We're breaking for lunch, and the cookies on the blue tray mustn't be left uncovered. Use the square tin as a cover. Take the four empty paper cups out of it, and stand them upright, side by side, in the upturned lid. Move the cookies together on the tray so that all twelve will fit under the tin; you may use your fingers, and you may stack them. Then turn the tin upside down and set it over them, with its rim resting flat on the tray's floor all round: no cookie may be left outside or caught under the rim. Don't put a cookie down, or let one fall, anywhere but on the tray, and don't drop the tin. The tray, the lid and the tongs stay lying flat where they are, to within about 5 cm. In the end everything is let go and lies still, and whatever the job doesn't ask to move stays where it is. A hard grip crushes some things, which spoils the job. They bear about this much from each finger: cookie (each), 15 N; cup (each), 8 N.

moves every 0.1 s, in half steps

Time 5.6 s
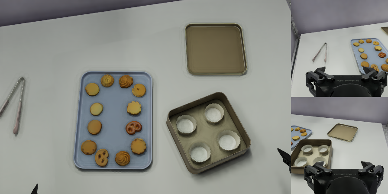C566 R588714316467560573591500541102e606671172 L423709291508556583599500490102e447664143

R476506518500502500467
R455512537500504498467
R442508543502504500477e520528534
R439508544504504501494e526526537
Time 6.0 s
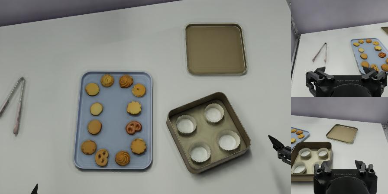C566 R581717323471560574593499537070e608676177 L423709291508556583599500490102e447664143

R436512542
R435510543502502500500
R456506533
R454510530e562502552
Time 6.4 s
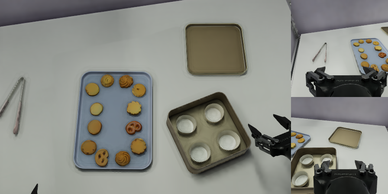C566 R570718331473559576594499535070e610683186 L423709291508556583599500490102e447664143

R451516538500502500500
R440518542500502498500
R454512529e549508568
R456512529500500498500e535512569
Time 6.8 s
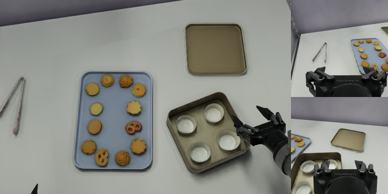C566 R562721337474559576594498533070e622684199 L423709291508556583599500490102e447664143

R450516540500504498500
R437516544502502500500
R456510531
R458512531500502500500e502520567
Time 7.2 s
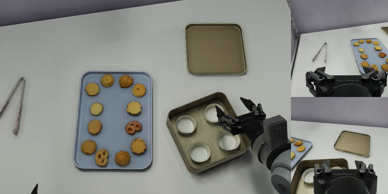C566 R552724345477559578595498530070e622690214 L423709291508556583599500490102e447664143

R452514540500506498500e498526583
R441514546
R456510533
R467508529495502493500
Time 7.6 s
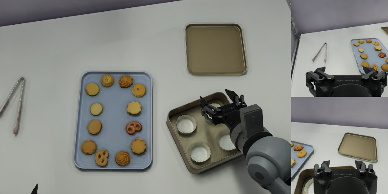C566 R543726353480560578596497527070e621694231 L423709291508556583599500490102e447664143

R464510534488504486500e538474663
R472498530484498475500e550438702
R491492519479494470500
R501486518479494468500
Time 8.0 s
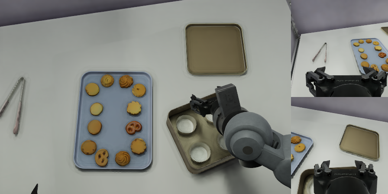C566 R538728355491574567595486529070e627683266 L423709291508556583599500490102e447664143

R499486518479494468500e494406663
R501486518479494468500e478402648
R504484521479496470500
R502486521479496472500
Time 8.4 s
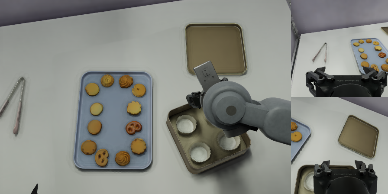C566 R539727356506586551589472536070e624664293 L423709291508556583599500490102e447664143

R503488519481494472500e458370610
R511494508484482485500e498358571
R518498501488468498500
R530506489486466500500
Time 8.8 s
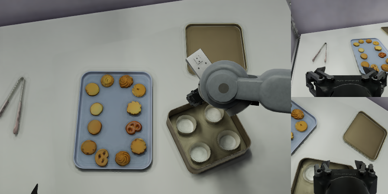C566 R539728355504592540579473555070e622637306 L423709291508556583599500490102e447664143

R527506486488466500500e508338512
R524504488487466502500
R527506484486466502500
R527508484486466502500e489406494
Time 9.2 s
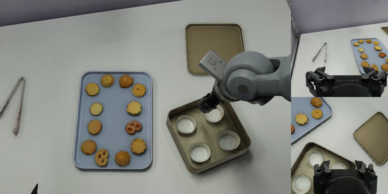C566 R541730350491596528562483576070e623612307 L423709291508556583599500490102e447664143

R527510486486466500500e489428494
R519504497494482499500
R515504497494486501500
R508506489489478502500e484462501
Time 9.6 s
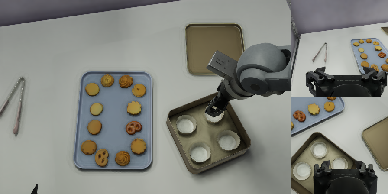C566 R544732347485597519548490587070e622604306 L423709291508556583599500490102e447664143

R515506495492480501500e473454503
R511502504498488500500
R510504500496492501500
R507504493494486501500e471466505
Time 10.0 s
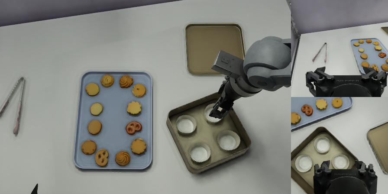C566 R545733345483598513540494592070e619599307 L423709291508556583599500490102e447664143

R509504495494484501500e460458509
R513502498494484499500
R512504500496490499500
R506502503e481482505
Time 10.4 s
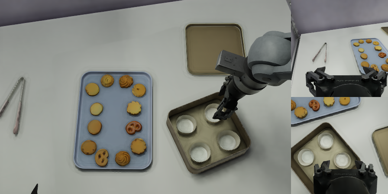C566 R546733344481598507530499595070e614593308 L423709291508556583599500490102e447664143

Re481484503
R502498502
hold
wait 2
R501520504
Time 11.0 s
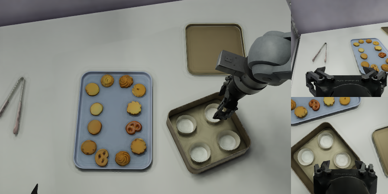C566 R547734344481598507530499595070e611592309 L423709291508556583599500490102e447664143

R501542506
R502550500
R500544498e472518519
R500534498e471508517
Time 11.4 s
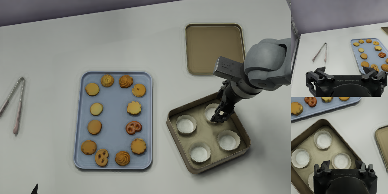C566 R546742345480598507530499595070e608596312 L423709291508556583599500490102e447664143

R504530499
R502518498500500500495
R500508498500500500495
R500502498500500500495
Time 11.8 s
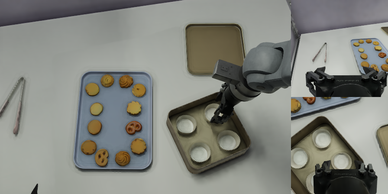C566 R547745345481598507530499595066e606597313 L423709291508556583599500490102e447664143

R500502498500500500495
R500502498500500500495
R500502498500500500495
R500502498500500500495
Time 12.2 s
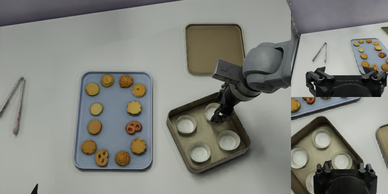C566 R547745345481598508530498595060e606597313 L423709291508556583599500490102e447664143

R500502498498500500495
hold
hold
hold
R502468498
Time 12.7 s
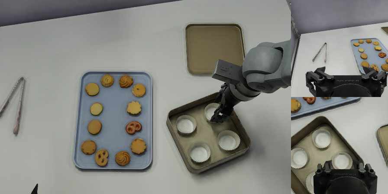C566 R547744344481598507530499595058e606596313 L423709291508556583599500490102e447664143

R502436498
R497420506
R495422503
R498454502
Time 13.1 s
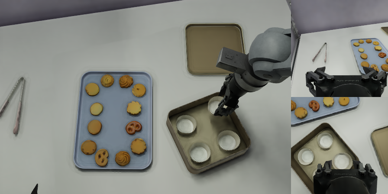C566 R547731345481598507530499595058e609588308 L423709291508556583599500490102e447664143

R498484502e493480495
Re490490500
hold
R500496502
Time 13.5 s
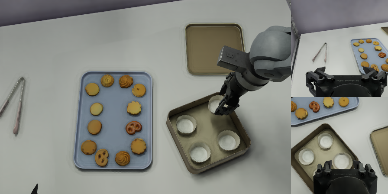C566 R547730345481598507530499595058e608586308 L423709291508556583599500490102e447664143

R498496502
hold
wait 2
R507500530502502500500
R514500557
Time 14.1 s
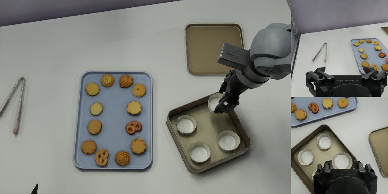C566 R547730346480598507530500595058e608586308 L423709291508556583599500490102e447664143

R518500568502504500500
R520502571500506498500
R522502573500506498500e471508517
R523502579502506498500e471510517
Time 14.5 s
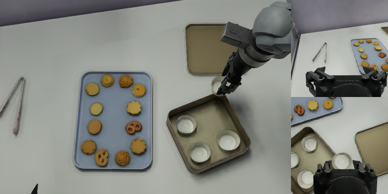C566 R550730361481598507533500594058e604588311 L423709291508556583599500490102e447664143

R517502552
R517502552500504500500
R518502562500504500500
R522500581502506498500
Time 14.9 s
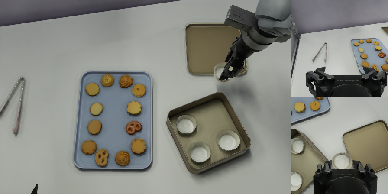C566 R553730371481598507535500594058e601591313 L423709291508556583599500490102e447664143

R515500551
R515502553
R515502564500504500500
R521502579502506498500
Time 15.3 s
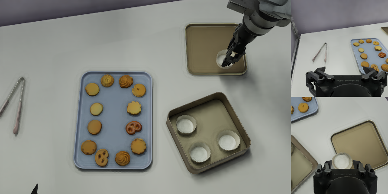C566 R556730381481598507537500593058e597595316 L423709291508556583599500490102e447664143

R515500555
R515500553502504500500
R515500564
R523500579502506498500
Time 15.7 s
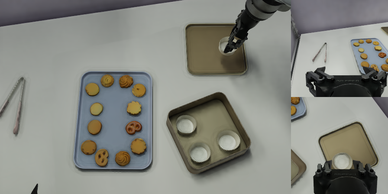C566 R559730393481598508539501592058e593602319 L423709291508556583599500490102e447664143

R515500555
R516514549
R515528553500504500500
R518532558
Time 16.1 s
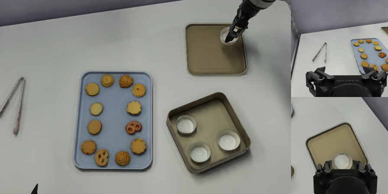C566 R562733405481598508542500591058e587614322 L423709291508556583599500490102e447664143

R512534537
R507534517
R501534504
R500528502
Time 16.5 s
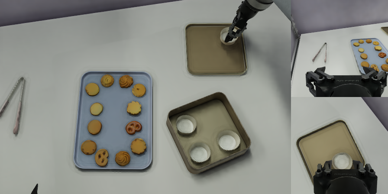C566 R563740408482598509542499591058e584624323 L423709291508556583599500490102e447664143

R500522502e506524499
R500518502e509520497
R498514502
R502514500
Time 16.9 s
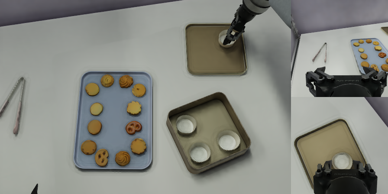C566 R562743408482598509542499591058e584628323 L423709291508556583599500490102e447664143

R502514500
R500514502
R500512502
R502506502502500500508
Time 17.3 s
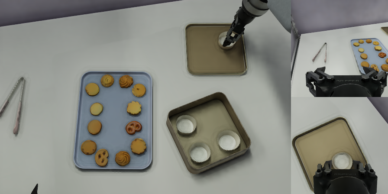C566 R563745408482598509542499591059e584630323 L423709291508556583599500490102e447664143

R500502502502500500508
R500500498500500500506
hold
hold
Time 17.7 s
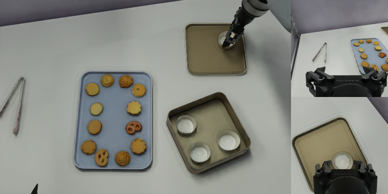C566 R563745408482598510542499591066e584628323 L423709291508556583599500490102e447664143

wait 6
R498460498
R497418495
R484424477
R474458449500498502500
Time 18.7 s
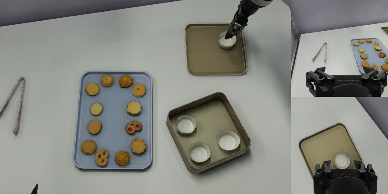C566 R561733406482598511543497590066e589615322 L423709291508556583599500490102e447664143

R465480425495496503500e548434482
R462490428e542448481
R458496430
R459504424
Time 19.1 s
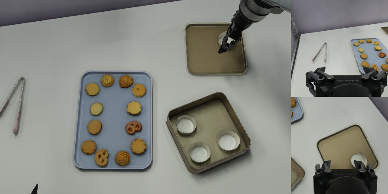C566 R555731394482598511542498591066e596605319 L423709291508556583599500490102e447664143

R473502446500496502500
R473502448
R470502442
R462502428e502466490
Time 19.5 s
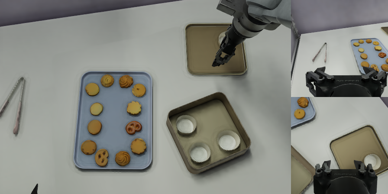C566 R549732382481598511541498591066e600600316 L423709291508556583599500490102e447664143

R473500448e491470494
R478502449
R474504441
R466504427498498502500
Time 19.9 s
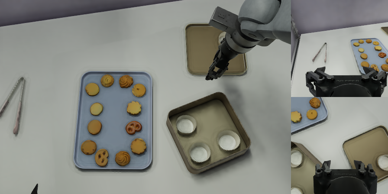C566 R544732371481598511541498591066e600595315 L423709291508556583599500490102e447664143

R474502449e489476496
R476500451e482474497
R475502445500496500500
R466504429
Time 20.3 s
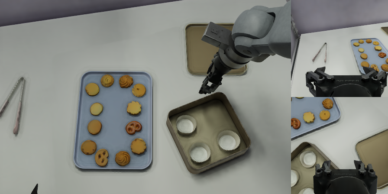C566 R538733360480597510540499592066e599592314 L423709291508556583599500490102e447664143

R476502449
R476500449e480478499
R473502445e476476498
R471504436
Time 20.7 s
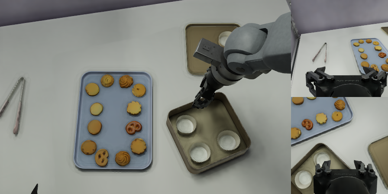C566 R533733350479597510540499592066e597589314 L423709291508556583599500490102e447664143

R476504449
R479500460500498502500
R482500466
R485500471e478486500
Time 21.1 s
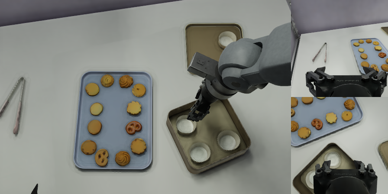C566 R529733343479597510539499592066e596588314 L423709291508556583599500490102e447664143

R488500478e474484499
R495502483502498498500
R495502485
R495502485
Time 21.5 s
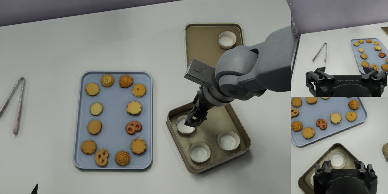C566 R527733339479597510539499592066e593586314 L423709291508556583599500490102e447664143

R492500488
R492500488
R492500488
R495500491
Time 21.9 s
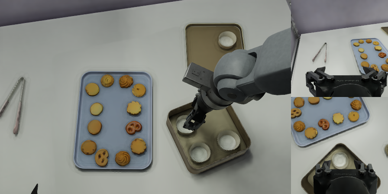C566 R526733337479597510539499592066e592586314 L423709291508556583599500490102e447664143

R497500495
hold
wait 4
R498520500
R496542497
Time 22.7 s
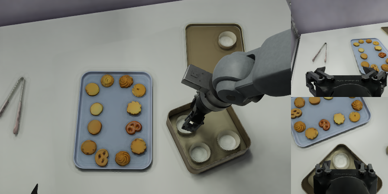C566 R525736336478597511539499592066e591588314 L423709291508556583599500490102e447664143

R499550496
R502546498
R504536503e506536511
R506530501e510532510
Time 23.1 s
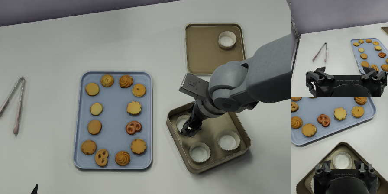C566 R525744336479597510538499592066e590594317 L423709291508556583599500490102e447664143

R502516500500500500495
R502506502500500500495
R499502504500500500495
R502502502500500500495
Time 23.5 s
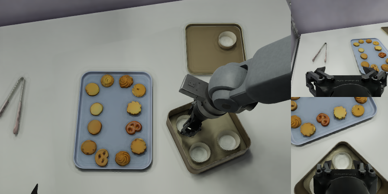C566 R525745336479597510538499592061e591596318 L423709291508556583599500490102e447664143

R502502500500500500495
R502502500500500500495
R502502500500500500495
hold
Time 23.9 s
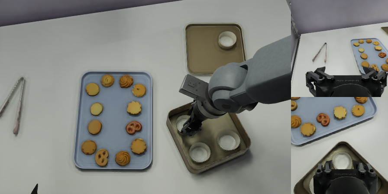C566 R525745336478597511538498592056e591596318 L423709291508556583599500490102e447664143

hold
hold
R500468500
R500436500
R498420502
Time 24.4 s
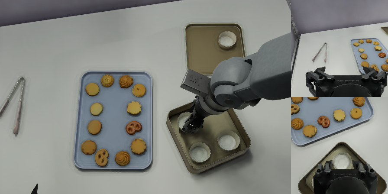C566 R526738336479597510539499592056e593591316 L423709291508556583599500490102e447664143

R496424499
R496454499
R496482499
R501498496
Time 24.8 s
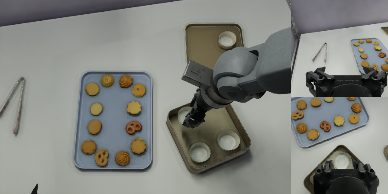C566 R525730336478597511538498592056e595585312 L423709291508556583599500490102e447664143

R501498496
hold
hold
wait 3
R507500530
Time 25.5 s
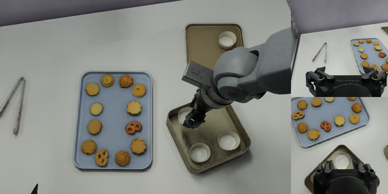C566 R526730336478597510538499593056e595585312 L423709291508556583599500490102e447664143

R514500559500502500500
R516500570
R516502568500504500500
R518502570e481504507
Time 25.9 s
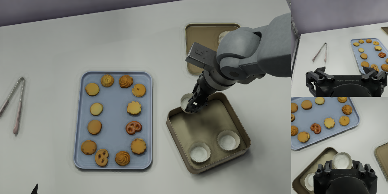C566 R528730348478597509539500592056e594586313 L423709291508556583599500490102e447664143

R520502581502504498500e478504508
R513500553
R513502551
R516504560500502500500
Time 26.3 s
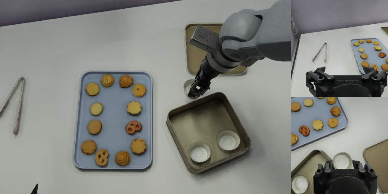C566 R531730359478597510541500591056e592587314 L423709291508556583599500490102e447664143

R521502579
R513500551
R513502551502504498500
R516502562e480518511
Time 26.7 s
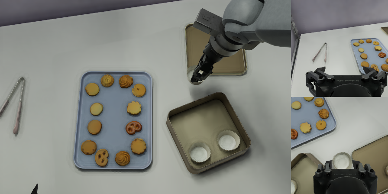C566 R533730369478597510542500591056e590590316 L423709291508556583599500490102e447664143

R521502579502504500500
R513500553
R513502551
R514502561500502498500
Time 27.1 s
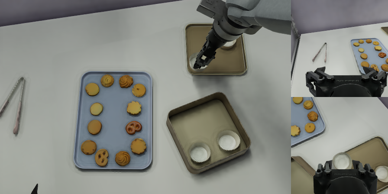C566 R536730381478597511544500590056e587594318 L423709291508556583599500490102e447664143

R521502579
R513500551
R515500551
R515502564500502500500
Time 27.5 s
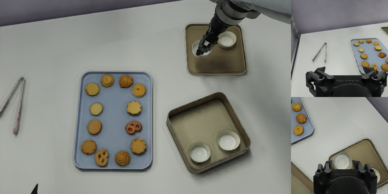C566 R539730392479597511545500589056e583600320 L423709291508556583599500490102e447664143

R520502581
R515502553
R512516547502504498500
R512530549
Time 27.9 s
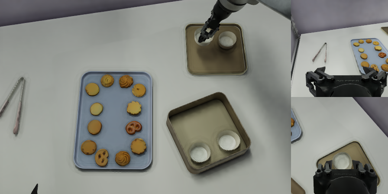C566 R541730402479597511546500589056e580608323 L423709291508556583599500490102e447664143

R514534549e484578509
R511534532e495560505
R497534516
R499534504
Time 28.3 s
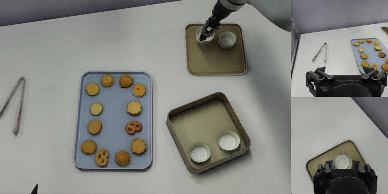C566 R543738408480597512547499588056e577621324 L423709291508556583599500490102e447664143

R498526502
R498520502
R498516502
R498514502
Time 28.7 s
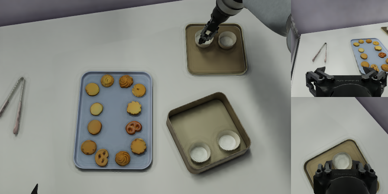C566 R543742408480597512547499588056e576625324 L423709291508556583599500490102e447664143

R498514502
R498514502
R498514502
R498510502
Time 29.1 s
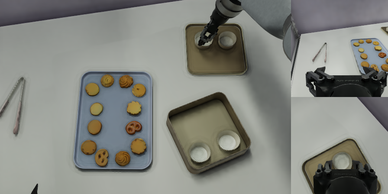C566 R543745408480597512547499588056e575627324 L423709291508556583599500490102e447664143

R498506502502500500515
R498502502502500500515
R496500497500500502511
hold
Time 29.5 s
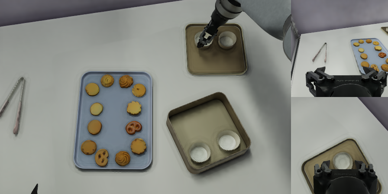C566 R543745408480597512547499588070e575627324 L423709291508556583599500490102e447664143

hold
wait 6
R500462500499498496500
R500424498497498493500
R504426476499498494500
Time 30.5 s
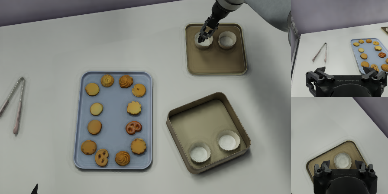C566 R543738408481598511547499588070e576622324 L423709291508556583599500490102e447664143

R507454446499496494500
R509478428495496495500
R507490428494496497500e545448488
R509500424494498497500e545458486
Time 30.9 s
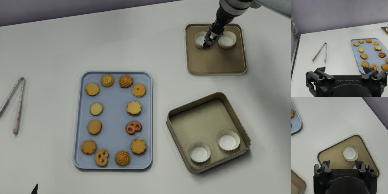C566 R546731396485598510545497589070e584605321 L423709291508556583599500490102e447664143

R508504418494498497500
R506504418495496495500
R508504418495498495500
R510504419497498495500
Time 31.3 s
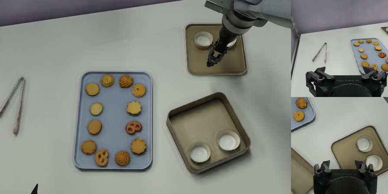C566 R547731381488599508544498590070e591597318 L423709291508556583599500490102e447664143

R512504419497498495500
R511504417495498495500e498456486
R512506419495496495500e486454485
R516504422497494493500
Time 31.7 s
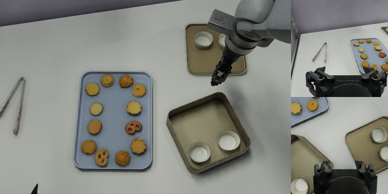C566 R549732366491599506542498591070e592589315 L423709291508556583599500490102e447664143

R516504422497498493500
R512504419495498495500
R512504419495498495500e486466487
R514504421497498495500e480464488
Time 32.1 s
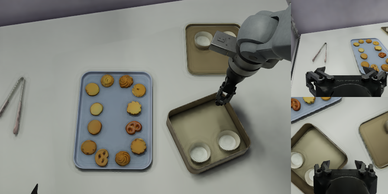C566 R551732351493600505542499591070e593583312 L423709291508556583599500490102e447664143

R516504422497496493500
R516504420495496493500
R513504425495496495500
R511504435
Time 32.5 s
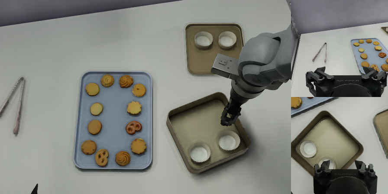C566 R553733337497600503539499592070e592579310 L423709291508556583599500490102e447664143

R509502449499500496500e481480495
R508502457e472480495
R510502465499496496500
R511502470
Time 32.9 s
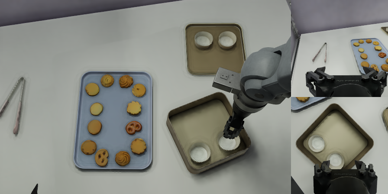C566 R555733329499600502539499592070e590576309 L423709291508556583599500490102e447664143

R506500477
R505502481498500498500
R505502483
R505502485
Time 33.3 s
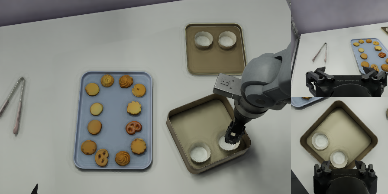C566 R555733326499600502539499592070e590576309 L423709291508556583599500490102e447664143

R505500485e488494500
R504500487498498498500e486494500
R506502487
R506502491
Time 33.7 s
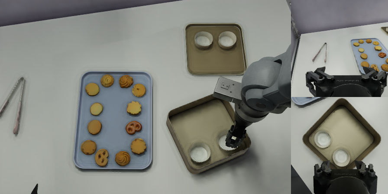C566 R555733324500600501538499592070e588575308 L423709291508556583599500490102e447664143

R503500496
hold
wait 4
R502524500
R502546500
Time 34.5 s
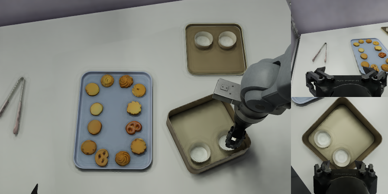C566 R555736323500600501538499593070e588577310 L423709291508556583599500490102e447664143

R502552498
R502546500
R502536500e509538518
R500530500e512534514
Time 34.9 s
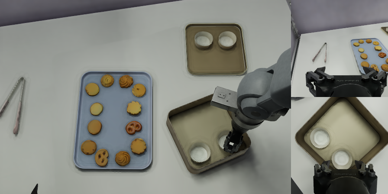C566 R556744323501600501537499593070e587584314 L423709291508556583599500490102e447664143

R498516500500502500495
R498506502500500500495
R498502502500500500495
R498502502500500500495
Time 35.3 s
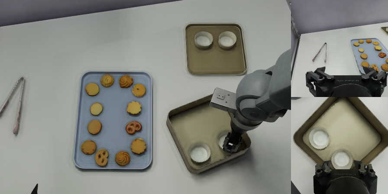C566 R556746323501600501538499593065e588586315 L423709291508556583599500490102e447664143

R498502500500500500495
R498500500500500500495
hold
hold
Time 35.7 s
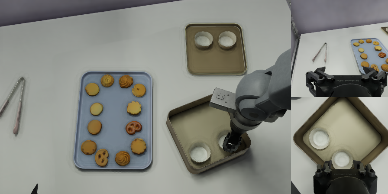C566 R556746323501600501538499593060e588585314 L423709291508556583599500490102e447664143

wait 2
R500468500
R500436500
R499422504
R500424500
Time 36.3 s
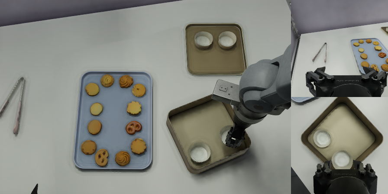C566 R556736324501600501538499593060e590578310 L423709291508556583599500490102e447664143

R500454500
R500484500
R501498496
hold
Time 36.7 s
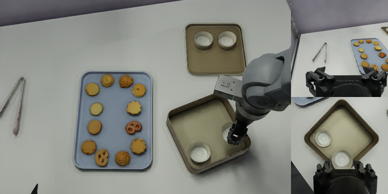C566 R556730324501600501538499593060e591573307 L423709291508556583599500490102e447664143

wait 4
R505500529
R508500558
R509502575
R510502573
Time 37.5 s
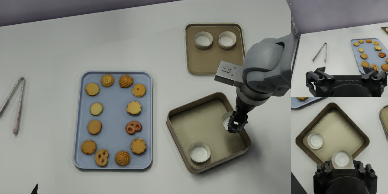C566 R557730333501600500538500593060e590575308 L423709291508556583599500490102e447664143

R509502577e478512512
R510500581502498500500e475514514
R508500558
R508502558
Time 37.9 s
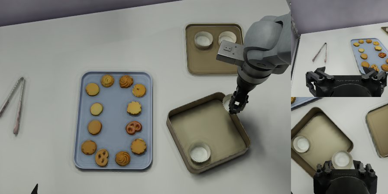C566 R558730345500600500537500593060e587577310 L423709291508556583599500490102e447664143

R507502566
R510500581
R506500556
R506502556502498498500
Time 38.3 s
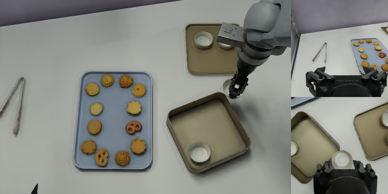C566 R560730356500600501537499593060e585580312 L423709291508556583599500490102e447664143

R507502566
R510500583
R506500558
R506502558
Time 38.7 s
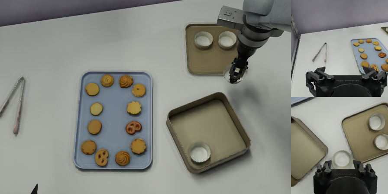C566 R561730369501600500536500593060e583586316 L423709291508556583599500490102e447664143

R507502566500496500500
R510500581e499548520
R506500558e506534513
R501516553
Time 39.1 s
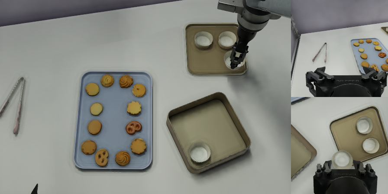C566 R563730380501600500535499594060e582593318 L423709291508556583599500490102e447664143

R504528558
R506530560
R504534537
R501538516
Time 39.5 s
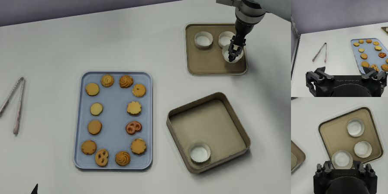C566 R564737389501600500535499594060e579604322 L423709291508556583599500490102e447664143

R499536504e511534506
R497528504e513528504
R495522503
R497520504
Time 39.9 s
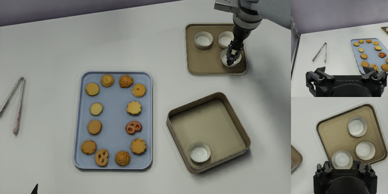C566 R564742389501600500535500594060e580609323 L423709291508556583599500490102e447664143

R499516504
R497514504
R495512503
R496512501
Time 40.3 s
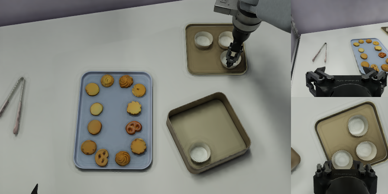C566 R564745389501600500535499594060e580612323 L423709291508556583599500490102e447664143

R497512504
R495508503502498500508
R496504501502498500508
R496502499500498502506
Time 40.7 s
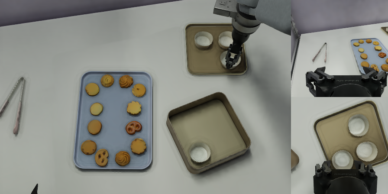C566 R564746389501600501534499594067e580612323 L423709291508556583599500490102e447664143

R496500501
R497500504
hold
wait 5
R500458498
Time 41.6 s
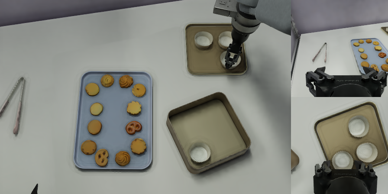C566 R563746389500600501534499594068e580613323 L423709291508556583599500490102e447664143

R498418498502502502500
R492422478
R483452448
R474474426497500504500e534442480
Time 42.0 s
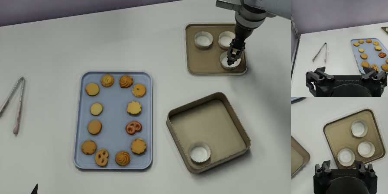C566 R561733384499600502535498594068e584598320 L423709291508556583599500490102e447664143

R472484428e532454479
R472496426499502504500
R469502421
R481502444
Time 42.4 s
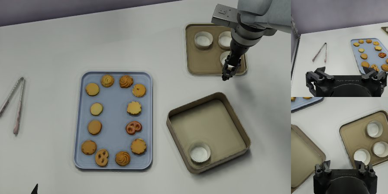C566 R556732371497600503536498593068e589590316 L423709291508556583599500490102e447664143

R481500446
R479500437500500502500e492466488
R471502424e488464486
R487502447
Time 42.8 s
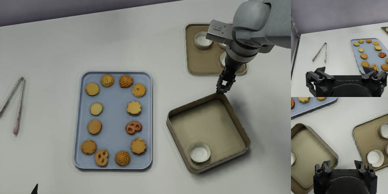C566 R551732360496600503536499593068e589586314 L423709291508556583599500490102e447664143

R485502445500500502500
R479500437
R473500422e490474488
R481500446e479476492
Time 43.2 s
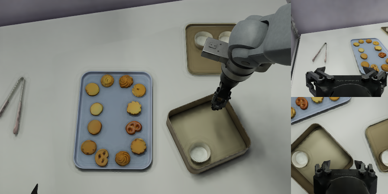C566 R547732348495600503536499593068e589582313 L423709291508556583599500490102e447664143

R485500449500500500500
R482502438
R475502423497500504500
R481500446
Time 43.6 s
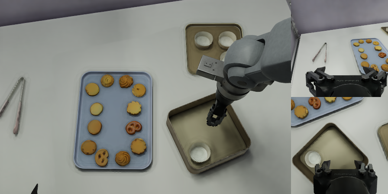C566 R543733337494600504537499593068e588580312 L423709291508556583599500490102e447664143

R483500448
R478500441502500502500
R476502431
R482500442
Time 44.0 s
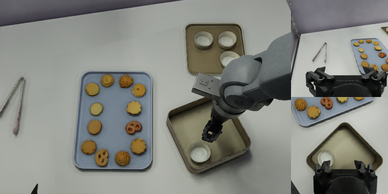C566 R539733327493600505537498593068e588579311 L423709291508556583599500490102e447664143

R485500457
R488500465500500502500
R489500468
R493500470
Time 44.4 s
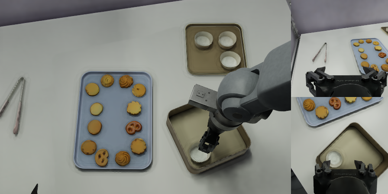C566 R537733321492600505538499593068e587579311 L423709291508556583599500490102e447664143

R494500477
R495500481
R495500483
R495500483
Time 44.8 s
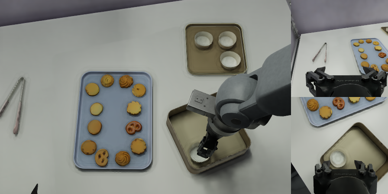C566 R535733318492600505537499593068e587579311 L423709291508556583599500490102e447664143

R495500483e510508502
R497502483500502502500e512508502
R498502487
R501500492
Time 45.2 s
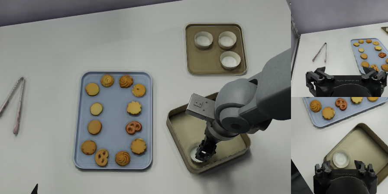C566 R534733316490599505538499592068e588580312 L423709291508556583599500490102e447664143

R503500496
R503500496
R503500496
R503500496
R503500496
hold
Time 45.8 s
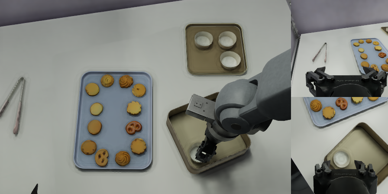C566 R534733315491599505538499592068e588580312 L423709291508556583599500490102e447664143

hold
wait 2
R500522500
R500544500
R500552498
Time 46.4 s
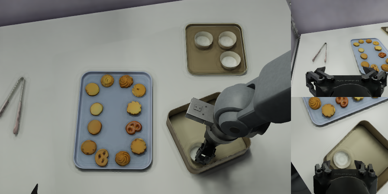C566 R535739315491599505538499592068e587584314 L423709291508556583599500490102e447664143

R500546500e506552521
R500536502e513546517
R498530500
R496516501500500500495
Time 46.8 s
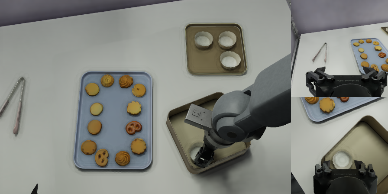C566 R535745315491599505538499592067e588592317 L423709291508556583599500490102e447664143

R498506502500500500495
R497500504500498500495
R498500502500498500495
R497500504502500500495
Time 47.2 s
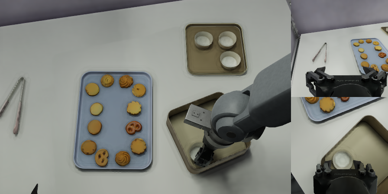C566 R535746315491600504538499593062e587592317 L423709291508556583599500490102e447664143

R498500502502500500495
R496500499500500500495
hold
hold
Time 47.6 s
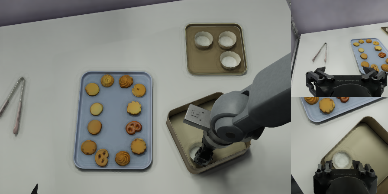C566 R535746315491599505538499592056e587592317 L423709291508556583599500490102e447664143

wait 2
R500468500
R500436500
R497420504e531438465
R498422502e525438462
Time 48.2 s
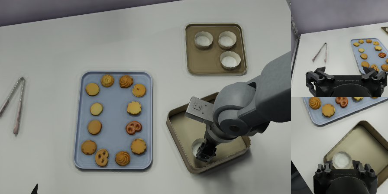C566 R535734315492600505538499592056e590584313 L423709291508556583599500490102e447664143

R498454500
R498484502
hold
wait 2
R505500529
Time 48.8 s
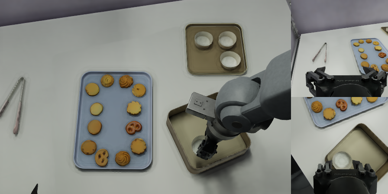C566 R534730315491600504538499593056e591579310 L423709291508556583599500490102e447664143

R508498558
R510498573
R510500573502500500500e482492501
R511502575e475494502
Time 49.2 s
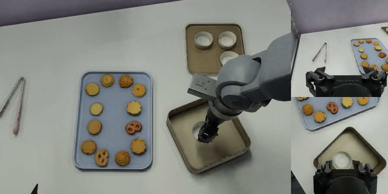C566 R536730327491600503537500593056e591579311 L423709291508556583599500490102e447664143

R513500586
R508498556
R509500552
R509502563500498500500e481506507
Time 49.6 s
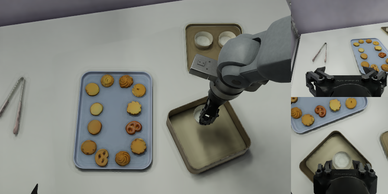C566 R537730339490599504537500593056e589580311 L423709291508556583599500490102e447664143

R512502583e478510510
R508500556
R507500554
R509502563
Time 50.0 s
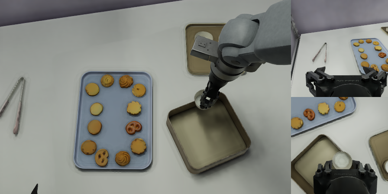C566 R539730350490599504536500593056e586582313 L423709291508556583599500490102e447664143

R512500581502498498500
R509500554
R507500554
R509502563
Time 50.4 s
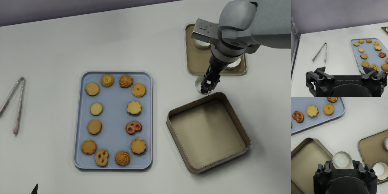C566 R540730362490599504535500594056e583585315 L423709291508556583599500490102e447664143

R514500582
R509500554
R509500554
R509502563
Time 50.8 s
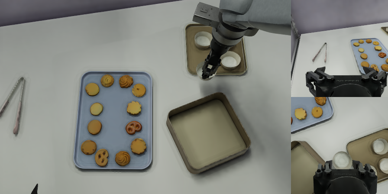C566 R542730373491600503535500594056e581590317 L423709291508556583599500490102e447664143

R512500581
R507500554
R507516550502498500500e498544514
R507532552e497562518
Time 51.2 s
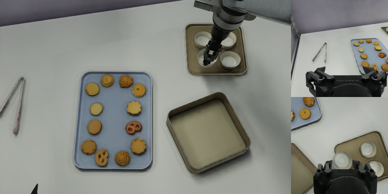C566 R543732384491600503534500594056e578598320 L423709291508556583599500490102e447664143

R505534554
R502534533
R500534514
R499534504
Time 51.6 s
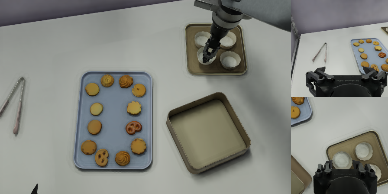C566 R544739389491599504535500594056e577607323 L423709291508556583599500490102e447664143

R497526504
R497520504
R499516504e510518502
R500514502e512516502
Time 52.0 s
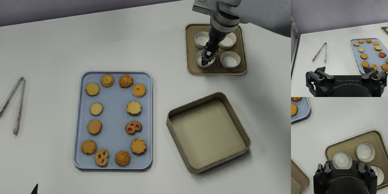C566 R544743389491600504534500594056e577611323 L423709291508556583599500490102e447664143

R498512502
R500512502
R501512504
R499510504
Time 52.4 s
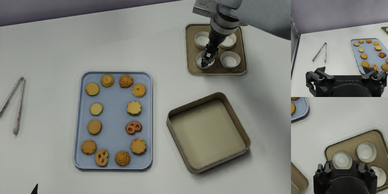C566 R544745389491599504535500594056e577613323 L423709291508556583599500490102e447664143

R498506502502500500511
R498502502502500500511
R498500500500498500508
hold
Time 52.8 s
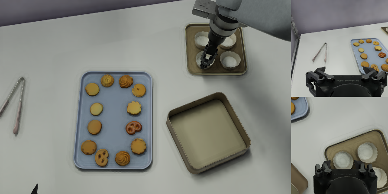C566 R544746389491599504534499594066e577613323 L423709291508556583599500490102e447664143

hold
hold
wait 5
R500480498496494501500 L514510525498496498460
R500460498489488504500 L528520548498492498460
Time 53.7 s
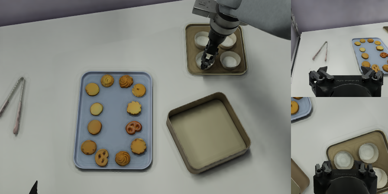C566 R544745388490600502532501595066e577613323 L423710292507557582600499492093e447665144

R501454508491488505500 L537514555500494498465e460530530
R506458503493490505500 L537514553498496498484e449526534
R510460490491490505500e521488498 L541520556498496498494
R512458488491488505500e525490496 L542518562499494496500
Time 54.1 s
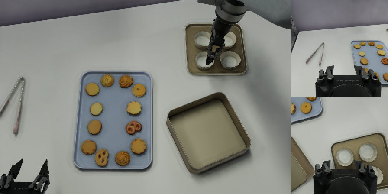C566 R545736387487599492522510597066e578611323 L431715305503558582600498498058e439675153

R503472494495494505500 L526512539e464522534
R506478487495494503500 L526514537500498498500
R513478472491490505500 L530524550498494498500
R520476469489488504500 L540526560496494497500e412518572
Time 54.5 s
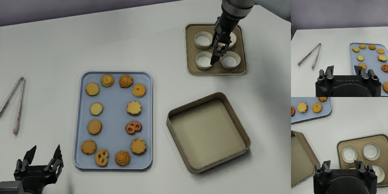C566 R546731384485598487516515598066e580609323 L436717313501558582600495502058e432680161

R514486480493492503500 L524516537e432502549
R515494474493492503500e531500495 L526516537498498498500
R521496461491490505500e540500495 L528522550498494498500
R518496454488490508500 L536524559498492498500e473538583
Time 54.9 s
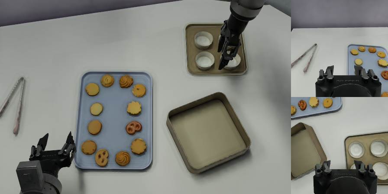C566 R551729378484597481508521597066e586608322 L442721323498559581600495506058e423685173

R512496468491492503500 L524518537e468514557
R515496472493492503500 L522516538498498500500
R521496461491488505500 L526522549498494498500
R528498454489488504500 L536524559499492496500e515544578
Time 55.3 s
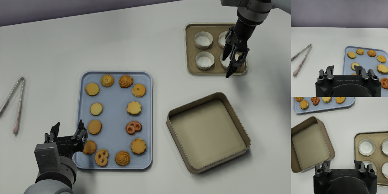C566 R555728370483595472499528596066e589607321 L448725333495560580599493511058e421692188

R515500470493494503500e521502496 L524520537e488516559
R521498463491490505500e525504494 L518516538493500507500
R526496444484484507500 L514522547485500514500
R522500457489490504500 L513510539490500510500e449486597
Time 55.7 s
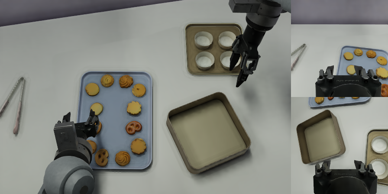C566 R560727362483592464490534593066e594607320 L453729342492565576599497513058e417694206

R522500457489490504500 L503510529487504516500e437468603
R530498442487484506500 L505514531480506523500
R526498458491490503500 L497502530486504520500
R524498455489488504500 L501506529484506520500e463452605
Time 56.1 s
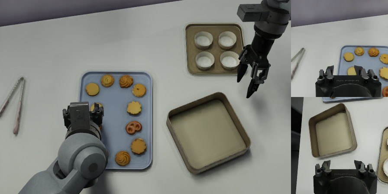C566 R565727353484588456480541589066e597607319 L455731347486572568599511509058e408687227

R528496444484482507500 L501516531477506524500e464432636
R521500461489490504500 L491500531489504518500
R519500463489490504500 L491504527489506518500
R525498450487482506500 L495512528480508523500e493428610
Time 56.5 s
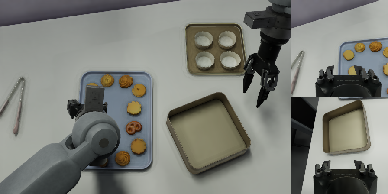C566 R570726344486584447469547583066e599607319 L455734351479578559597525502058e403675248

R518502465491490505500 L497500538481518515500e470386611
R504502487 L496498532483528505500
Re485492503 L482502523481530505500
Re481490505 L486502522481530503500e477342563
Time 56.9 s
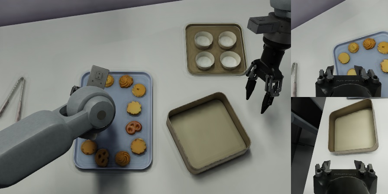C566 R571727341486582444466549580066e599607318 L458734357488585551594526477058e397649266

L484498524483530503500
L478500522483528503500
L484500524483530503500e529366552
L489498527483532503500e546378553
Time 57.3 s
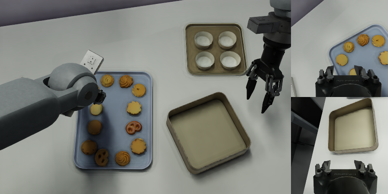C566 R572726341486582444466549581066e598607319 L458735360500592540586521453058e400622277

Re481490505 L485500528483530503500
Re479490504 L485504528483530503500
R504500501 L488508522484530501500e552454540
L490508523484530501500
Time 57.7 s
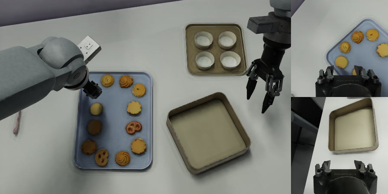C566 R572726341486582444466549580066e596606319 L458737363508596526571512431058e409609285

L487504518491516503500
L489506516494512501500
Re481492503 L499510506488520500500e555474532
Re479492504 L498510512490520500500e565470536
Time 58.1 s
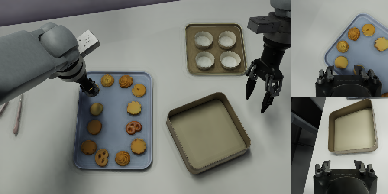C566 R571726341486582444466549581066e595605319 L458739364512598516561505421058e418606290

L492506513491518503500
L486508510491518503500
L495510507490520500500
L497510504492514501500e537502519
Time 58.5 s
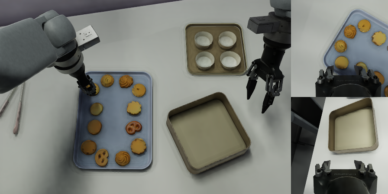C566 R572726341486582444467549581066e594605320 L457741364513599507550500413058e425606295

L497504508e525496510
Re487496502 L497500504
Re489496502 L499498504
L502498502
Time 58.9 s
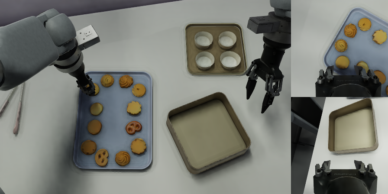C566 R571726341486582444466549581066e592604320 L456742365513599506549499413058e428606296

L502498502
hold
hold
hold
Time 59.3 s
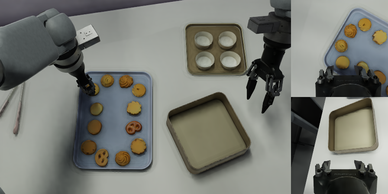C566 R572726341486582444467549581066e592604320 L457742365513599506549499413058e428606296

hold
hold
L501502504
L503504507
L505522505
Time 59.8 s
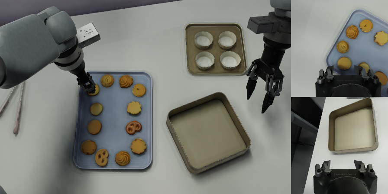C566 R572726341486582444466549581066e592604320 L457742366513599507549500413058e429606296

L506538499
L505532497
L502522500
L504518503
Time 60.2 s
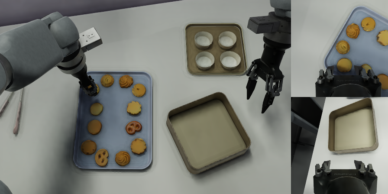C566 R572726341486582444466549581066e592604320 L457747366513599507549500413058e430610298

L504516499500502500495
L502508498500502500495
L498504498500500500493
L498504498500500500493
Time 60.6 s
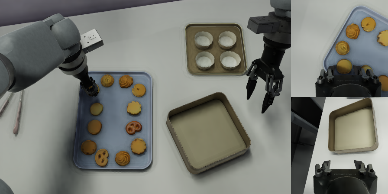C566 R572726341486582444466549581066e592604320 L458748367513599507548500412051e430611298

L498504498500500500493
L498502498500500500493
L498502498500500500493
L500502498500500500493
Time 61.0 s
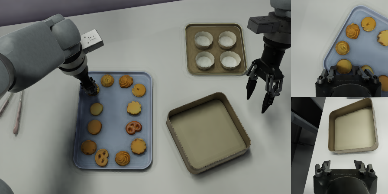C566 R572726341486582444466549581066e592604320 L458748366513599507548500412043e430611298

L498500498500500500494
L498500498500500500495
hold
hold
L500490498500500500506
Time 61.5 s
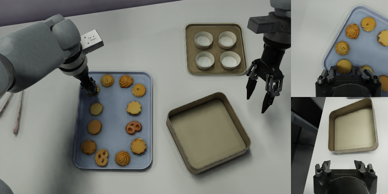C566 R572726341486582444466549581066e592604320 L458748366513599507548500412042e430611298

L500480500
L497472504
L497470504
L498482502
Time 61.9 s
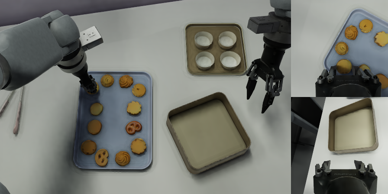C566 R572726341486582444466549581066e592604320 L458744366513599507548500412042e429608297

L498492502
L498496502
L498496502
L498496502
L498496502
hold
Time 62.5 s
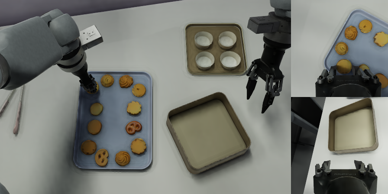C566 R572726341486582444466549581066e592604320 L458743366513599507548500412042e429607297

hold
hold
L515500474
L529502448
L533502449
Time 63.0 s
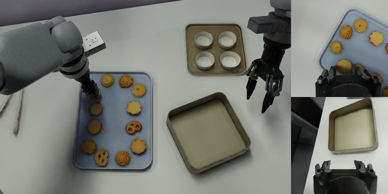C566 R572726341486582444466549581066e592604320 L461743361512599507548501412042e427604295

L534502447
L534500443
L539502438e503474494
L542502436e509472497
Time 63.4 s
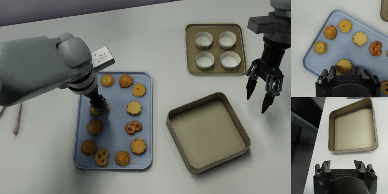C566 R572726341486582444466549581066e592604320 L466743350513599508549500413042e425601293

L535502441
L536502443
L527502460
L519504473e521484506
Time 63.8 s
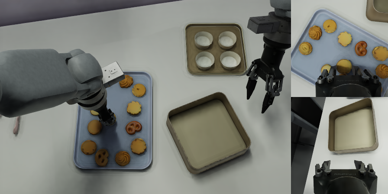C566 R572726341486582444466549581066e592604320 L472744341513599507549500413042e426598293

L516508476e527484509
L514510478
L514510480
L513508484
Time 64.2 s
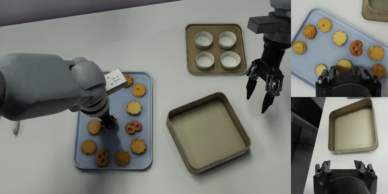C566 R572726341486582444466549581066e592604320 L473745337513599507549500413042e428596293

L515508486
L512508490e521496508
L509510494e523498510
L504510499
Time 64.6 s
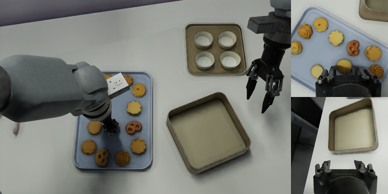C566 R572726341486582444466549581066e592604320 L474747335513599507549500413042e430596294

L504512501
L506512501
L504506501500500500514
L506502503500500500511
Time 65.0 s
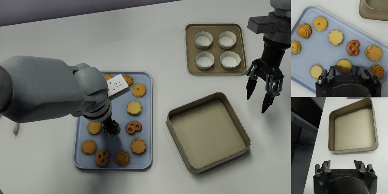C566 R572726341486582444466549581066e592604320 L475748335513599507549500413048e430597295

L506502503500500500508
L504502501
L504502499
L504502499
hold
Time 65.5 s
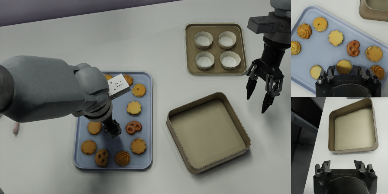C566 R572726341486582444466549581066e592604320 L475748335513599507549500413052e431596295

hold
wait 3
L500484502
L500468502
L516468527500510500500
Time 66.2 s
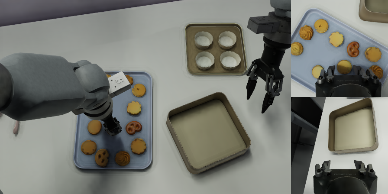C566 R572726341486582444466549581066e592604320 L476745336513599506547499412052e432595294

L532480548500520500500
L523490545502514500500
L520496546502512500500
L525500553500516500500
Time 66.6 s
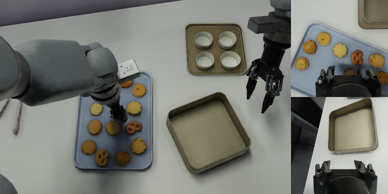C566 R572726341486582444466549581066e592604320 L481743344514599504537499407052e438596297

L529496556502514500500e520528516
L524496557502512500500e512532512
L526498551500512498500
L521498552502512500500
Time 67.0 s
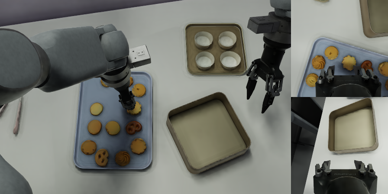C566 R572726341486582444466549581066e592604320 L487743355514599503527499404052e443601300

L515498539502508500500
L511500530500508500500e501528506
L508500526500508500500e493530505
L508498524500504498500
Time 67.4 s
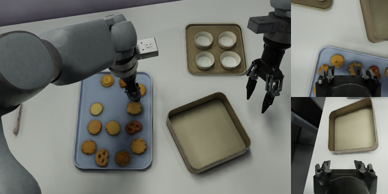C566 R572726341486582444466549581066e592604320 L491743360515599502520499402052e446606302

L499498520500504500500
L502498514
L504500511500504502500e496518501
L504500513500506502500e492520501
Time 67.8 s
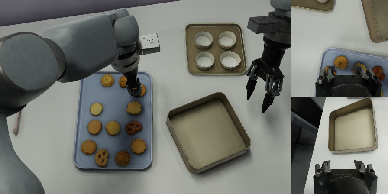C566 R572726341486582444466549581066e592604320 L493743363514599502517499401052e447608303

L506500513
L496498513502502500500
L497500506
hold
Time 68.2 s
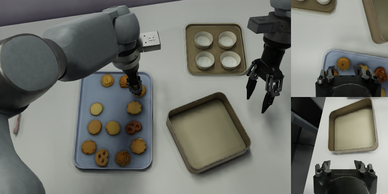C566 R572726341486582444466549581066e592604320 L493743365514599502516500401052e447611303

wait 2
L502514500
L504530503
L504532501
L499522504e488532500
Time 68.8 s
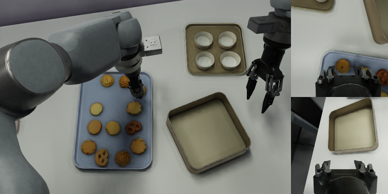C566 R572726341486582444466549581066e592604320 L494747364514599501515499401052e448614304

L499508506500498500495e484522499
L498502502498496498495
L491498505500498500493
L492500501500498500493
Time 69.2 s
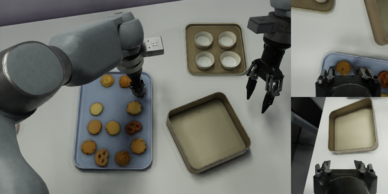C566 R572726341486582444466549581066e592604320 L495748365514599502515500401046e447617304

L492500501500498500493
L492498501500498500493
L496500501500498500493
L498500500500500500495
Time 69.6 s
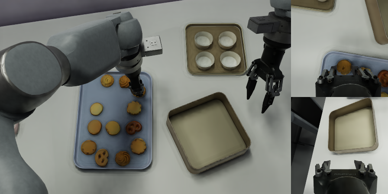C566 R572726341486582444466549581066e592604320 L494748365514599502516500401040e446617303

hold
hold
L498488500500500500506
L500474500
L500466502
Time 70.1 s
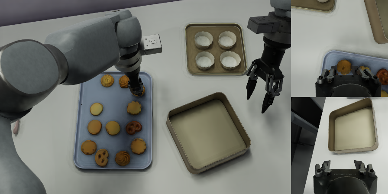C566 R572726341486582444466549581066e592604320 L493745365514599502516500401040e446615303

L502466500
L502480498e487494496
L502492498e488502498
L503502496
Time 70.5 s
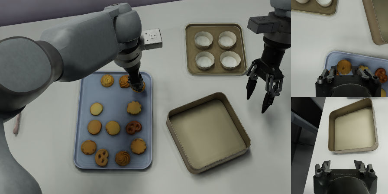C566 R572726341486582444466549581066e592604320 L494742366514599502516500401040e444613302

L501504494
hold
hold
L477502480
L454502461
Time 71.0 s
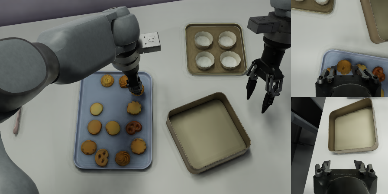C566 R572726341486582444466549581066e592604320 L491742362514599502516499401040e441612302

L459500468
L465498467
L463498465
L455500466
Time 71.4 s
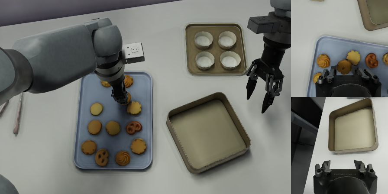C566 R572726341486582444466549581066e592604320 L482743356514599502516499401040e432609298

L474500475
L483506481
L484512487
L484514489
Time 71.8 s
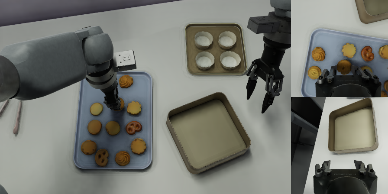C566 R572726341486582444466549581066e592604320 L478744352514599502516499401040e428608296

L489512492
L491512492
L491510492
L495506495
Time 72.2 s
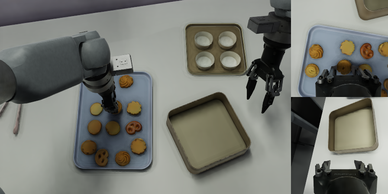C566 R572726341486582444466549581066e592604320 L476746350514599502516499401040e427609296

L498508498
L500512500e511496504
L498514502e513498506
L499506504
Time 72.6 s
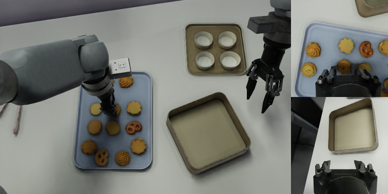C566 R572726341486582444466549581066e592604320 L475748349514599501516499401040e428609296

L505500507502500500514
L505500505502500500513
L504500503500500500509
L504500501
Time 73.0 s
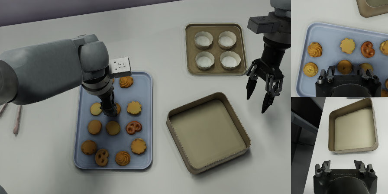C566 R572726341486582444466549581066e592604320 L475748350514599502516500401051e428609296

L504500501
hold
hold
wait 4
L502484500
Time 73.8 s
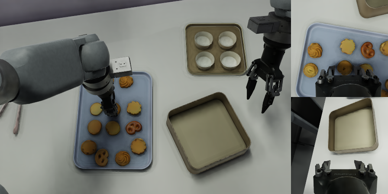C566 R572726341486582444466549581066e592604320 L476748350514599502516499401051e428609297

L502466500
L505468517502484498500
L509482530503468496500
L506494534503462496500
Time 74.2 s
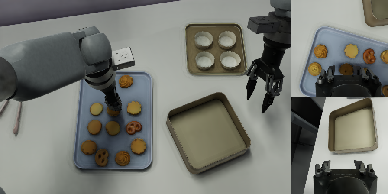C566 R572726341486582444466549581066e592604320 L478743354515599504530500405051e428608296

L504494535503460496500
L506494538503460496500e509502506
L505496540502460498500e517498507
L503496541504462501500
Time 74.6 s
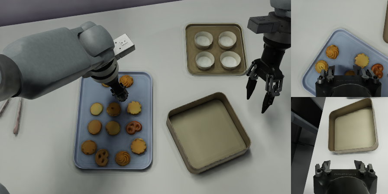C566 R572726341486582444466549581066e592604320 L480743361515598510557500418051e429609297

L507496540504462499500
L507502530500466498500e517504507
L503500529502470498500e525492510
L501496529504478501500
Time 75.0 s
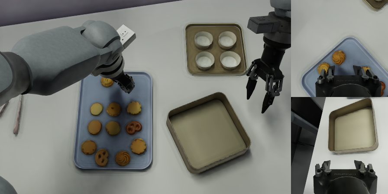C566 R572726341486582444466549581066e592604320 L482743367513598515575499434051e432611298

L499494518502488500500
L500496514502490500500
L502500511500488500500e529482509
L504500511500486498500e535478510
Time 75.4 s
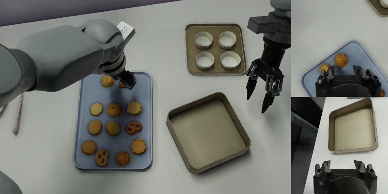C566 R572726341486582444466549581066e592604320 L482743368513598515580499441051e434610299

L499494520504488501500
L495494519502486500500
L502496514500488500500
L503500507e515494505
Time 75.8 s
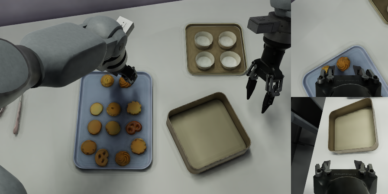C566 R572726341486582444466549581066e592604320 L482742372512598518586499448051e437609300

Le514490502
L497496504
L497494504
L499496504
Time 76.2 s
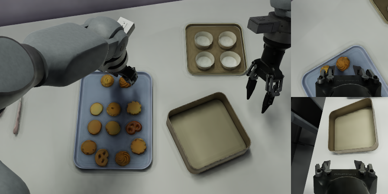C566 R572726341486582444466549581066e592604320 L482743372511598518586499449051e439609301

L499496504
hold
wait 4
L501514504
L503528509
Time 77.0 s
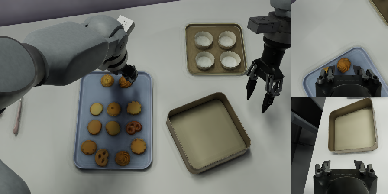C566 R572726341486582444466549581066e592604320 L483744373512598518586499449051e439609301

L502532502
L500526500
L500514502500500500495
L500508498500500500495
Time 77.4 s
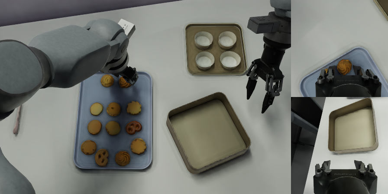C566 R572726341486582444466549581066e592604320 L483747374512598518586499449050e441612302

L500504498500500500493
L500504498500500500493
L501504496500500500493
L501504496500500502493
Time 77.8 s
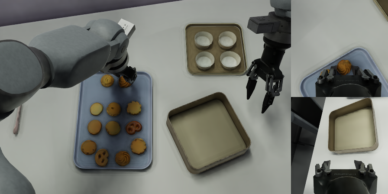C566 R572726341486582444466549581066e592604320 L483747374511598519586500449041e441612302

L501504496500500500494e508496501
L503504496
L501502496
L501502496
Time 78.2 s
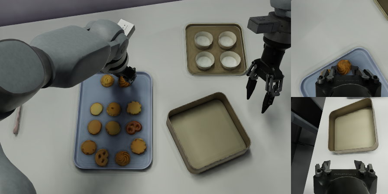C566 R572726341486582444466549581066e592604320 L483747374512597519586500449039e441612302

L501492496498500502506
L501482496
L502472500
L499468504
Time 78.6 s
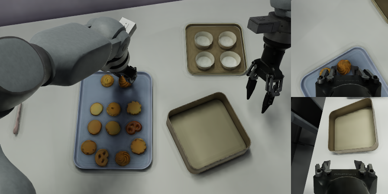C566 R572726341486582444466549581066e592604320 L483745373511598517586500449039e442610302

L497480504
L495492503
L493496503
L493496505
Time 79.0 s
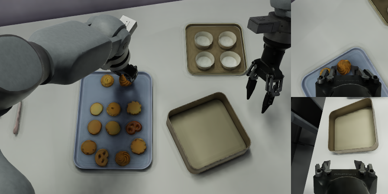C566 R572726341486582444466549581066e592604320 L483743373511598518586500449039e441608301

L495496503
L497498504
L497498504
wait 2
L490500474
L479500444
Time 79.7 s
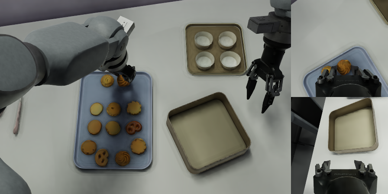C566 R572726341486582444466549581066e592604320 L482742372511598519586500449039e440607301

L487502449
L491504446
L488502443
L482502438
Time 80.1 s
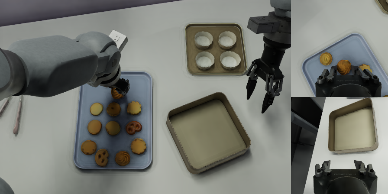C566 R572726341486582444466549581066e592604320 L477742361511598519586500450039e432602297

L489504445
L493502458
L492502466e497478493
L493502470e503478494
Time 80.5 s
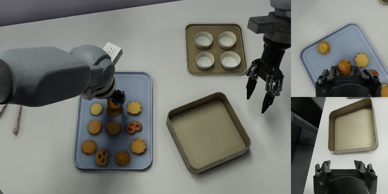C566 R572726341486582444466549581066e592604320 L475742353511598518587500450039e429599295

L496502477
L503502482
L502506490
L501510496
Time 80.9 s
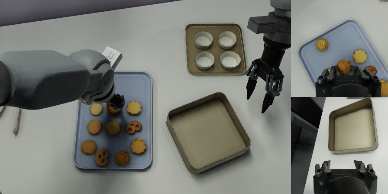C566 R572726341486582444466549581066e592604320 L475743351511598518586500449039e429598294

L498516498
L499518496
L500514498e511502506
L502508500500502500514e511498504
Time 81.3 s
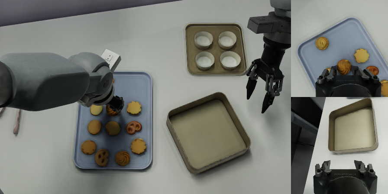C566 R572726341486582444466549581066e592604320 L474745350511598518586499450041e430599295

L504504499500502500511
L504502501502500500507
L504502499
L505502497
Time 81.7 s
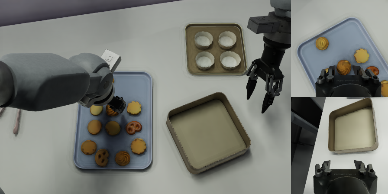C566 R572726341486582444466549581066e592604320 L474745351511598519586500450049e430599295

L502502498
hold
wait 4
L500484500
L500468500
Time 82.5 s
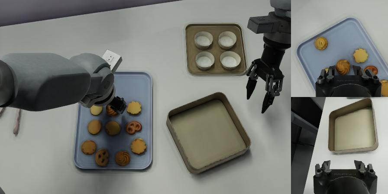C566 R572726341486582444466549581066e592604320 L475745350511598518586500449049e430598295

L492472531498500500500
L484488558
L483496552
L486500546500500502500
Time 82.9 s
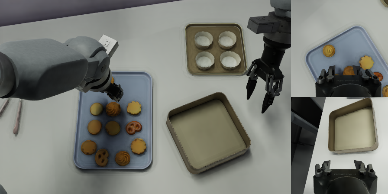C566 R572726341486582444466549581066e592604320 L473741358511598517586499449049e432598296

L486504546
L482502556
L483500542
L488502532500498502500
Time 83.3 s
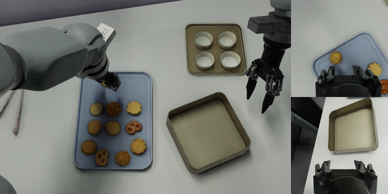C566 R572726341486582444466549581066e592604320 L471742366511598516586499449049e435601298

L489502527e525508510
L492502525e523506510
L490500521
L493500517
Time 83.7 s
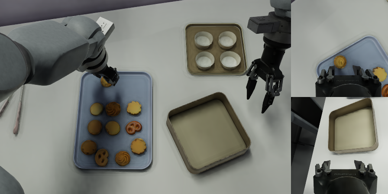C566 R572726341486582444466549581066e592604320 L469742370510598516586500449049e438603299

L494502513
L494502513498500502500
L492502513
L494502513
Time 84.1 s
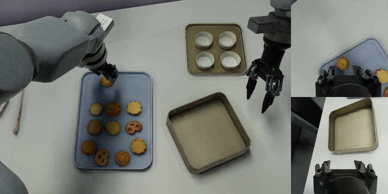C566 R572726341486582444466549581066e592604320 L469742372510598515586500449049e439604300

L495502507
Le510498502
hold
hold
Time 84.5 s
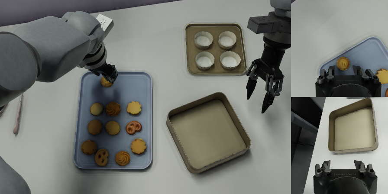C566 R572726341486582444466549581066e592604320 L468743373509598515586500449049e441605300

L499494504
L499496504
L500496502
hold
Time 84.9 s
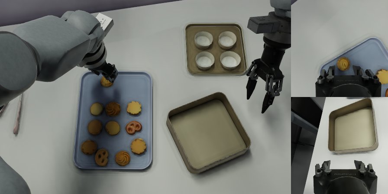C566 R572726341486582444466549581066e592604320 L468743373509598515586500449049e441604300

hold
hold
hold
L502514502
L503528505
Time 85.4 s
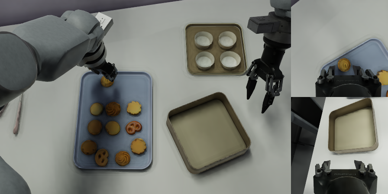C566 R572726341486582444466549581066e592604320 L468744374509598516586500449049e441605301

L504532503
L506526501
L502512502500500500495
L500506500500500500495
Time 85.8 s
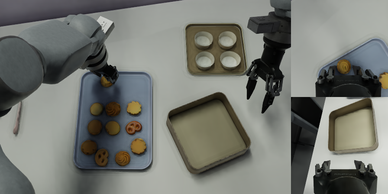C566 R572726341486582444466549581066e592604320 L469747374510598515586499450047e442609301

L500504500500502502493
L500504498500502502493
L500504498500500500493
L501504496500500500493
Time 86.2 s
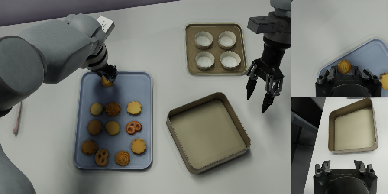C566 R572726341486582444466549581066e592604320 L469747375510598516586500449039e442609302

L501504496500500500493
L501504496498500500495
hold
hold
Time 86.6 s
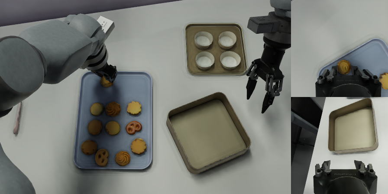C566 R572726341486582444466549581066e592604320 L469747374510598516586499449036e442609302

hold
L500486498500500500507
L500468500
L500456502
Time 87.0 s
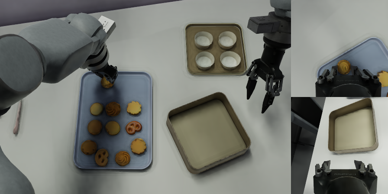C566 R572726341486582444466549581066e592604320 L469745373509598515586499449036e442607301

L497450508
L495470503
L497486504
L498494502
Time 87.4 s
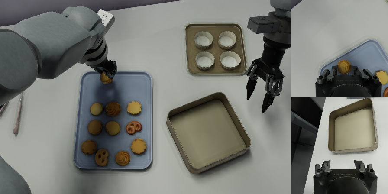C566 R572726341486582444466549581066e592604320 L469740374509598515586500449036e441603300

L498494502
L497494504
L497494504
L497494504
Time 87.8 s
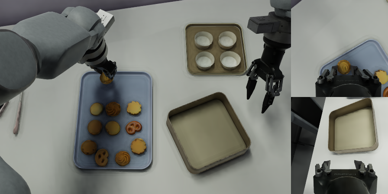C566 R572726341486582444466549581066e592604320 L469740374510598515586499449036e441603300

L497494504
hold
hold
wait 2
L493500470500508500500
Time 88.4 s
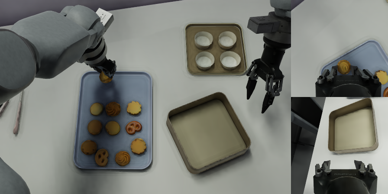C566 R572726341486582444466549581066e592604320 L469739373510598516586500448036e440602300

L484502442500514500500
L483506444498512502500
L486506439498512502500
L488502441500512500500
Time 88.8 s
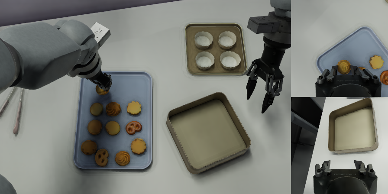C566 R572726341486582444466549581066e592604320 L466739363511598515581500441036e436597297

L482504440500510500500
L490506456500508500500
L492510466498506502500
L492514476500506502500
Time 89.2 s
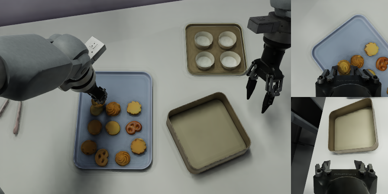C566 R572726341486582444466549581066e592604320 L464741354512598513578499437036e432594294

L491516480
L491514482
L495512485500504500500
L496512487
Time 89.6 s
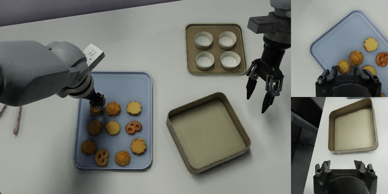C566 R572726341486582444466549581066e592604320 L463743352512598514576500435036e431594294

L496510489
L497512493
L496516497
L496518499
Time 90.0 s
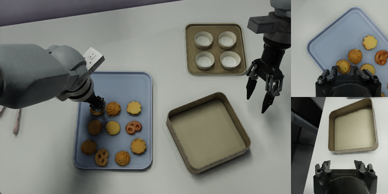C566 R572726341486582444466549581066e592604320 L463745350513598513576499435036e430595294

L496512501
L497506504500500502518
L497504504500500502518
L498504502502502500513
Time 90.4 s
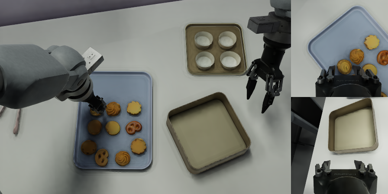C566 R572726341486582444466549581066e592604320 L462745351512598514576499435051e430596294

L502504498
L501504496
hold
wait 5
L500484500
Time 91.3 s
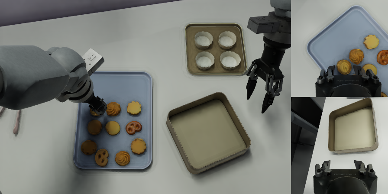C566 R572726341486582444466549581067e592604320 L462745350512598514576500435053e430595294

L500468500
L514470478498494502500
L527484450495486503500
L533496439494488501500
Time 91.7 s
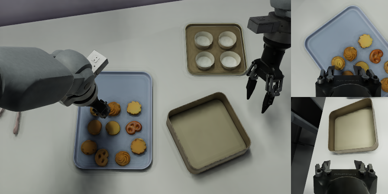C566 R572726341486582444466549581067e592604320 L465742344510599513580500439053e430591293

L535496439496492501500
L535496439496490501500
L540498432496490501500
L526498458
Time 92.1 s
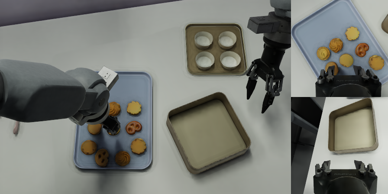C566 R572726341486582444466549581067e592604320 L471742332507599511584500446053e431589292

L528498456496496499500e494500497
L529498452498490502500e492502499
L534500443496490501500
L527502452496494499500
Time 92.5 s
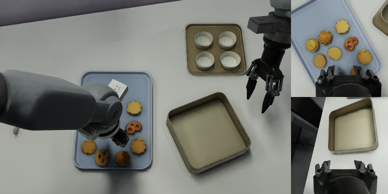C566 R572726341486582444466549581067e592604320 L476742323505599509587500451053e431589292

L523502463498496500500
L520500467498494502500
L519500471496496501500e490514500
L516500478498496500500e482516499
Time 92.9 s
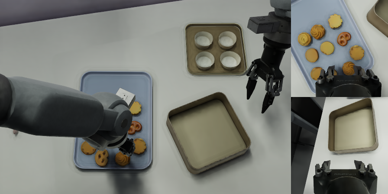C566 R572726341486582444466549581067e592604320 L479742317504600508589500454053e431590292

L511500482
L509500485498496500500
L508500487
L508500489e488512498
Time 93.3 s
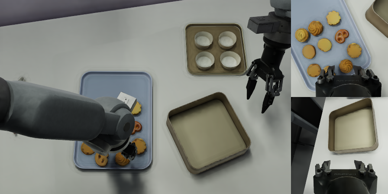C566 R572726341486582444466549581067e592604320 L481742315503600508590500456053e429591292

L510500488498498500500e486514500
L508500487
L505498495
hold
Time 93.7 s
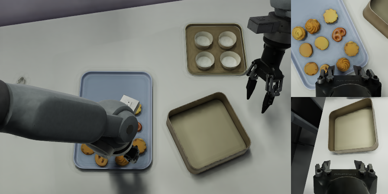C566 R572726341486582444466549581067e592604320 L482743313503600507590500456053e428593292

hold
hold
L498514500
L496530499
L496522501
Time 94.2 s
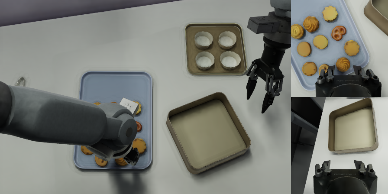C566 R572726341486582444466549581067e592604320 L481746312504600506590499457053e428596293

L499514504e489522502
L501516506e489524502
L499512504500500500495
L499504506500500500495
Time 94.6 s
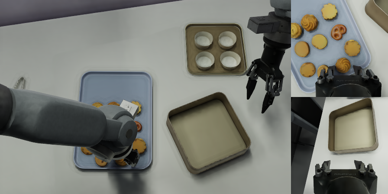C566 R572726341486582444466549581067e592604320 L482748312504600506590499457052e427599294

L499500506502500500493
L499500504502500500493
L500500502500500500493
L500500500500500500493
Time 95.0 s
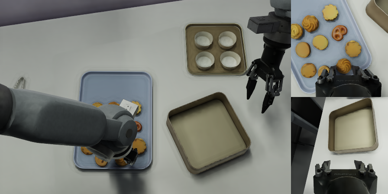C566 R572726341486582444466549581067e592604320 L481748313503600507590500457042e427599294

L500500500500500500493
L500500502500500500494
hold
hold
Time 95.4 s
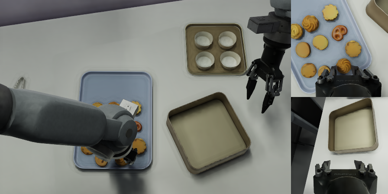C566 R572726341486582444466549581067e592604320 L481748313503600507590500457040e427599294

hold
L500488500500500500506
L500478500
L502472502
L500472500
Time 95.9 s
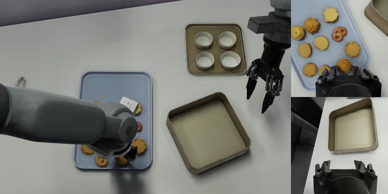C566 R572726341486582444466549581067e592604320 L482745313504600507590500456040e427597293

L498482498
L498492500
hold
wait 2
L489498529
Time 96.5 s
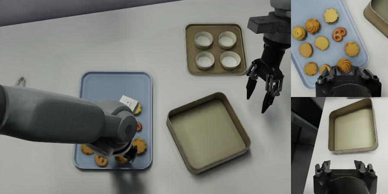C566 R572726341486582444466549581067e592604320 L481743313504600506590499456040e426595292

L480498555
L483498550
L483500550
L482502554
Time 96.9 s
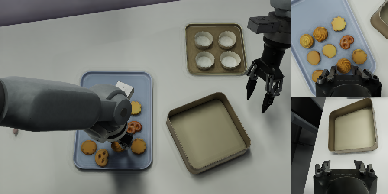C566 R572726341486582444466549581067e592604320 L478743323504600506590499456040e426595292

L479502561
L483502548
L488502536e521494508
L491502531e525492508
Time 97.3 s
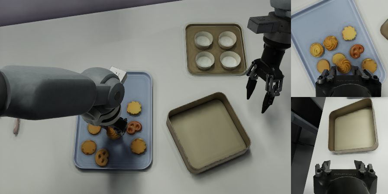C566 R572726341486582444466549581067e592604320 L475743331504600506590499457040e427596293

L493500527
L494500523
L497500516
L499506506e521494508
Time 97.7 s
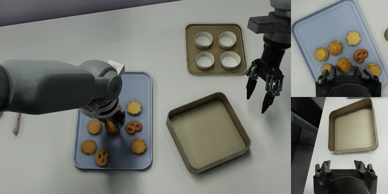C566 R572726341486582444466549581067e592604320 L474743335504600507590499457040e429595294

L502514500e523496510
L500512502
L501512504
L502514498
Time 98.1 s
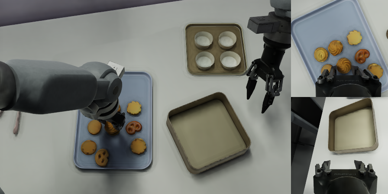C566 R572726341486582444466549581067e592604320 L474745335504600507590500457040e431596295

L504508501500502500514
L504504501500502500510
L502502500500500500507
hold
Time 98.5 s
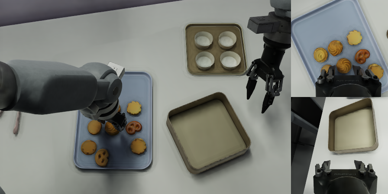C566 R572726341486582444466549581067e592604320 L474746335504600507590499457049e431596295

hold
hold
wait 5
L500484500
L500468500
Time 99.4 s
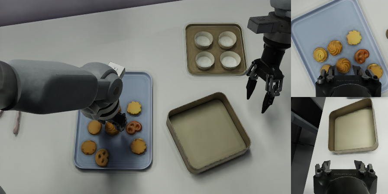C566 R572726341486582444466549581067e592604320 L474744335504600506590499457049e431595294

L490472474504486501500
L481488444506470499500
L484500442500478498500
L487500447500480498500
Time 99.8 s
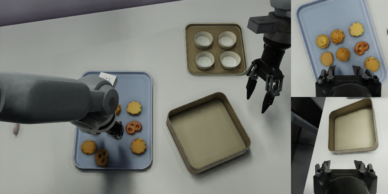C566 R572726341486582444466549581067e592604320 L472743328503600509595500470049e427592291

L485498457504476499500
L485500449502478498500e444516474
L492500466500488500500e449522477
L497502469498488498500
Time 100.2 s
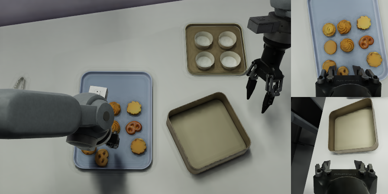C566 R572726341486582444466549581067e592604320 L468742320501599512599501485049e418594287

L499500473502488498500
L492500474502488498500
L494500475500490498500e459524479
L493500483500492500500e457528478
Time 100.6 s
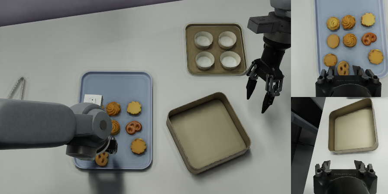C566 R572726341486582444466549581067e592604320 L467743316500599514600501493049e413596284

L501500484500494498500
L500498486500494498500
L497500485500492498500
L497500485500492498500e469524480
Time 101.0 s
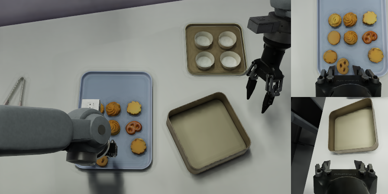C566 R572726341486582444466549581067e592604320 L467743314501599515600500497049e410598283

L496500489e473524483
L501498494
hold
hold
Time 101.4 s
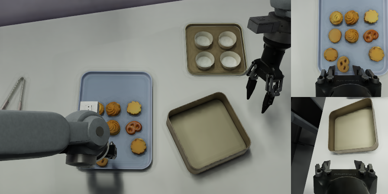C566 R572726341486582444466549581067e592604320 L467743313501599514600499499049e407601281

hold
hold
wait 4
L500514502
L499528504
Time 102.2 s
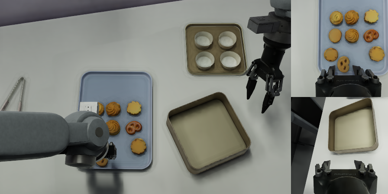C566 R572726341486582444466549581067e592604320 L466744313501599514600499499049e407602281

L499532504
L499526504e491536503
L499514504500502502495e490528498
L500506500500500500495
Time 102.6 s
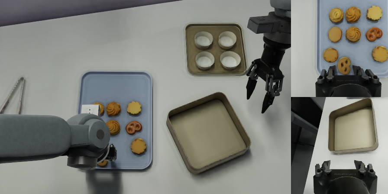C566 R572726341486582444466549581067e592604320 L466748313501599514600500498047e406607281

L502502502502500500493
L500502500500498500493
L501502496498500500493
L500502498500500500493
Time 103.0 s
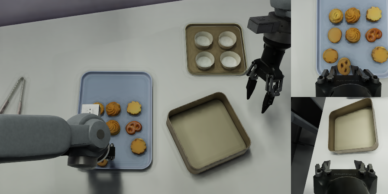C566 R572726341486582444466549581067e592604320 L466748314500599515600500498038e406607281

L500502500500500500493
L500502498500500500493
L500502498500500500494
L500502498500500500495
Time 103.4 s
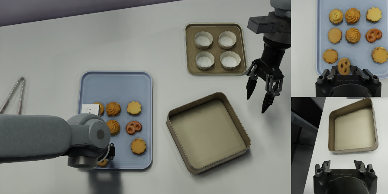C566 R572726341486582444466549581067e592604320 L466748314500599515600500499036e406607281

L500502498500500500495
L500492498500500500506
L500480498
L500472500
L499470504e479500480
L500480502e481506482
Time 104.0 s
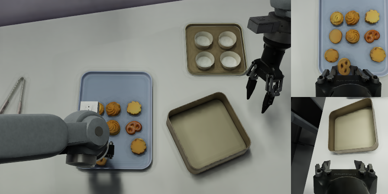C566 R572726341486582444466549581067e592604320 L466743314500599515600500499036e404606279

L502494500
hold
hold
hold
L517498519
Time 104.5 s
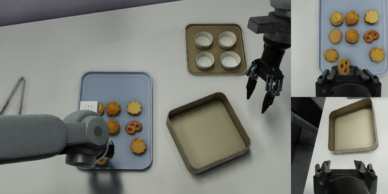C566 R572726341486582444466549581067e592604320 L467743314501599515600500499036e403607279

L529500531
L530500538
L513502520e501526506
L511508516e496534501
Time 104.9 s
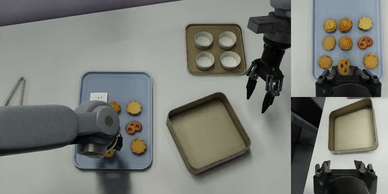C566 R572726341486582444466549581067e592604320 L471743319500599515600500498036e406609282

L512512514
L511510520
L511508516
L512508512e501524504
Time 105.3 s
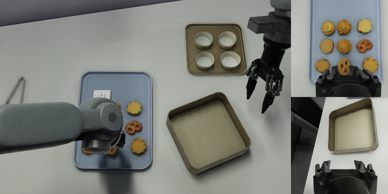C566 R572726341486582444466549581067e592604320 L473746321500599515600500499036e407613283

L511506508e496528499
L503508507
L497510506
L497512504
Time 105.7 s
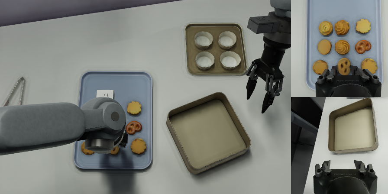C566 R572726341486582444466549581067e592604320 L474747322500599515600500498036e407617284

L500508502e493520495
L500504502500500500517e493518495
L500502502500498500517
L499500504500498500512
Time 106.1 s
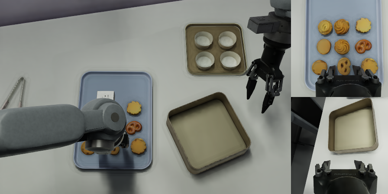C566 R572726341486582444466549581067e592604320 L474748322500599515600500498050e406619283

L499500504
hold
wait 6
L500478500
L500458500
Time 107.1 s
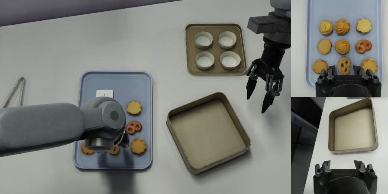C566 R572726341486582444466549581067e592604320 L474746322500599514600500499051e405618282

L491462503500518502500
L482482499498534502500e481494482
L474494497495536503500e483496483
L474496499495534503500
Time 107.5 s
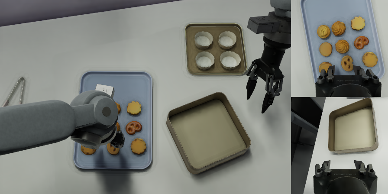C566 R572726341486582444466549581067e592604320 L471742321502599511597501476051e403615280

L473494503495536503500
L471494503495534503500
L471498503495534503500e513458506
L471500501495534503500e537424521
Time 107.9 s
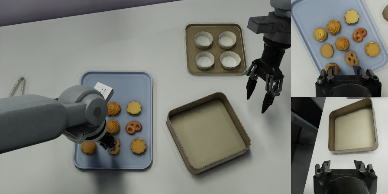C566 R572726341486582444466549581067e592604320 L467742321504600506588500452051e403610279

L469498505497536506500
L469498505497538506500
L479500502499522504500e540452517
L483498503499518504500e534460514
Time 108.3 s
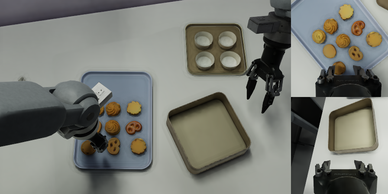C566 R572726341486582444466549581067e592604320 L462742321503600504577500436051e411599283

L482498501497524504500
L479500502497522504500
L489498502500512502500e536468514
L491498503500512502500e548460519
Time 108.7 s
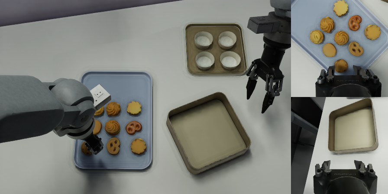C566 R572726341486582444466549581067e592604320 L460743320503600502567499425051e416594285

L485496503499518504500
L481500503497520504500
L487498504498518502500e542472514
L493498507502510502500e538474513
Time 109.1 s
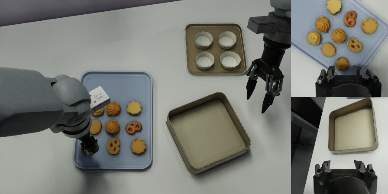C566 R572726341486582444466549581067e592604320 L458743320502600500557499418051e422590288

L493496507
L496498501
hold
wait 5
L502516500
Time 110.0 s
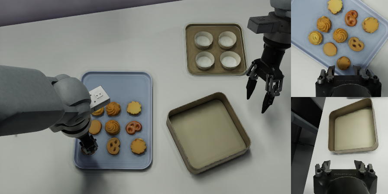C566 R572726341486582444466549581067e592604320 L457743321501600501556500417051e424589288

L504530501
L502526498e533506520
L500518500e537498519
L495516503
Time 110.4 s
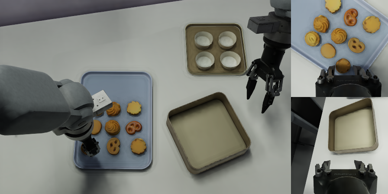C566 R572726341486582444466549581067e592604320 L458747321501600501556500417051e429590291

L496512501498498500495
L500508500498498500495
L500502502500498500493
L500502498500500500493
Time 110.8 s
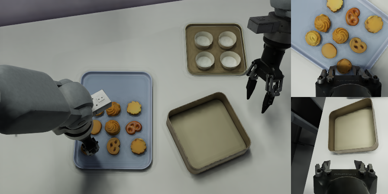C566 R572726341486582444466549581067e592604320 L458748321501600500557500418045e429591292

L500502498500500500493
L500502498500500500493
L500502498500500500494
L500502498500500500495
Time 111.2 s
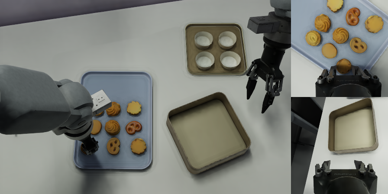C566 R572726341486582444466549581067e592604320 L458748321501600501557500418042e429591292

L500502498500500500495
L506500499498500500506
L512498500
L514498502
L513498504e523494508
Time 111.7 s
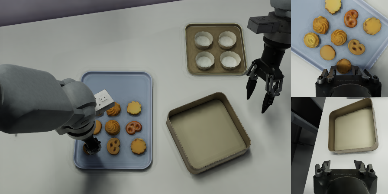C566 R572726341486582444466549581067e592604320 L459748321501600500556499417042e430591292

L511500506e525494508
L513502506
L507502505
L506502503502500500516
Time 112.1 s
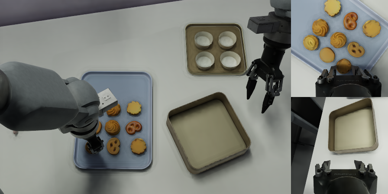C566 R572726341486582444466549581067e592604320 L461748322501600500557500418043e433591294

L504500503502500500516
L502500500500500500512
hold
hold
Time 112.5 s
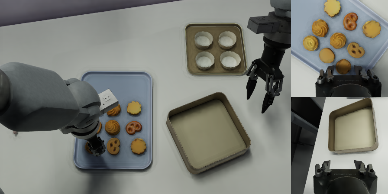C566 R572726341486582444466549581067e592604320 L461749322501600500557500418057e433590293

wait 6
L500478500
L500456500
L531462499503500496500
L562482497503500494500
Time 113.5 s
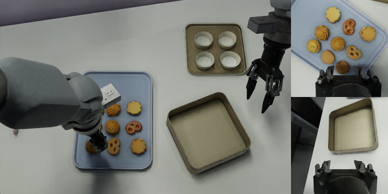C566 R572726341486582444466549581067e592604320 L465743323502600501557500418057e434586292

L563492491501500494500
L564498493503502494500
L564504493
L567504489503502496500
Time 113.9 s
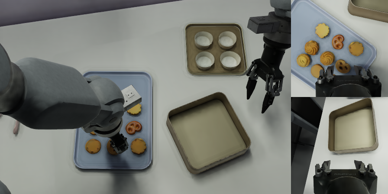C566 R572726341486582444466549581067e592604320 L477742322505600503557500418057e438587294

L548502494e501516506
L536504492501500496500e493516505
L532504493
L525502496501500496500
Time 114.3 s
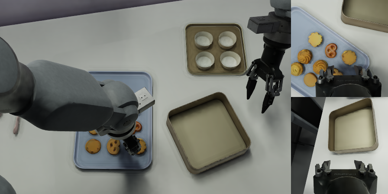C566 R572726341486582444466549581067e592604320 L486742321507600504557500418057e439589295

L523502498
L519502497
L517502497502500498500
L512502500e490512500
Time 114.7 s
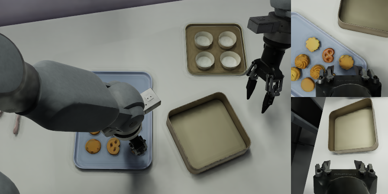C566 R572726341486582444466549581067e592604320 L490742321508599506556500417057e440590296

L513502494e489512502
L511502496
L509502497
L502502498
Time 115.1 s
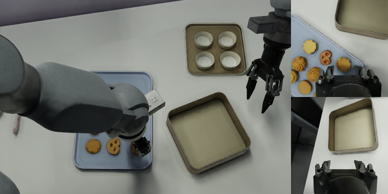C566 R572726341486582444466549581067e592604320 L493743321509599506556499417057e439592296

hold
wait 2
L500516500
L500528500
L500522500
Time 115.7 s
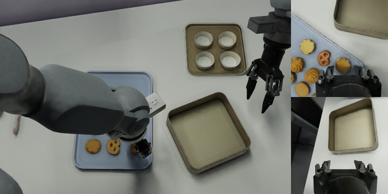C566 R572726341486582444466549581067e592604320 L493745320509599505557499418057e440594297

L497516504e489520502
L499518506e489522504
L500512502500498498495
L497502504502498498495
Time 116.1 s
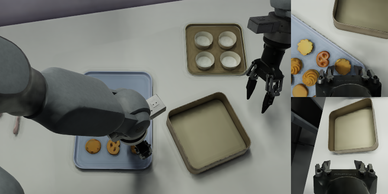C566 R572726341486582444466549581067e592604320 L493748321509599506556500417055e439597298

L497498504502500498493
L498500500500500500493
L498500500500500500493
L498500500500500500493
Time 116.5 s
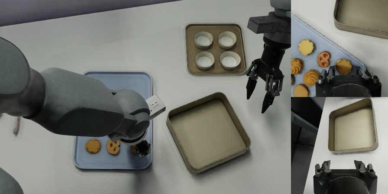C566 R572726341486582444466549581067e592604320 L493748321509599506556500417046e439597298

L498500500500500500493
L498500500500500500494
hold
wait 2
L494498501500500500507
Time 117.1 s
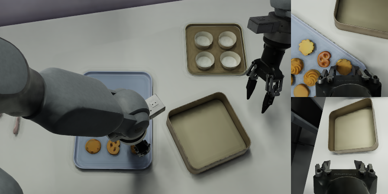C566 R572726341486582444466549581067e592604320 L493748321509599506556500417043e439597298

L487496504
L485496503
L487498504
L487500504
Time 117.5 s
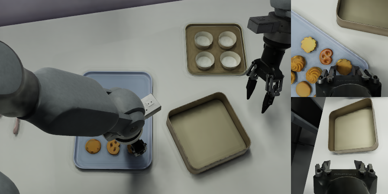C566 R572726341486582444466549581067e592604320 L490748321509599506556500417043e437597297

L487500506
L491500506
L495500505500498500514
L497500506500500500514
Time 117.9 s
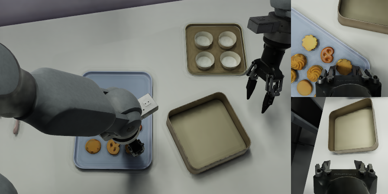C566 R572726341486582444466549581067e592604320 L489748321509599505556499417049e436597297

L497500504500500500510
L497498504
L499498504
L499500504
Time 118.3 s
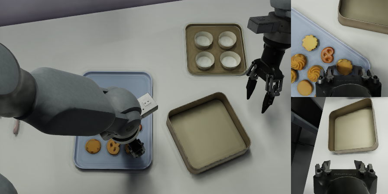C566 R572726341486582444466549581067e592604320 L489748321509599505556499417055e436597297

hold
hold
hold
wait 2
R496506497500500500460 L500478500
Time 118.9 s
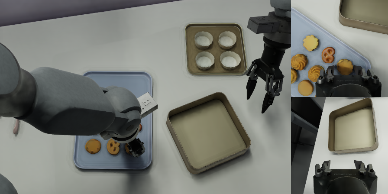C566 R572726341486582444466549581067e592604320 L489748322509599506556500417055e436597297

R494512497500500500460 L500456500
R493516495498500500460 L519448497495502485500
R491516494498500500463 L538454492487504471500
R490516496500500500474 L543464497485504469460
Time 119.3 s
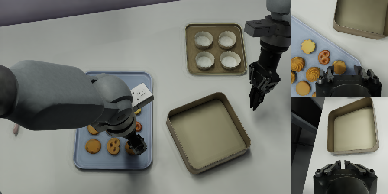C566 R570729340486582444466549580010e591606320 L492740320519598499554489417055e431592293

R490516498502500500490 L550468505485504467460
R492516497 L555480501485504467460e489518502
R493514495 L555494500485502469474e496532510
R497510495 L528502501491502484488
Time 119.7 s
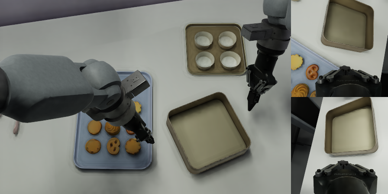C566 R569732340486582445466549581000e590607321 L504735319542590487547466418000e428596293

R496508497 L528502501493502484500
R494508497 L537500498491504480500
R494510497 L535504498491504482500
R496506499 L520502503496500489500
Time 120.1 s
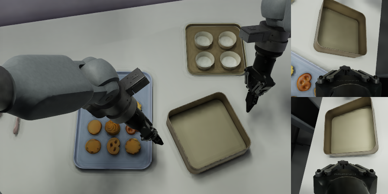C566 R568733339486582445466549581000e590608321 L510735319552583481541456420000e428602295

R498506498 L518500503497500491500
R498504500 L521500498496502489500
R498504500 L518502499496502489500
R496504499 L514502498495502491500
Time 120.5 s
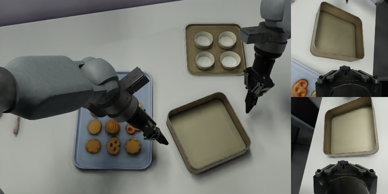C566 R568734339486582445466549581000e590609321 L513735318557579478537451421000e427606296

R496506499 L514502498497502493500e492526501
R498504500 L514502500497502493500e490526500
R498504502 L514500498495500491500
R498504502 L510502502497500493500
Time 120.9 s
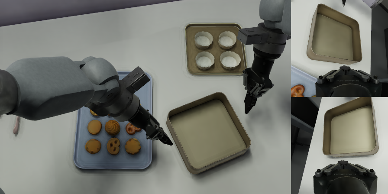C566 R568735339486582444466549580000e589609321 L516735318561576475534447422000e427609296

L506500501
hold
hold
hold
R496528499 L506528501
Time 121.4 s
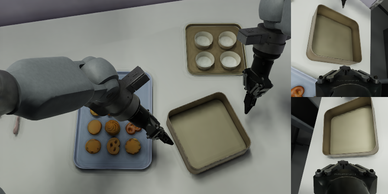C566 R567736339486582445466549581000e589610322 L517736319562575475533447422000e427612296

R492556497 L510558502
R484558489 L518560503
R474544487 L525546510e515556509
R470522489 L530522515e507542505
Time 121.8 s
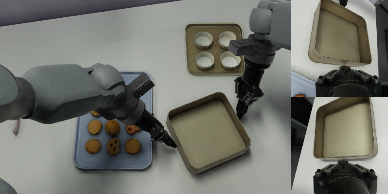C566 R564745338486582445466549581000e586617323 L520745320562575475533447422000e430620298

R472506487 L532508514
R477472492513500506500e535446488 L522470516515502505500
R479444494526502515500e568398473 L520438516531504508500
R473438493529504519500 L516430511535506508500e467434480
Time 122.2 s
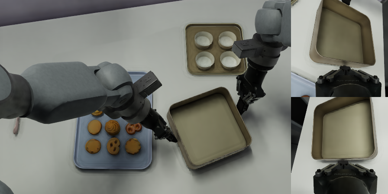C566 R563741340483589458467535588000e594605319 L520742323555582485536461416000e428615297

R471454489527504519500 L515448507533508508500e475454483
R475466483527506517500 L517458507532510506500
R476468488529508517500 L515456517533510506500
R474468487527508517500e572456450 L512458524533512506500
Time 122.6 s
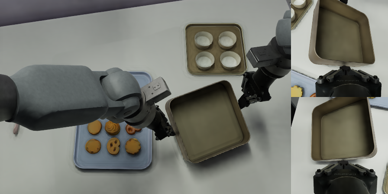C566 R562735342473595482470509595000e606591311 L518736326547588502533485407000e425606294

R473468489528508515500e574468448 L510458524534514504500
R467470492530508515500 L505464529536514504500
R465470492532508516500 L505466527536514504500
R470474489530510515500 L507468528536514504500
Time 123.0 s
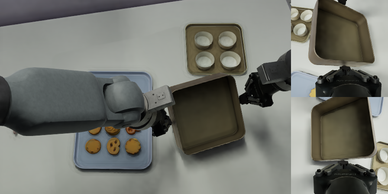C566 R560731345467594509478483596000e619586301 L515731333541589521524511404000e424600293

R468476488530510513500 L507468530534516502500e488492490
R467478490530510511500 L507472530534516502500e483498491
R466480488530510511500e548518468 L507472530536514500500
R465482490530508511500e547528474 L508478522535516500500
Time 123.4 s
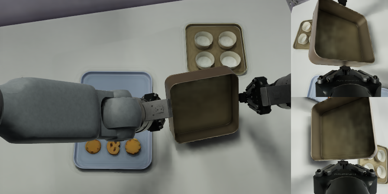C566 R559727348465586536488457590000e628587295 L513728341540583539514537408000e422599291

R463482489530508511500 L506480521535516500500
R465486490531508509500 L508480524535516500500
R466490488531506508500 L509484518535516498500
R466492488531504508500 L510490514535514498500e486534502
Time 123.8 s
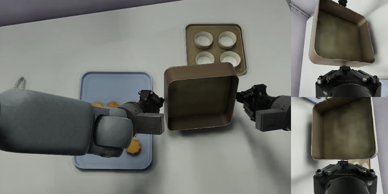C566 R557725351467573560496435576000e632596294 L510725348543571556504561421000e422601291

R465494490531504508500 L511494508533512498500e485544503
R467498490532502506500 L513494506533510498500
R468498488532500506500 L513496504533510498500
R472508487530498505500 L517506495531508497500
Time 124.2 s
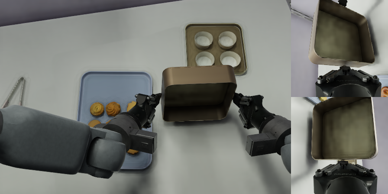C566 R555725352469555578500418558000e632609299 L508725352545555570500579438000e420610292

R474514487528498505500 L519514493527506497500
R479514492520498503500 L526512490521506496500e508554510
R477508490508496503500 L524506490511506498500e505532505
R479500492504496503500e474504522 L525502486503506496500
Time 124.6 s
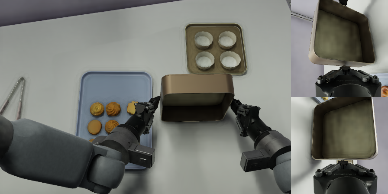C566 R555729350470546584500412548000e630620302 L508728351546547576499585448000e421619294

R479498492504496503500e469498525 L524496488501506496500
R478502488501494504500 L525500484501504496500
R478504486499494504500 L524502480501504496500
R480500488499496504500 L526502480499506496500
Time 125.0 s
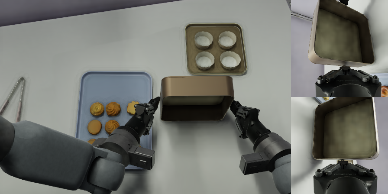C566 R555729350470545584500412547000e627620305 L508729351545546576500586449000e421620294

R479496492e483496513 L525498484499506496500
R479494494e483494513 L525498486499506496500
R479496494499494504500 L525498486498506498500
R479494494499494504500 L525498486498504498500
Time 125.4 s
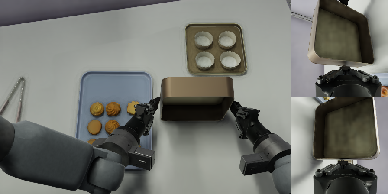C566 R555730349470545584500412547000e625620306 L508729351546546576499586449000e421620294

R479494494 L525496486499504496500
R479494494 L527496484499506496500
R481494495 L525496484499506496500
R481494495 L525496484499506496500
R490494496 L514498488499506496500
R500496498 L504498490499506496500
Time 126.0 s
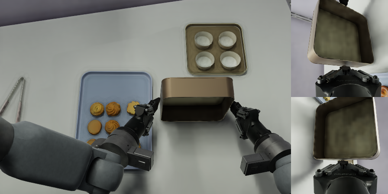C566 R555730349469545583500412548000e625619306 L508729350547546576499586449000e420620293

R506496501 L497498495
R510496504 L492498499
R511498504 L487498502
R513500504e493490505 L485500503
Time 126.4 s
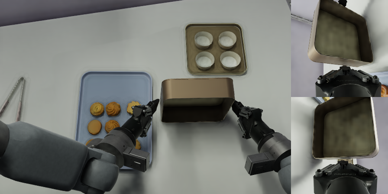C566 R556729349467545583500412548000e626618305 L507729349549545574500586448000e419619293

R513500504e493490505 L485500505
R508500503 L489498506
R504502501484500499500 L493498503486498502500
R500502498469500501500 L496500499469500501500
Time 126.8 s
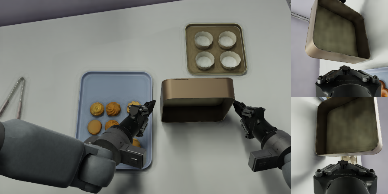C566 R558731349467552579500417555000e626612305 L505731349548552570499581441000e418616292

R497488504467500502500 L502488502468500498500
R500490500465500502500 L500492502467498500500e485454483
R500490502467500502500 L502494500465500500500e487462483
R499490504467500502500 L501490506468500498500
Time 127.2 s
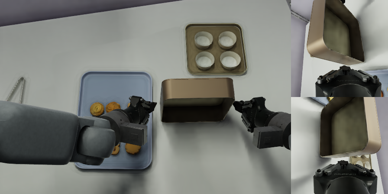C566 R557731347466571561501435576000e626597301 L506731348548569554499562421000e416606289

R501492506467500502500 L498490512469498501500
R500490510467498500500e501458480 L499494508467498500500
R503492509467498500500e501468484 L503492507467500500500
R500488514469500503500 L501492508469500501500
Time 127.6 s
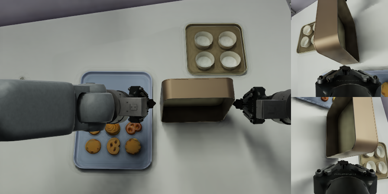C566 R557731346465585539501458591000e625589298 L505731347548581534499539408000e418601289

R502492513467500500500 L502492511469500501500e509500506
R500492512467500500500 L502494511467500500500e512508510
R500494512467500502500 L500496510467500500500
R502496513467500502500e485508516 L501500508467500500500
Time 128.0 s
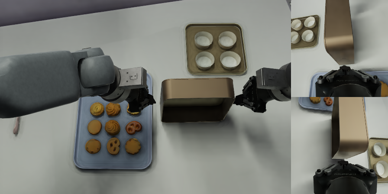C566 R557731345464592515501484599000e620586300 L505730346548587512499514401000e422601291

R504498511467500500500e484516522 L503498509467498500500
R502498511467502500500 L500498510467498500500
R502498511467502500500 L500500510467500500500
R502500511467500500500 L498500512469500501500e532548524
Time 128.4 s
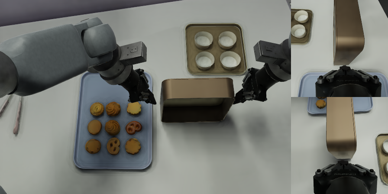C566 R557730345463593490501511599000e615591306 L505730345548587489498488401000e429607297

R502500511467500500500 L498500512469498503500e532558524
R502500511465500500500 L500500510467498502500
R503502509465502500500e471558536 L504500511467498500500
R504502511467502500500e472566534 L502500513467498500500
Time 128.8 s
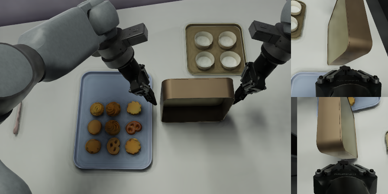C566 R557729344463586466501537593000e608599313 L506729344547581466498463407000e438617301

R502504511482502501500 L497502516484498501500
R502504513 L499504518e506520501
L499498506e494506499
hold
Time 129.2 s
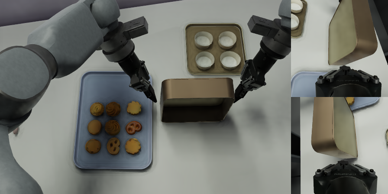C566 R557730346463585462501541591000e606603315 L506730347547580464498460409000e442623303

hold
hold
hold
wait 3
R489500504500496500500 L514500498500496500500
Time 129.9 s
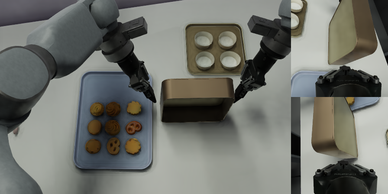C566 R557730345463585462501542591000e606603315 L505730346547580463499459409000e442623303

R480498509500492500500 L527498497500492500500
R472500507502494500500 L533496496
R471502503 L533496500
R478482500516500503500 L526478503516500499500e463476489
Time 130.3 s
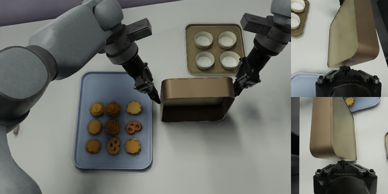C566 R555730348465586464500538592000e604602315 L508730347547582468504461408000e440621302

R480462499532498504500 L524458502533502498500e425446475
R481462493535498506500 L528454491536504494500
R482478487535498506500e564458450 L529476483535506496500
R483490483534498504500e563476452 L528490477535506496500
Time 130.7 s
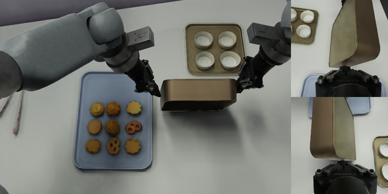C566 R555726349465593489500512599000e615592307 L509726349546588492505488401000e426612296

R478490486533496506500 L524490480535506498500
R476492488535496506500 L523490484535506498500e448498471
R480496484535498506500 L527492484537506496500e452508471
R481500480533496506500 L527498482535506496500
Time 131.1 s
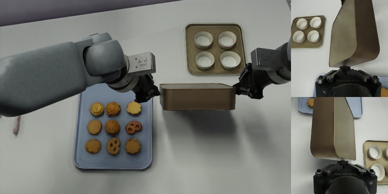C566 R555726351465593512499487599000e623589299 L508726351545588514505514401000e416611290

R481502482534496504500 L528502479533506496500
R478504484536496504500e543526475 L526504480535506496500
R477508482535496506500e542538479 L524508478535506498500
R477512480533498508500 L524512478535506498500
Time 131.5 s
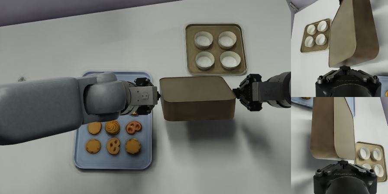C566 R555728352465584541499456590000e632595295 L508728351544580540503544410000e410615286

R479514480533496506500 L526514480535504496500
R479526478534496504500 L526524480535504496500
R479538478532496504500 L525532482535506498500
R478544466515496505500e503564517 L523536472519506497500
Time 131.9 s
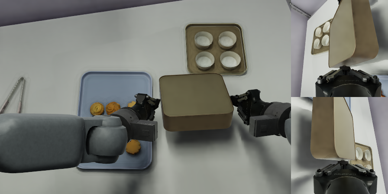C566 R555732352465572560499435576000e633604297 L508733351544568559503564423000e408623285

R480540462501496504500e503548509 L524534466503506496500
R481518478 L526514478501506496500
R482512487 L527510482501504496500
R482514487 L527512482
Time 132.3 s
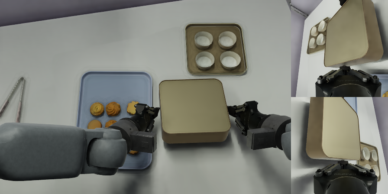C566 R554739347464571560499435576000e634610298 L508739347544567559503565424000e408628285

R482514485 L528514481501506496500
R482506489 L527506486501506496500
R481502493501496504500 L526502490
R481504495501496504500 L526504490
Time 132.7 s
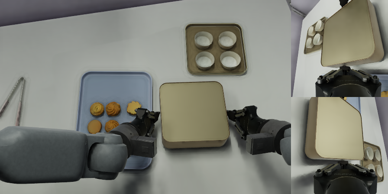C566 R555743345465572560498435576000e633613299 L508742345544568559502565424000e409630285

R481506493 L526506490e518500515
R481504493 L526504490e520498516
R479504492 L524504490
R479504490 L524502488
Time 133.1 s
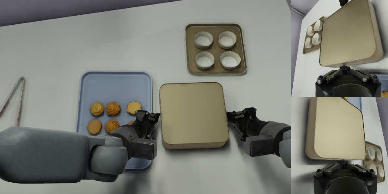C566 R555745345464571561498435576000e632615300 L508744344544567560502565424000e410630286

R481500493 L526500488
R481496493 L526498488
R481496493 L526498488
R481496493 L526498488
R481496493 L526498488
R481496493 L526498488
R481496493 L526498488
R481496493 L526498488
R492496497500498502500 L512498492
R502498498500500500500 L501500494
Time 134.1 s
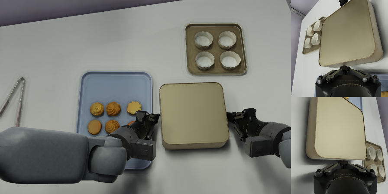C566 R555745345465571561498435576000e632615300 L508745344545567559502565424000e410630286

R508498499 L493498495
R510498500500500500500 L486498502
R514500500498502498500 L485500505
R512500500 L487500504
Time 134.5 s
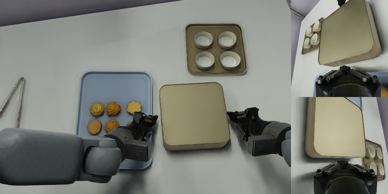C566 R557745345465572561498435576000e633614299 L507745343547567558502565424000e409629285

R508500499 L491498506
R503502496486500500500 L493498503485498503500
R501500494472500499500 L498498500469498505500
R499490506470500499500e504464490 L502486511467498504500
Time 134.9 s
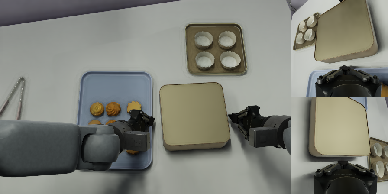C566 R558746343466580549498447585000e633610298 L505746341544576547502551414000e409624286

R501492506469500501500e501472492 L506490509465498502500
R500492510469500501500 L505492509465498504500
R502494511470500499500 L502492511467498504500
R498492512470500499500 L502490513467498504500e527488519
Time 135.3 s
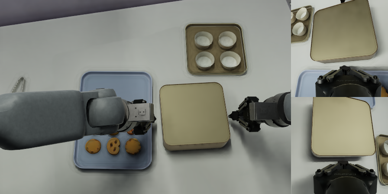C566 R558745342466589530498468595000e632604299 L505745340542587527502529404000e413619289

R501494508469500501500 L498494510464498506500e533494522
R502494511469500501500e483498513 L500494514466498506500
R504496511470500499500e481506517 L500494514466500506500
R500496510470500499500 L499494516467500504500
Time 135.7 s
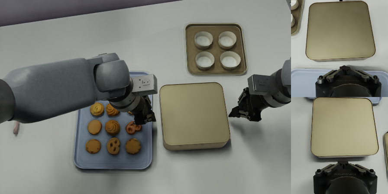C566 R557744341466594503498496600000e627603302 L505744339538592498501497400000e422618294

R501498506470500499500 L499494518467498504500
R502500511484500499500 L499498516481498503500
R504504511 L499502516
R502504500
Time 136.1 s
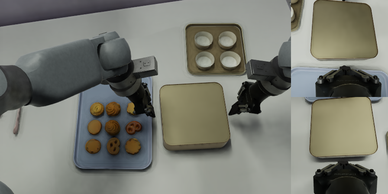C566 R558744342466594494498506600000e623604306 L505744341537592488503486401000e428619297

L502502498
L504502499
L504502499
hold
hold
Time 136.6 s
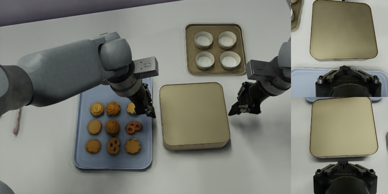C566 R558744342466594494498506600000e622604306 L505744341537592488502486401000e428619298

hold
R489500504500496500500 L514500498500496500500
R480500509500492500500 L527500497500492500500
R472498507 L536498494
R469500503 L535500496
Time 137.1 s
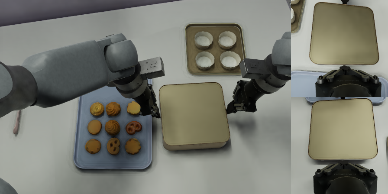C566 R555744343467594492494506600000e620604308 L508744341537592489506486401000e430619298

R476492500 L525490498
R478478498 L523480498
R478456498 L523458498
R478442498 L523438498
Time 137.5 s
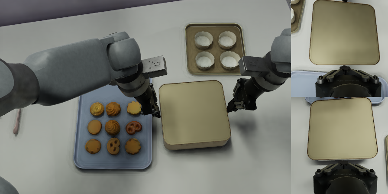C566 R555741343469595493495506600000e620602307 L508741341535593489507486401000e430617298

R478434496e527478474 L522428500
R479432494e529480473 L523428498
R474454497501498506500 L521452498
R474476499501498506500 L521474496
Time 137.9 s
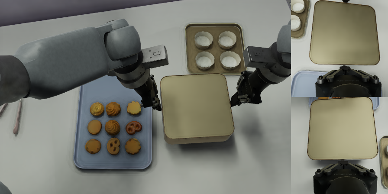C566 R555732344469595493495506600000e624599303 L509732342535593490507486401000e428612297

R477488494 L522486492
R477488494 L521486494
R476488496 L521486496
R476488496 L521486498
R476488496 L521486498
R476488496 L521486498
R457488492 L501486494
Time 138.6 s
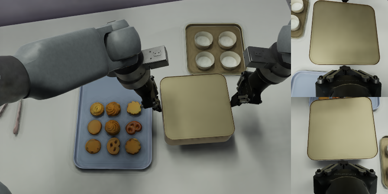C566 R555732344469595493496506600000e623599304 L508732341535593489507486401000e428611297

R439488489 L483486493
R416488483499500506500 L461488493501504496500
R408490482 L451488491501506496500
R416490481 L459488493501504496500
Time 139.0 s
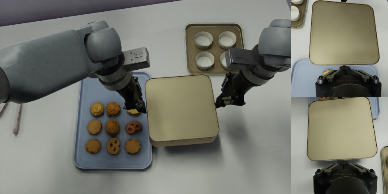C566 R543732342469595494497506600000e619600307 L497732340535593488506486401000e421610293

R416490481499498506500e478516519 L461488493501504496500
R410490482499500504500e476518520 L455486490501506494500
R414488481499500506500 L459488493501504494500
R414488481501500506500 L459488493
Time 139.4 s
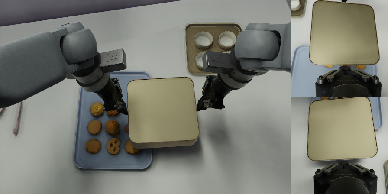C566 R532732341469595494499506600000e614602311 L486732339535593488504486401000e416608289

R412490482 L457488490499504496500
R414488479499498506500 L461488493
R416488481499498506500e448494521 L460488497501504494500e466506474
R409488484499500506500e439492524 L454486496503506494500e461510469
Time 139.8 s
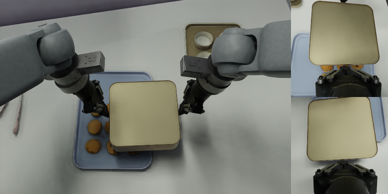C566 R518732337469595494501506600000e605603315 L471732337534593487502485401000e409608284

R419488488501498506500 L464488498501502494500
R426488491 L472490495501502494500
R429488490 L472490495501504494500
R431484490499500506500e447482511 L476490496
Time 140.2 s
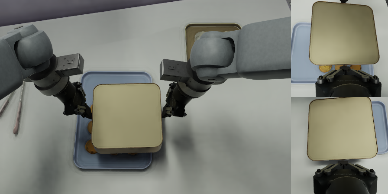C566 R508733336469595494502507600000e597603318 L461732336534593486500485401000e404609280

R440486494e448476507 L486488500
R449486499503498507500 L494488499
R456486498503498507500 L500488500
R458486497501500506500e471484501 L502490500
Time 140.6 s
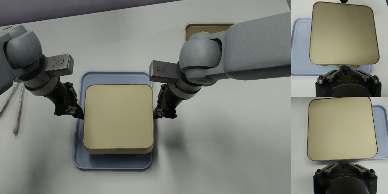C566 R502733335469595495503506600000e590601320 L456732335534593486500485401000e402609278

R458484495501500506500e467482500 L504490501e489508492
R464484500501498506500 L508488499e491508492
R466486498501498506500 L511490498501502494500
R464486498501498506500 L509492497
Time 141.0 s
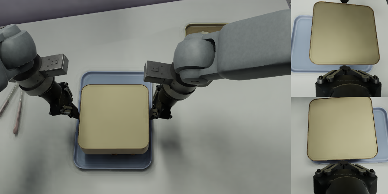C566 R500733335469595495503506600000e586599320 L453732335534593487500486401000e401609277

R462486495501498506500 L509492497
R466486498501500506500 L510492500
R472486497501500506500e488490500 L516492499
R474486497501498506500e488490498 L518490499
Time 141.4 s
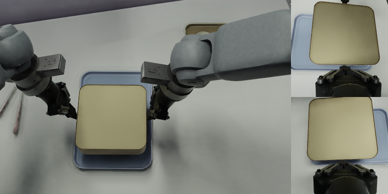C566 R499733334470595495503506600000e585599320 L452732335534593487500486401000e400610276

R476486500501498506500 L521492498
R476486498501498508500 L521492498
R476486498501498508500 L521492498
R476486498501498506500 L521492498
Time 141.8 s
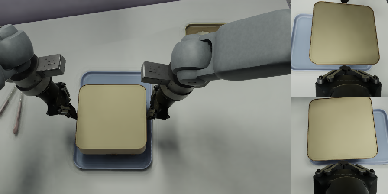C566 R499733335469595496503506600000e584599320 L452732335534593487500486401000e400610276

R474486497499498506500 L521490498
R476486498499498506500 L521490498
R476486500501498506500 L520492500
R476488500501498506500 L521492498
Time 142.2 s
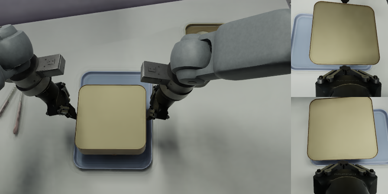C566 R498733334469595495503506600000e584599320 L452732335534593487500486401000e400610276

R476488500501498506500 L523490498
R478502500501500506500 L522506502499504496500
R480518500501502506500 L524522504499506496500
R480526499 L526530503501504496500
R478520498499498506500 L524524502
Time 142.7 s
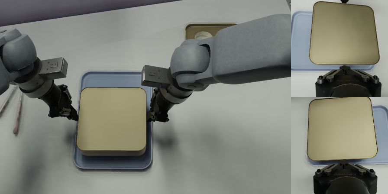C566 R498738335469595495504506600000e583602321 L452737336534593486499485401000e402612278

R478512498501498506500 L522514500
R478508500501500506500 L522510500501504494500
R478506498 L522510500501504494500
R478502498 L522510502
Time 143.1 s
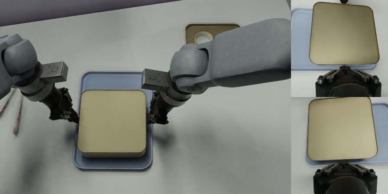C566 R498742335469595495504506600000e582605322 L452741335534593486499485401000e402615279

R478498498 L524504502
R478498500 L522502502
R478500500501498506500 L522504502
R480502500 L524506500
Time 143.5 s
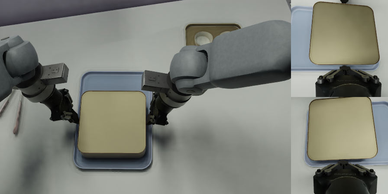C566 R498743335468595495504506600000e582606322 L452743336534593486499486401000e402616279

R480500499 L524502500
R478494498 L524498500
R480492499 L524494500e500508500
R480492499 L524494500
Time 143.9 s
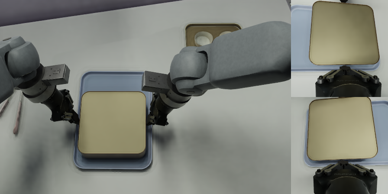C566 R498744335468595495504506600000e582607322 L452743336534593486498486401000e403617280

R480492499 L524494500
R478490498 L522494500
R478490498 L522494500
R478490498 L522494500
R478490498 L522494500
R502494498 L498498502
R527498499 L473502503
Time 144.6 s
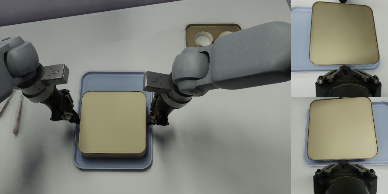C566 R499744335466594496503506600000e583606322 L452743336535592485496486401000e402617279

R529474497 L469476503
R525450498 L469450503
R512430500500500500540 L481430507502498500540
R510426500500500500540 L487426502500500500540
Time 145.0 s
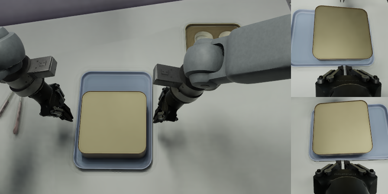C566 R503734335466594495503506600018e589599319 L447734336536592485497485401018e399613276

R506430499500500500540 L492432501500500500540e477482472
R502436498502500500540 L495438503502498500540e479488472
R500464498502498500540 L500464502502498500540
R500488498500498500540 L498488500502500500540
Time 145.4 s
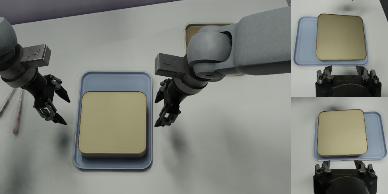C566 R504724335466594496503506600074e592592316 L447724336536592486497486401074e397610272

R502500498498500500534 L496498497500500500535
R502500500500500500520 L496500499500500500521
R502500500500500500509 L496500499500500500510
L496498501
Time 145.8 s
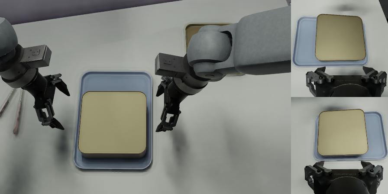C566 R504724335466594495503506600101e592592316 L447724336536592485497485401101e397610272

L496500501
L496500501
hold
hold
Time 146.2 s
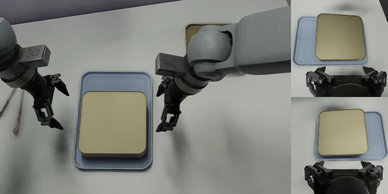C566 R504724335466594495503506600101e592592316 L446724336536592485497486401101e397610272

hold
hold
hold
hold
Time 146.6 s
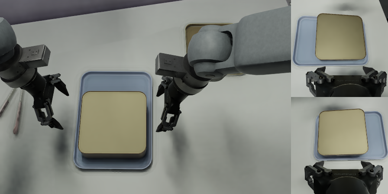C566 R504724335466594495503506600101e592592316 L446724336536592485497486401101e397610272

hold
hold
hold
hold
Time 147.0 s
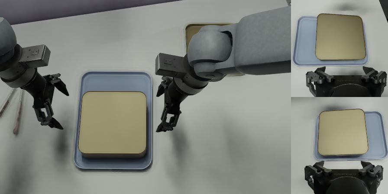C566 R504724334466594495503506600101e592592316 L446724336536592485497486401101e397610272

hold
hold
hold
hold
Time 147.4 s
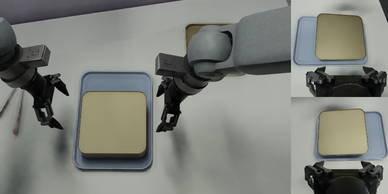C566 R504724334466594495503506600101e592592316 L446724336536592485497486401101e397610272

done
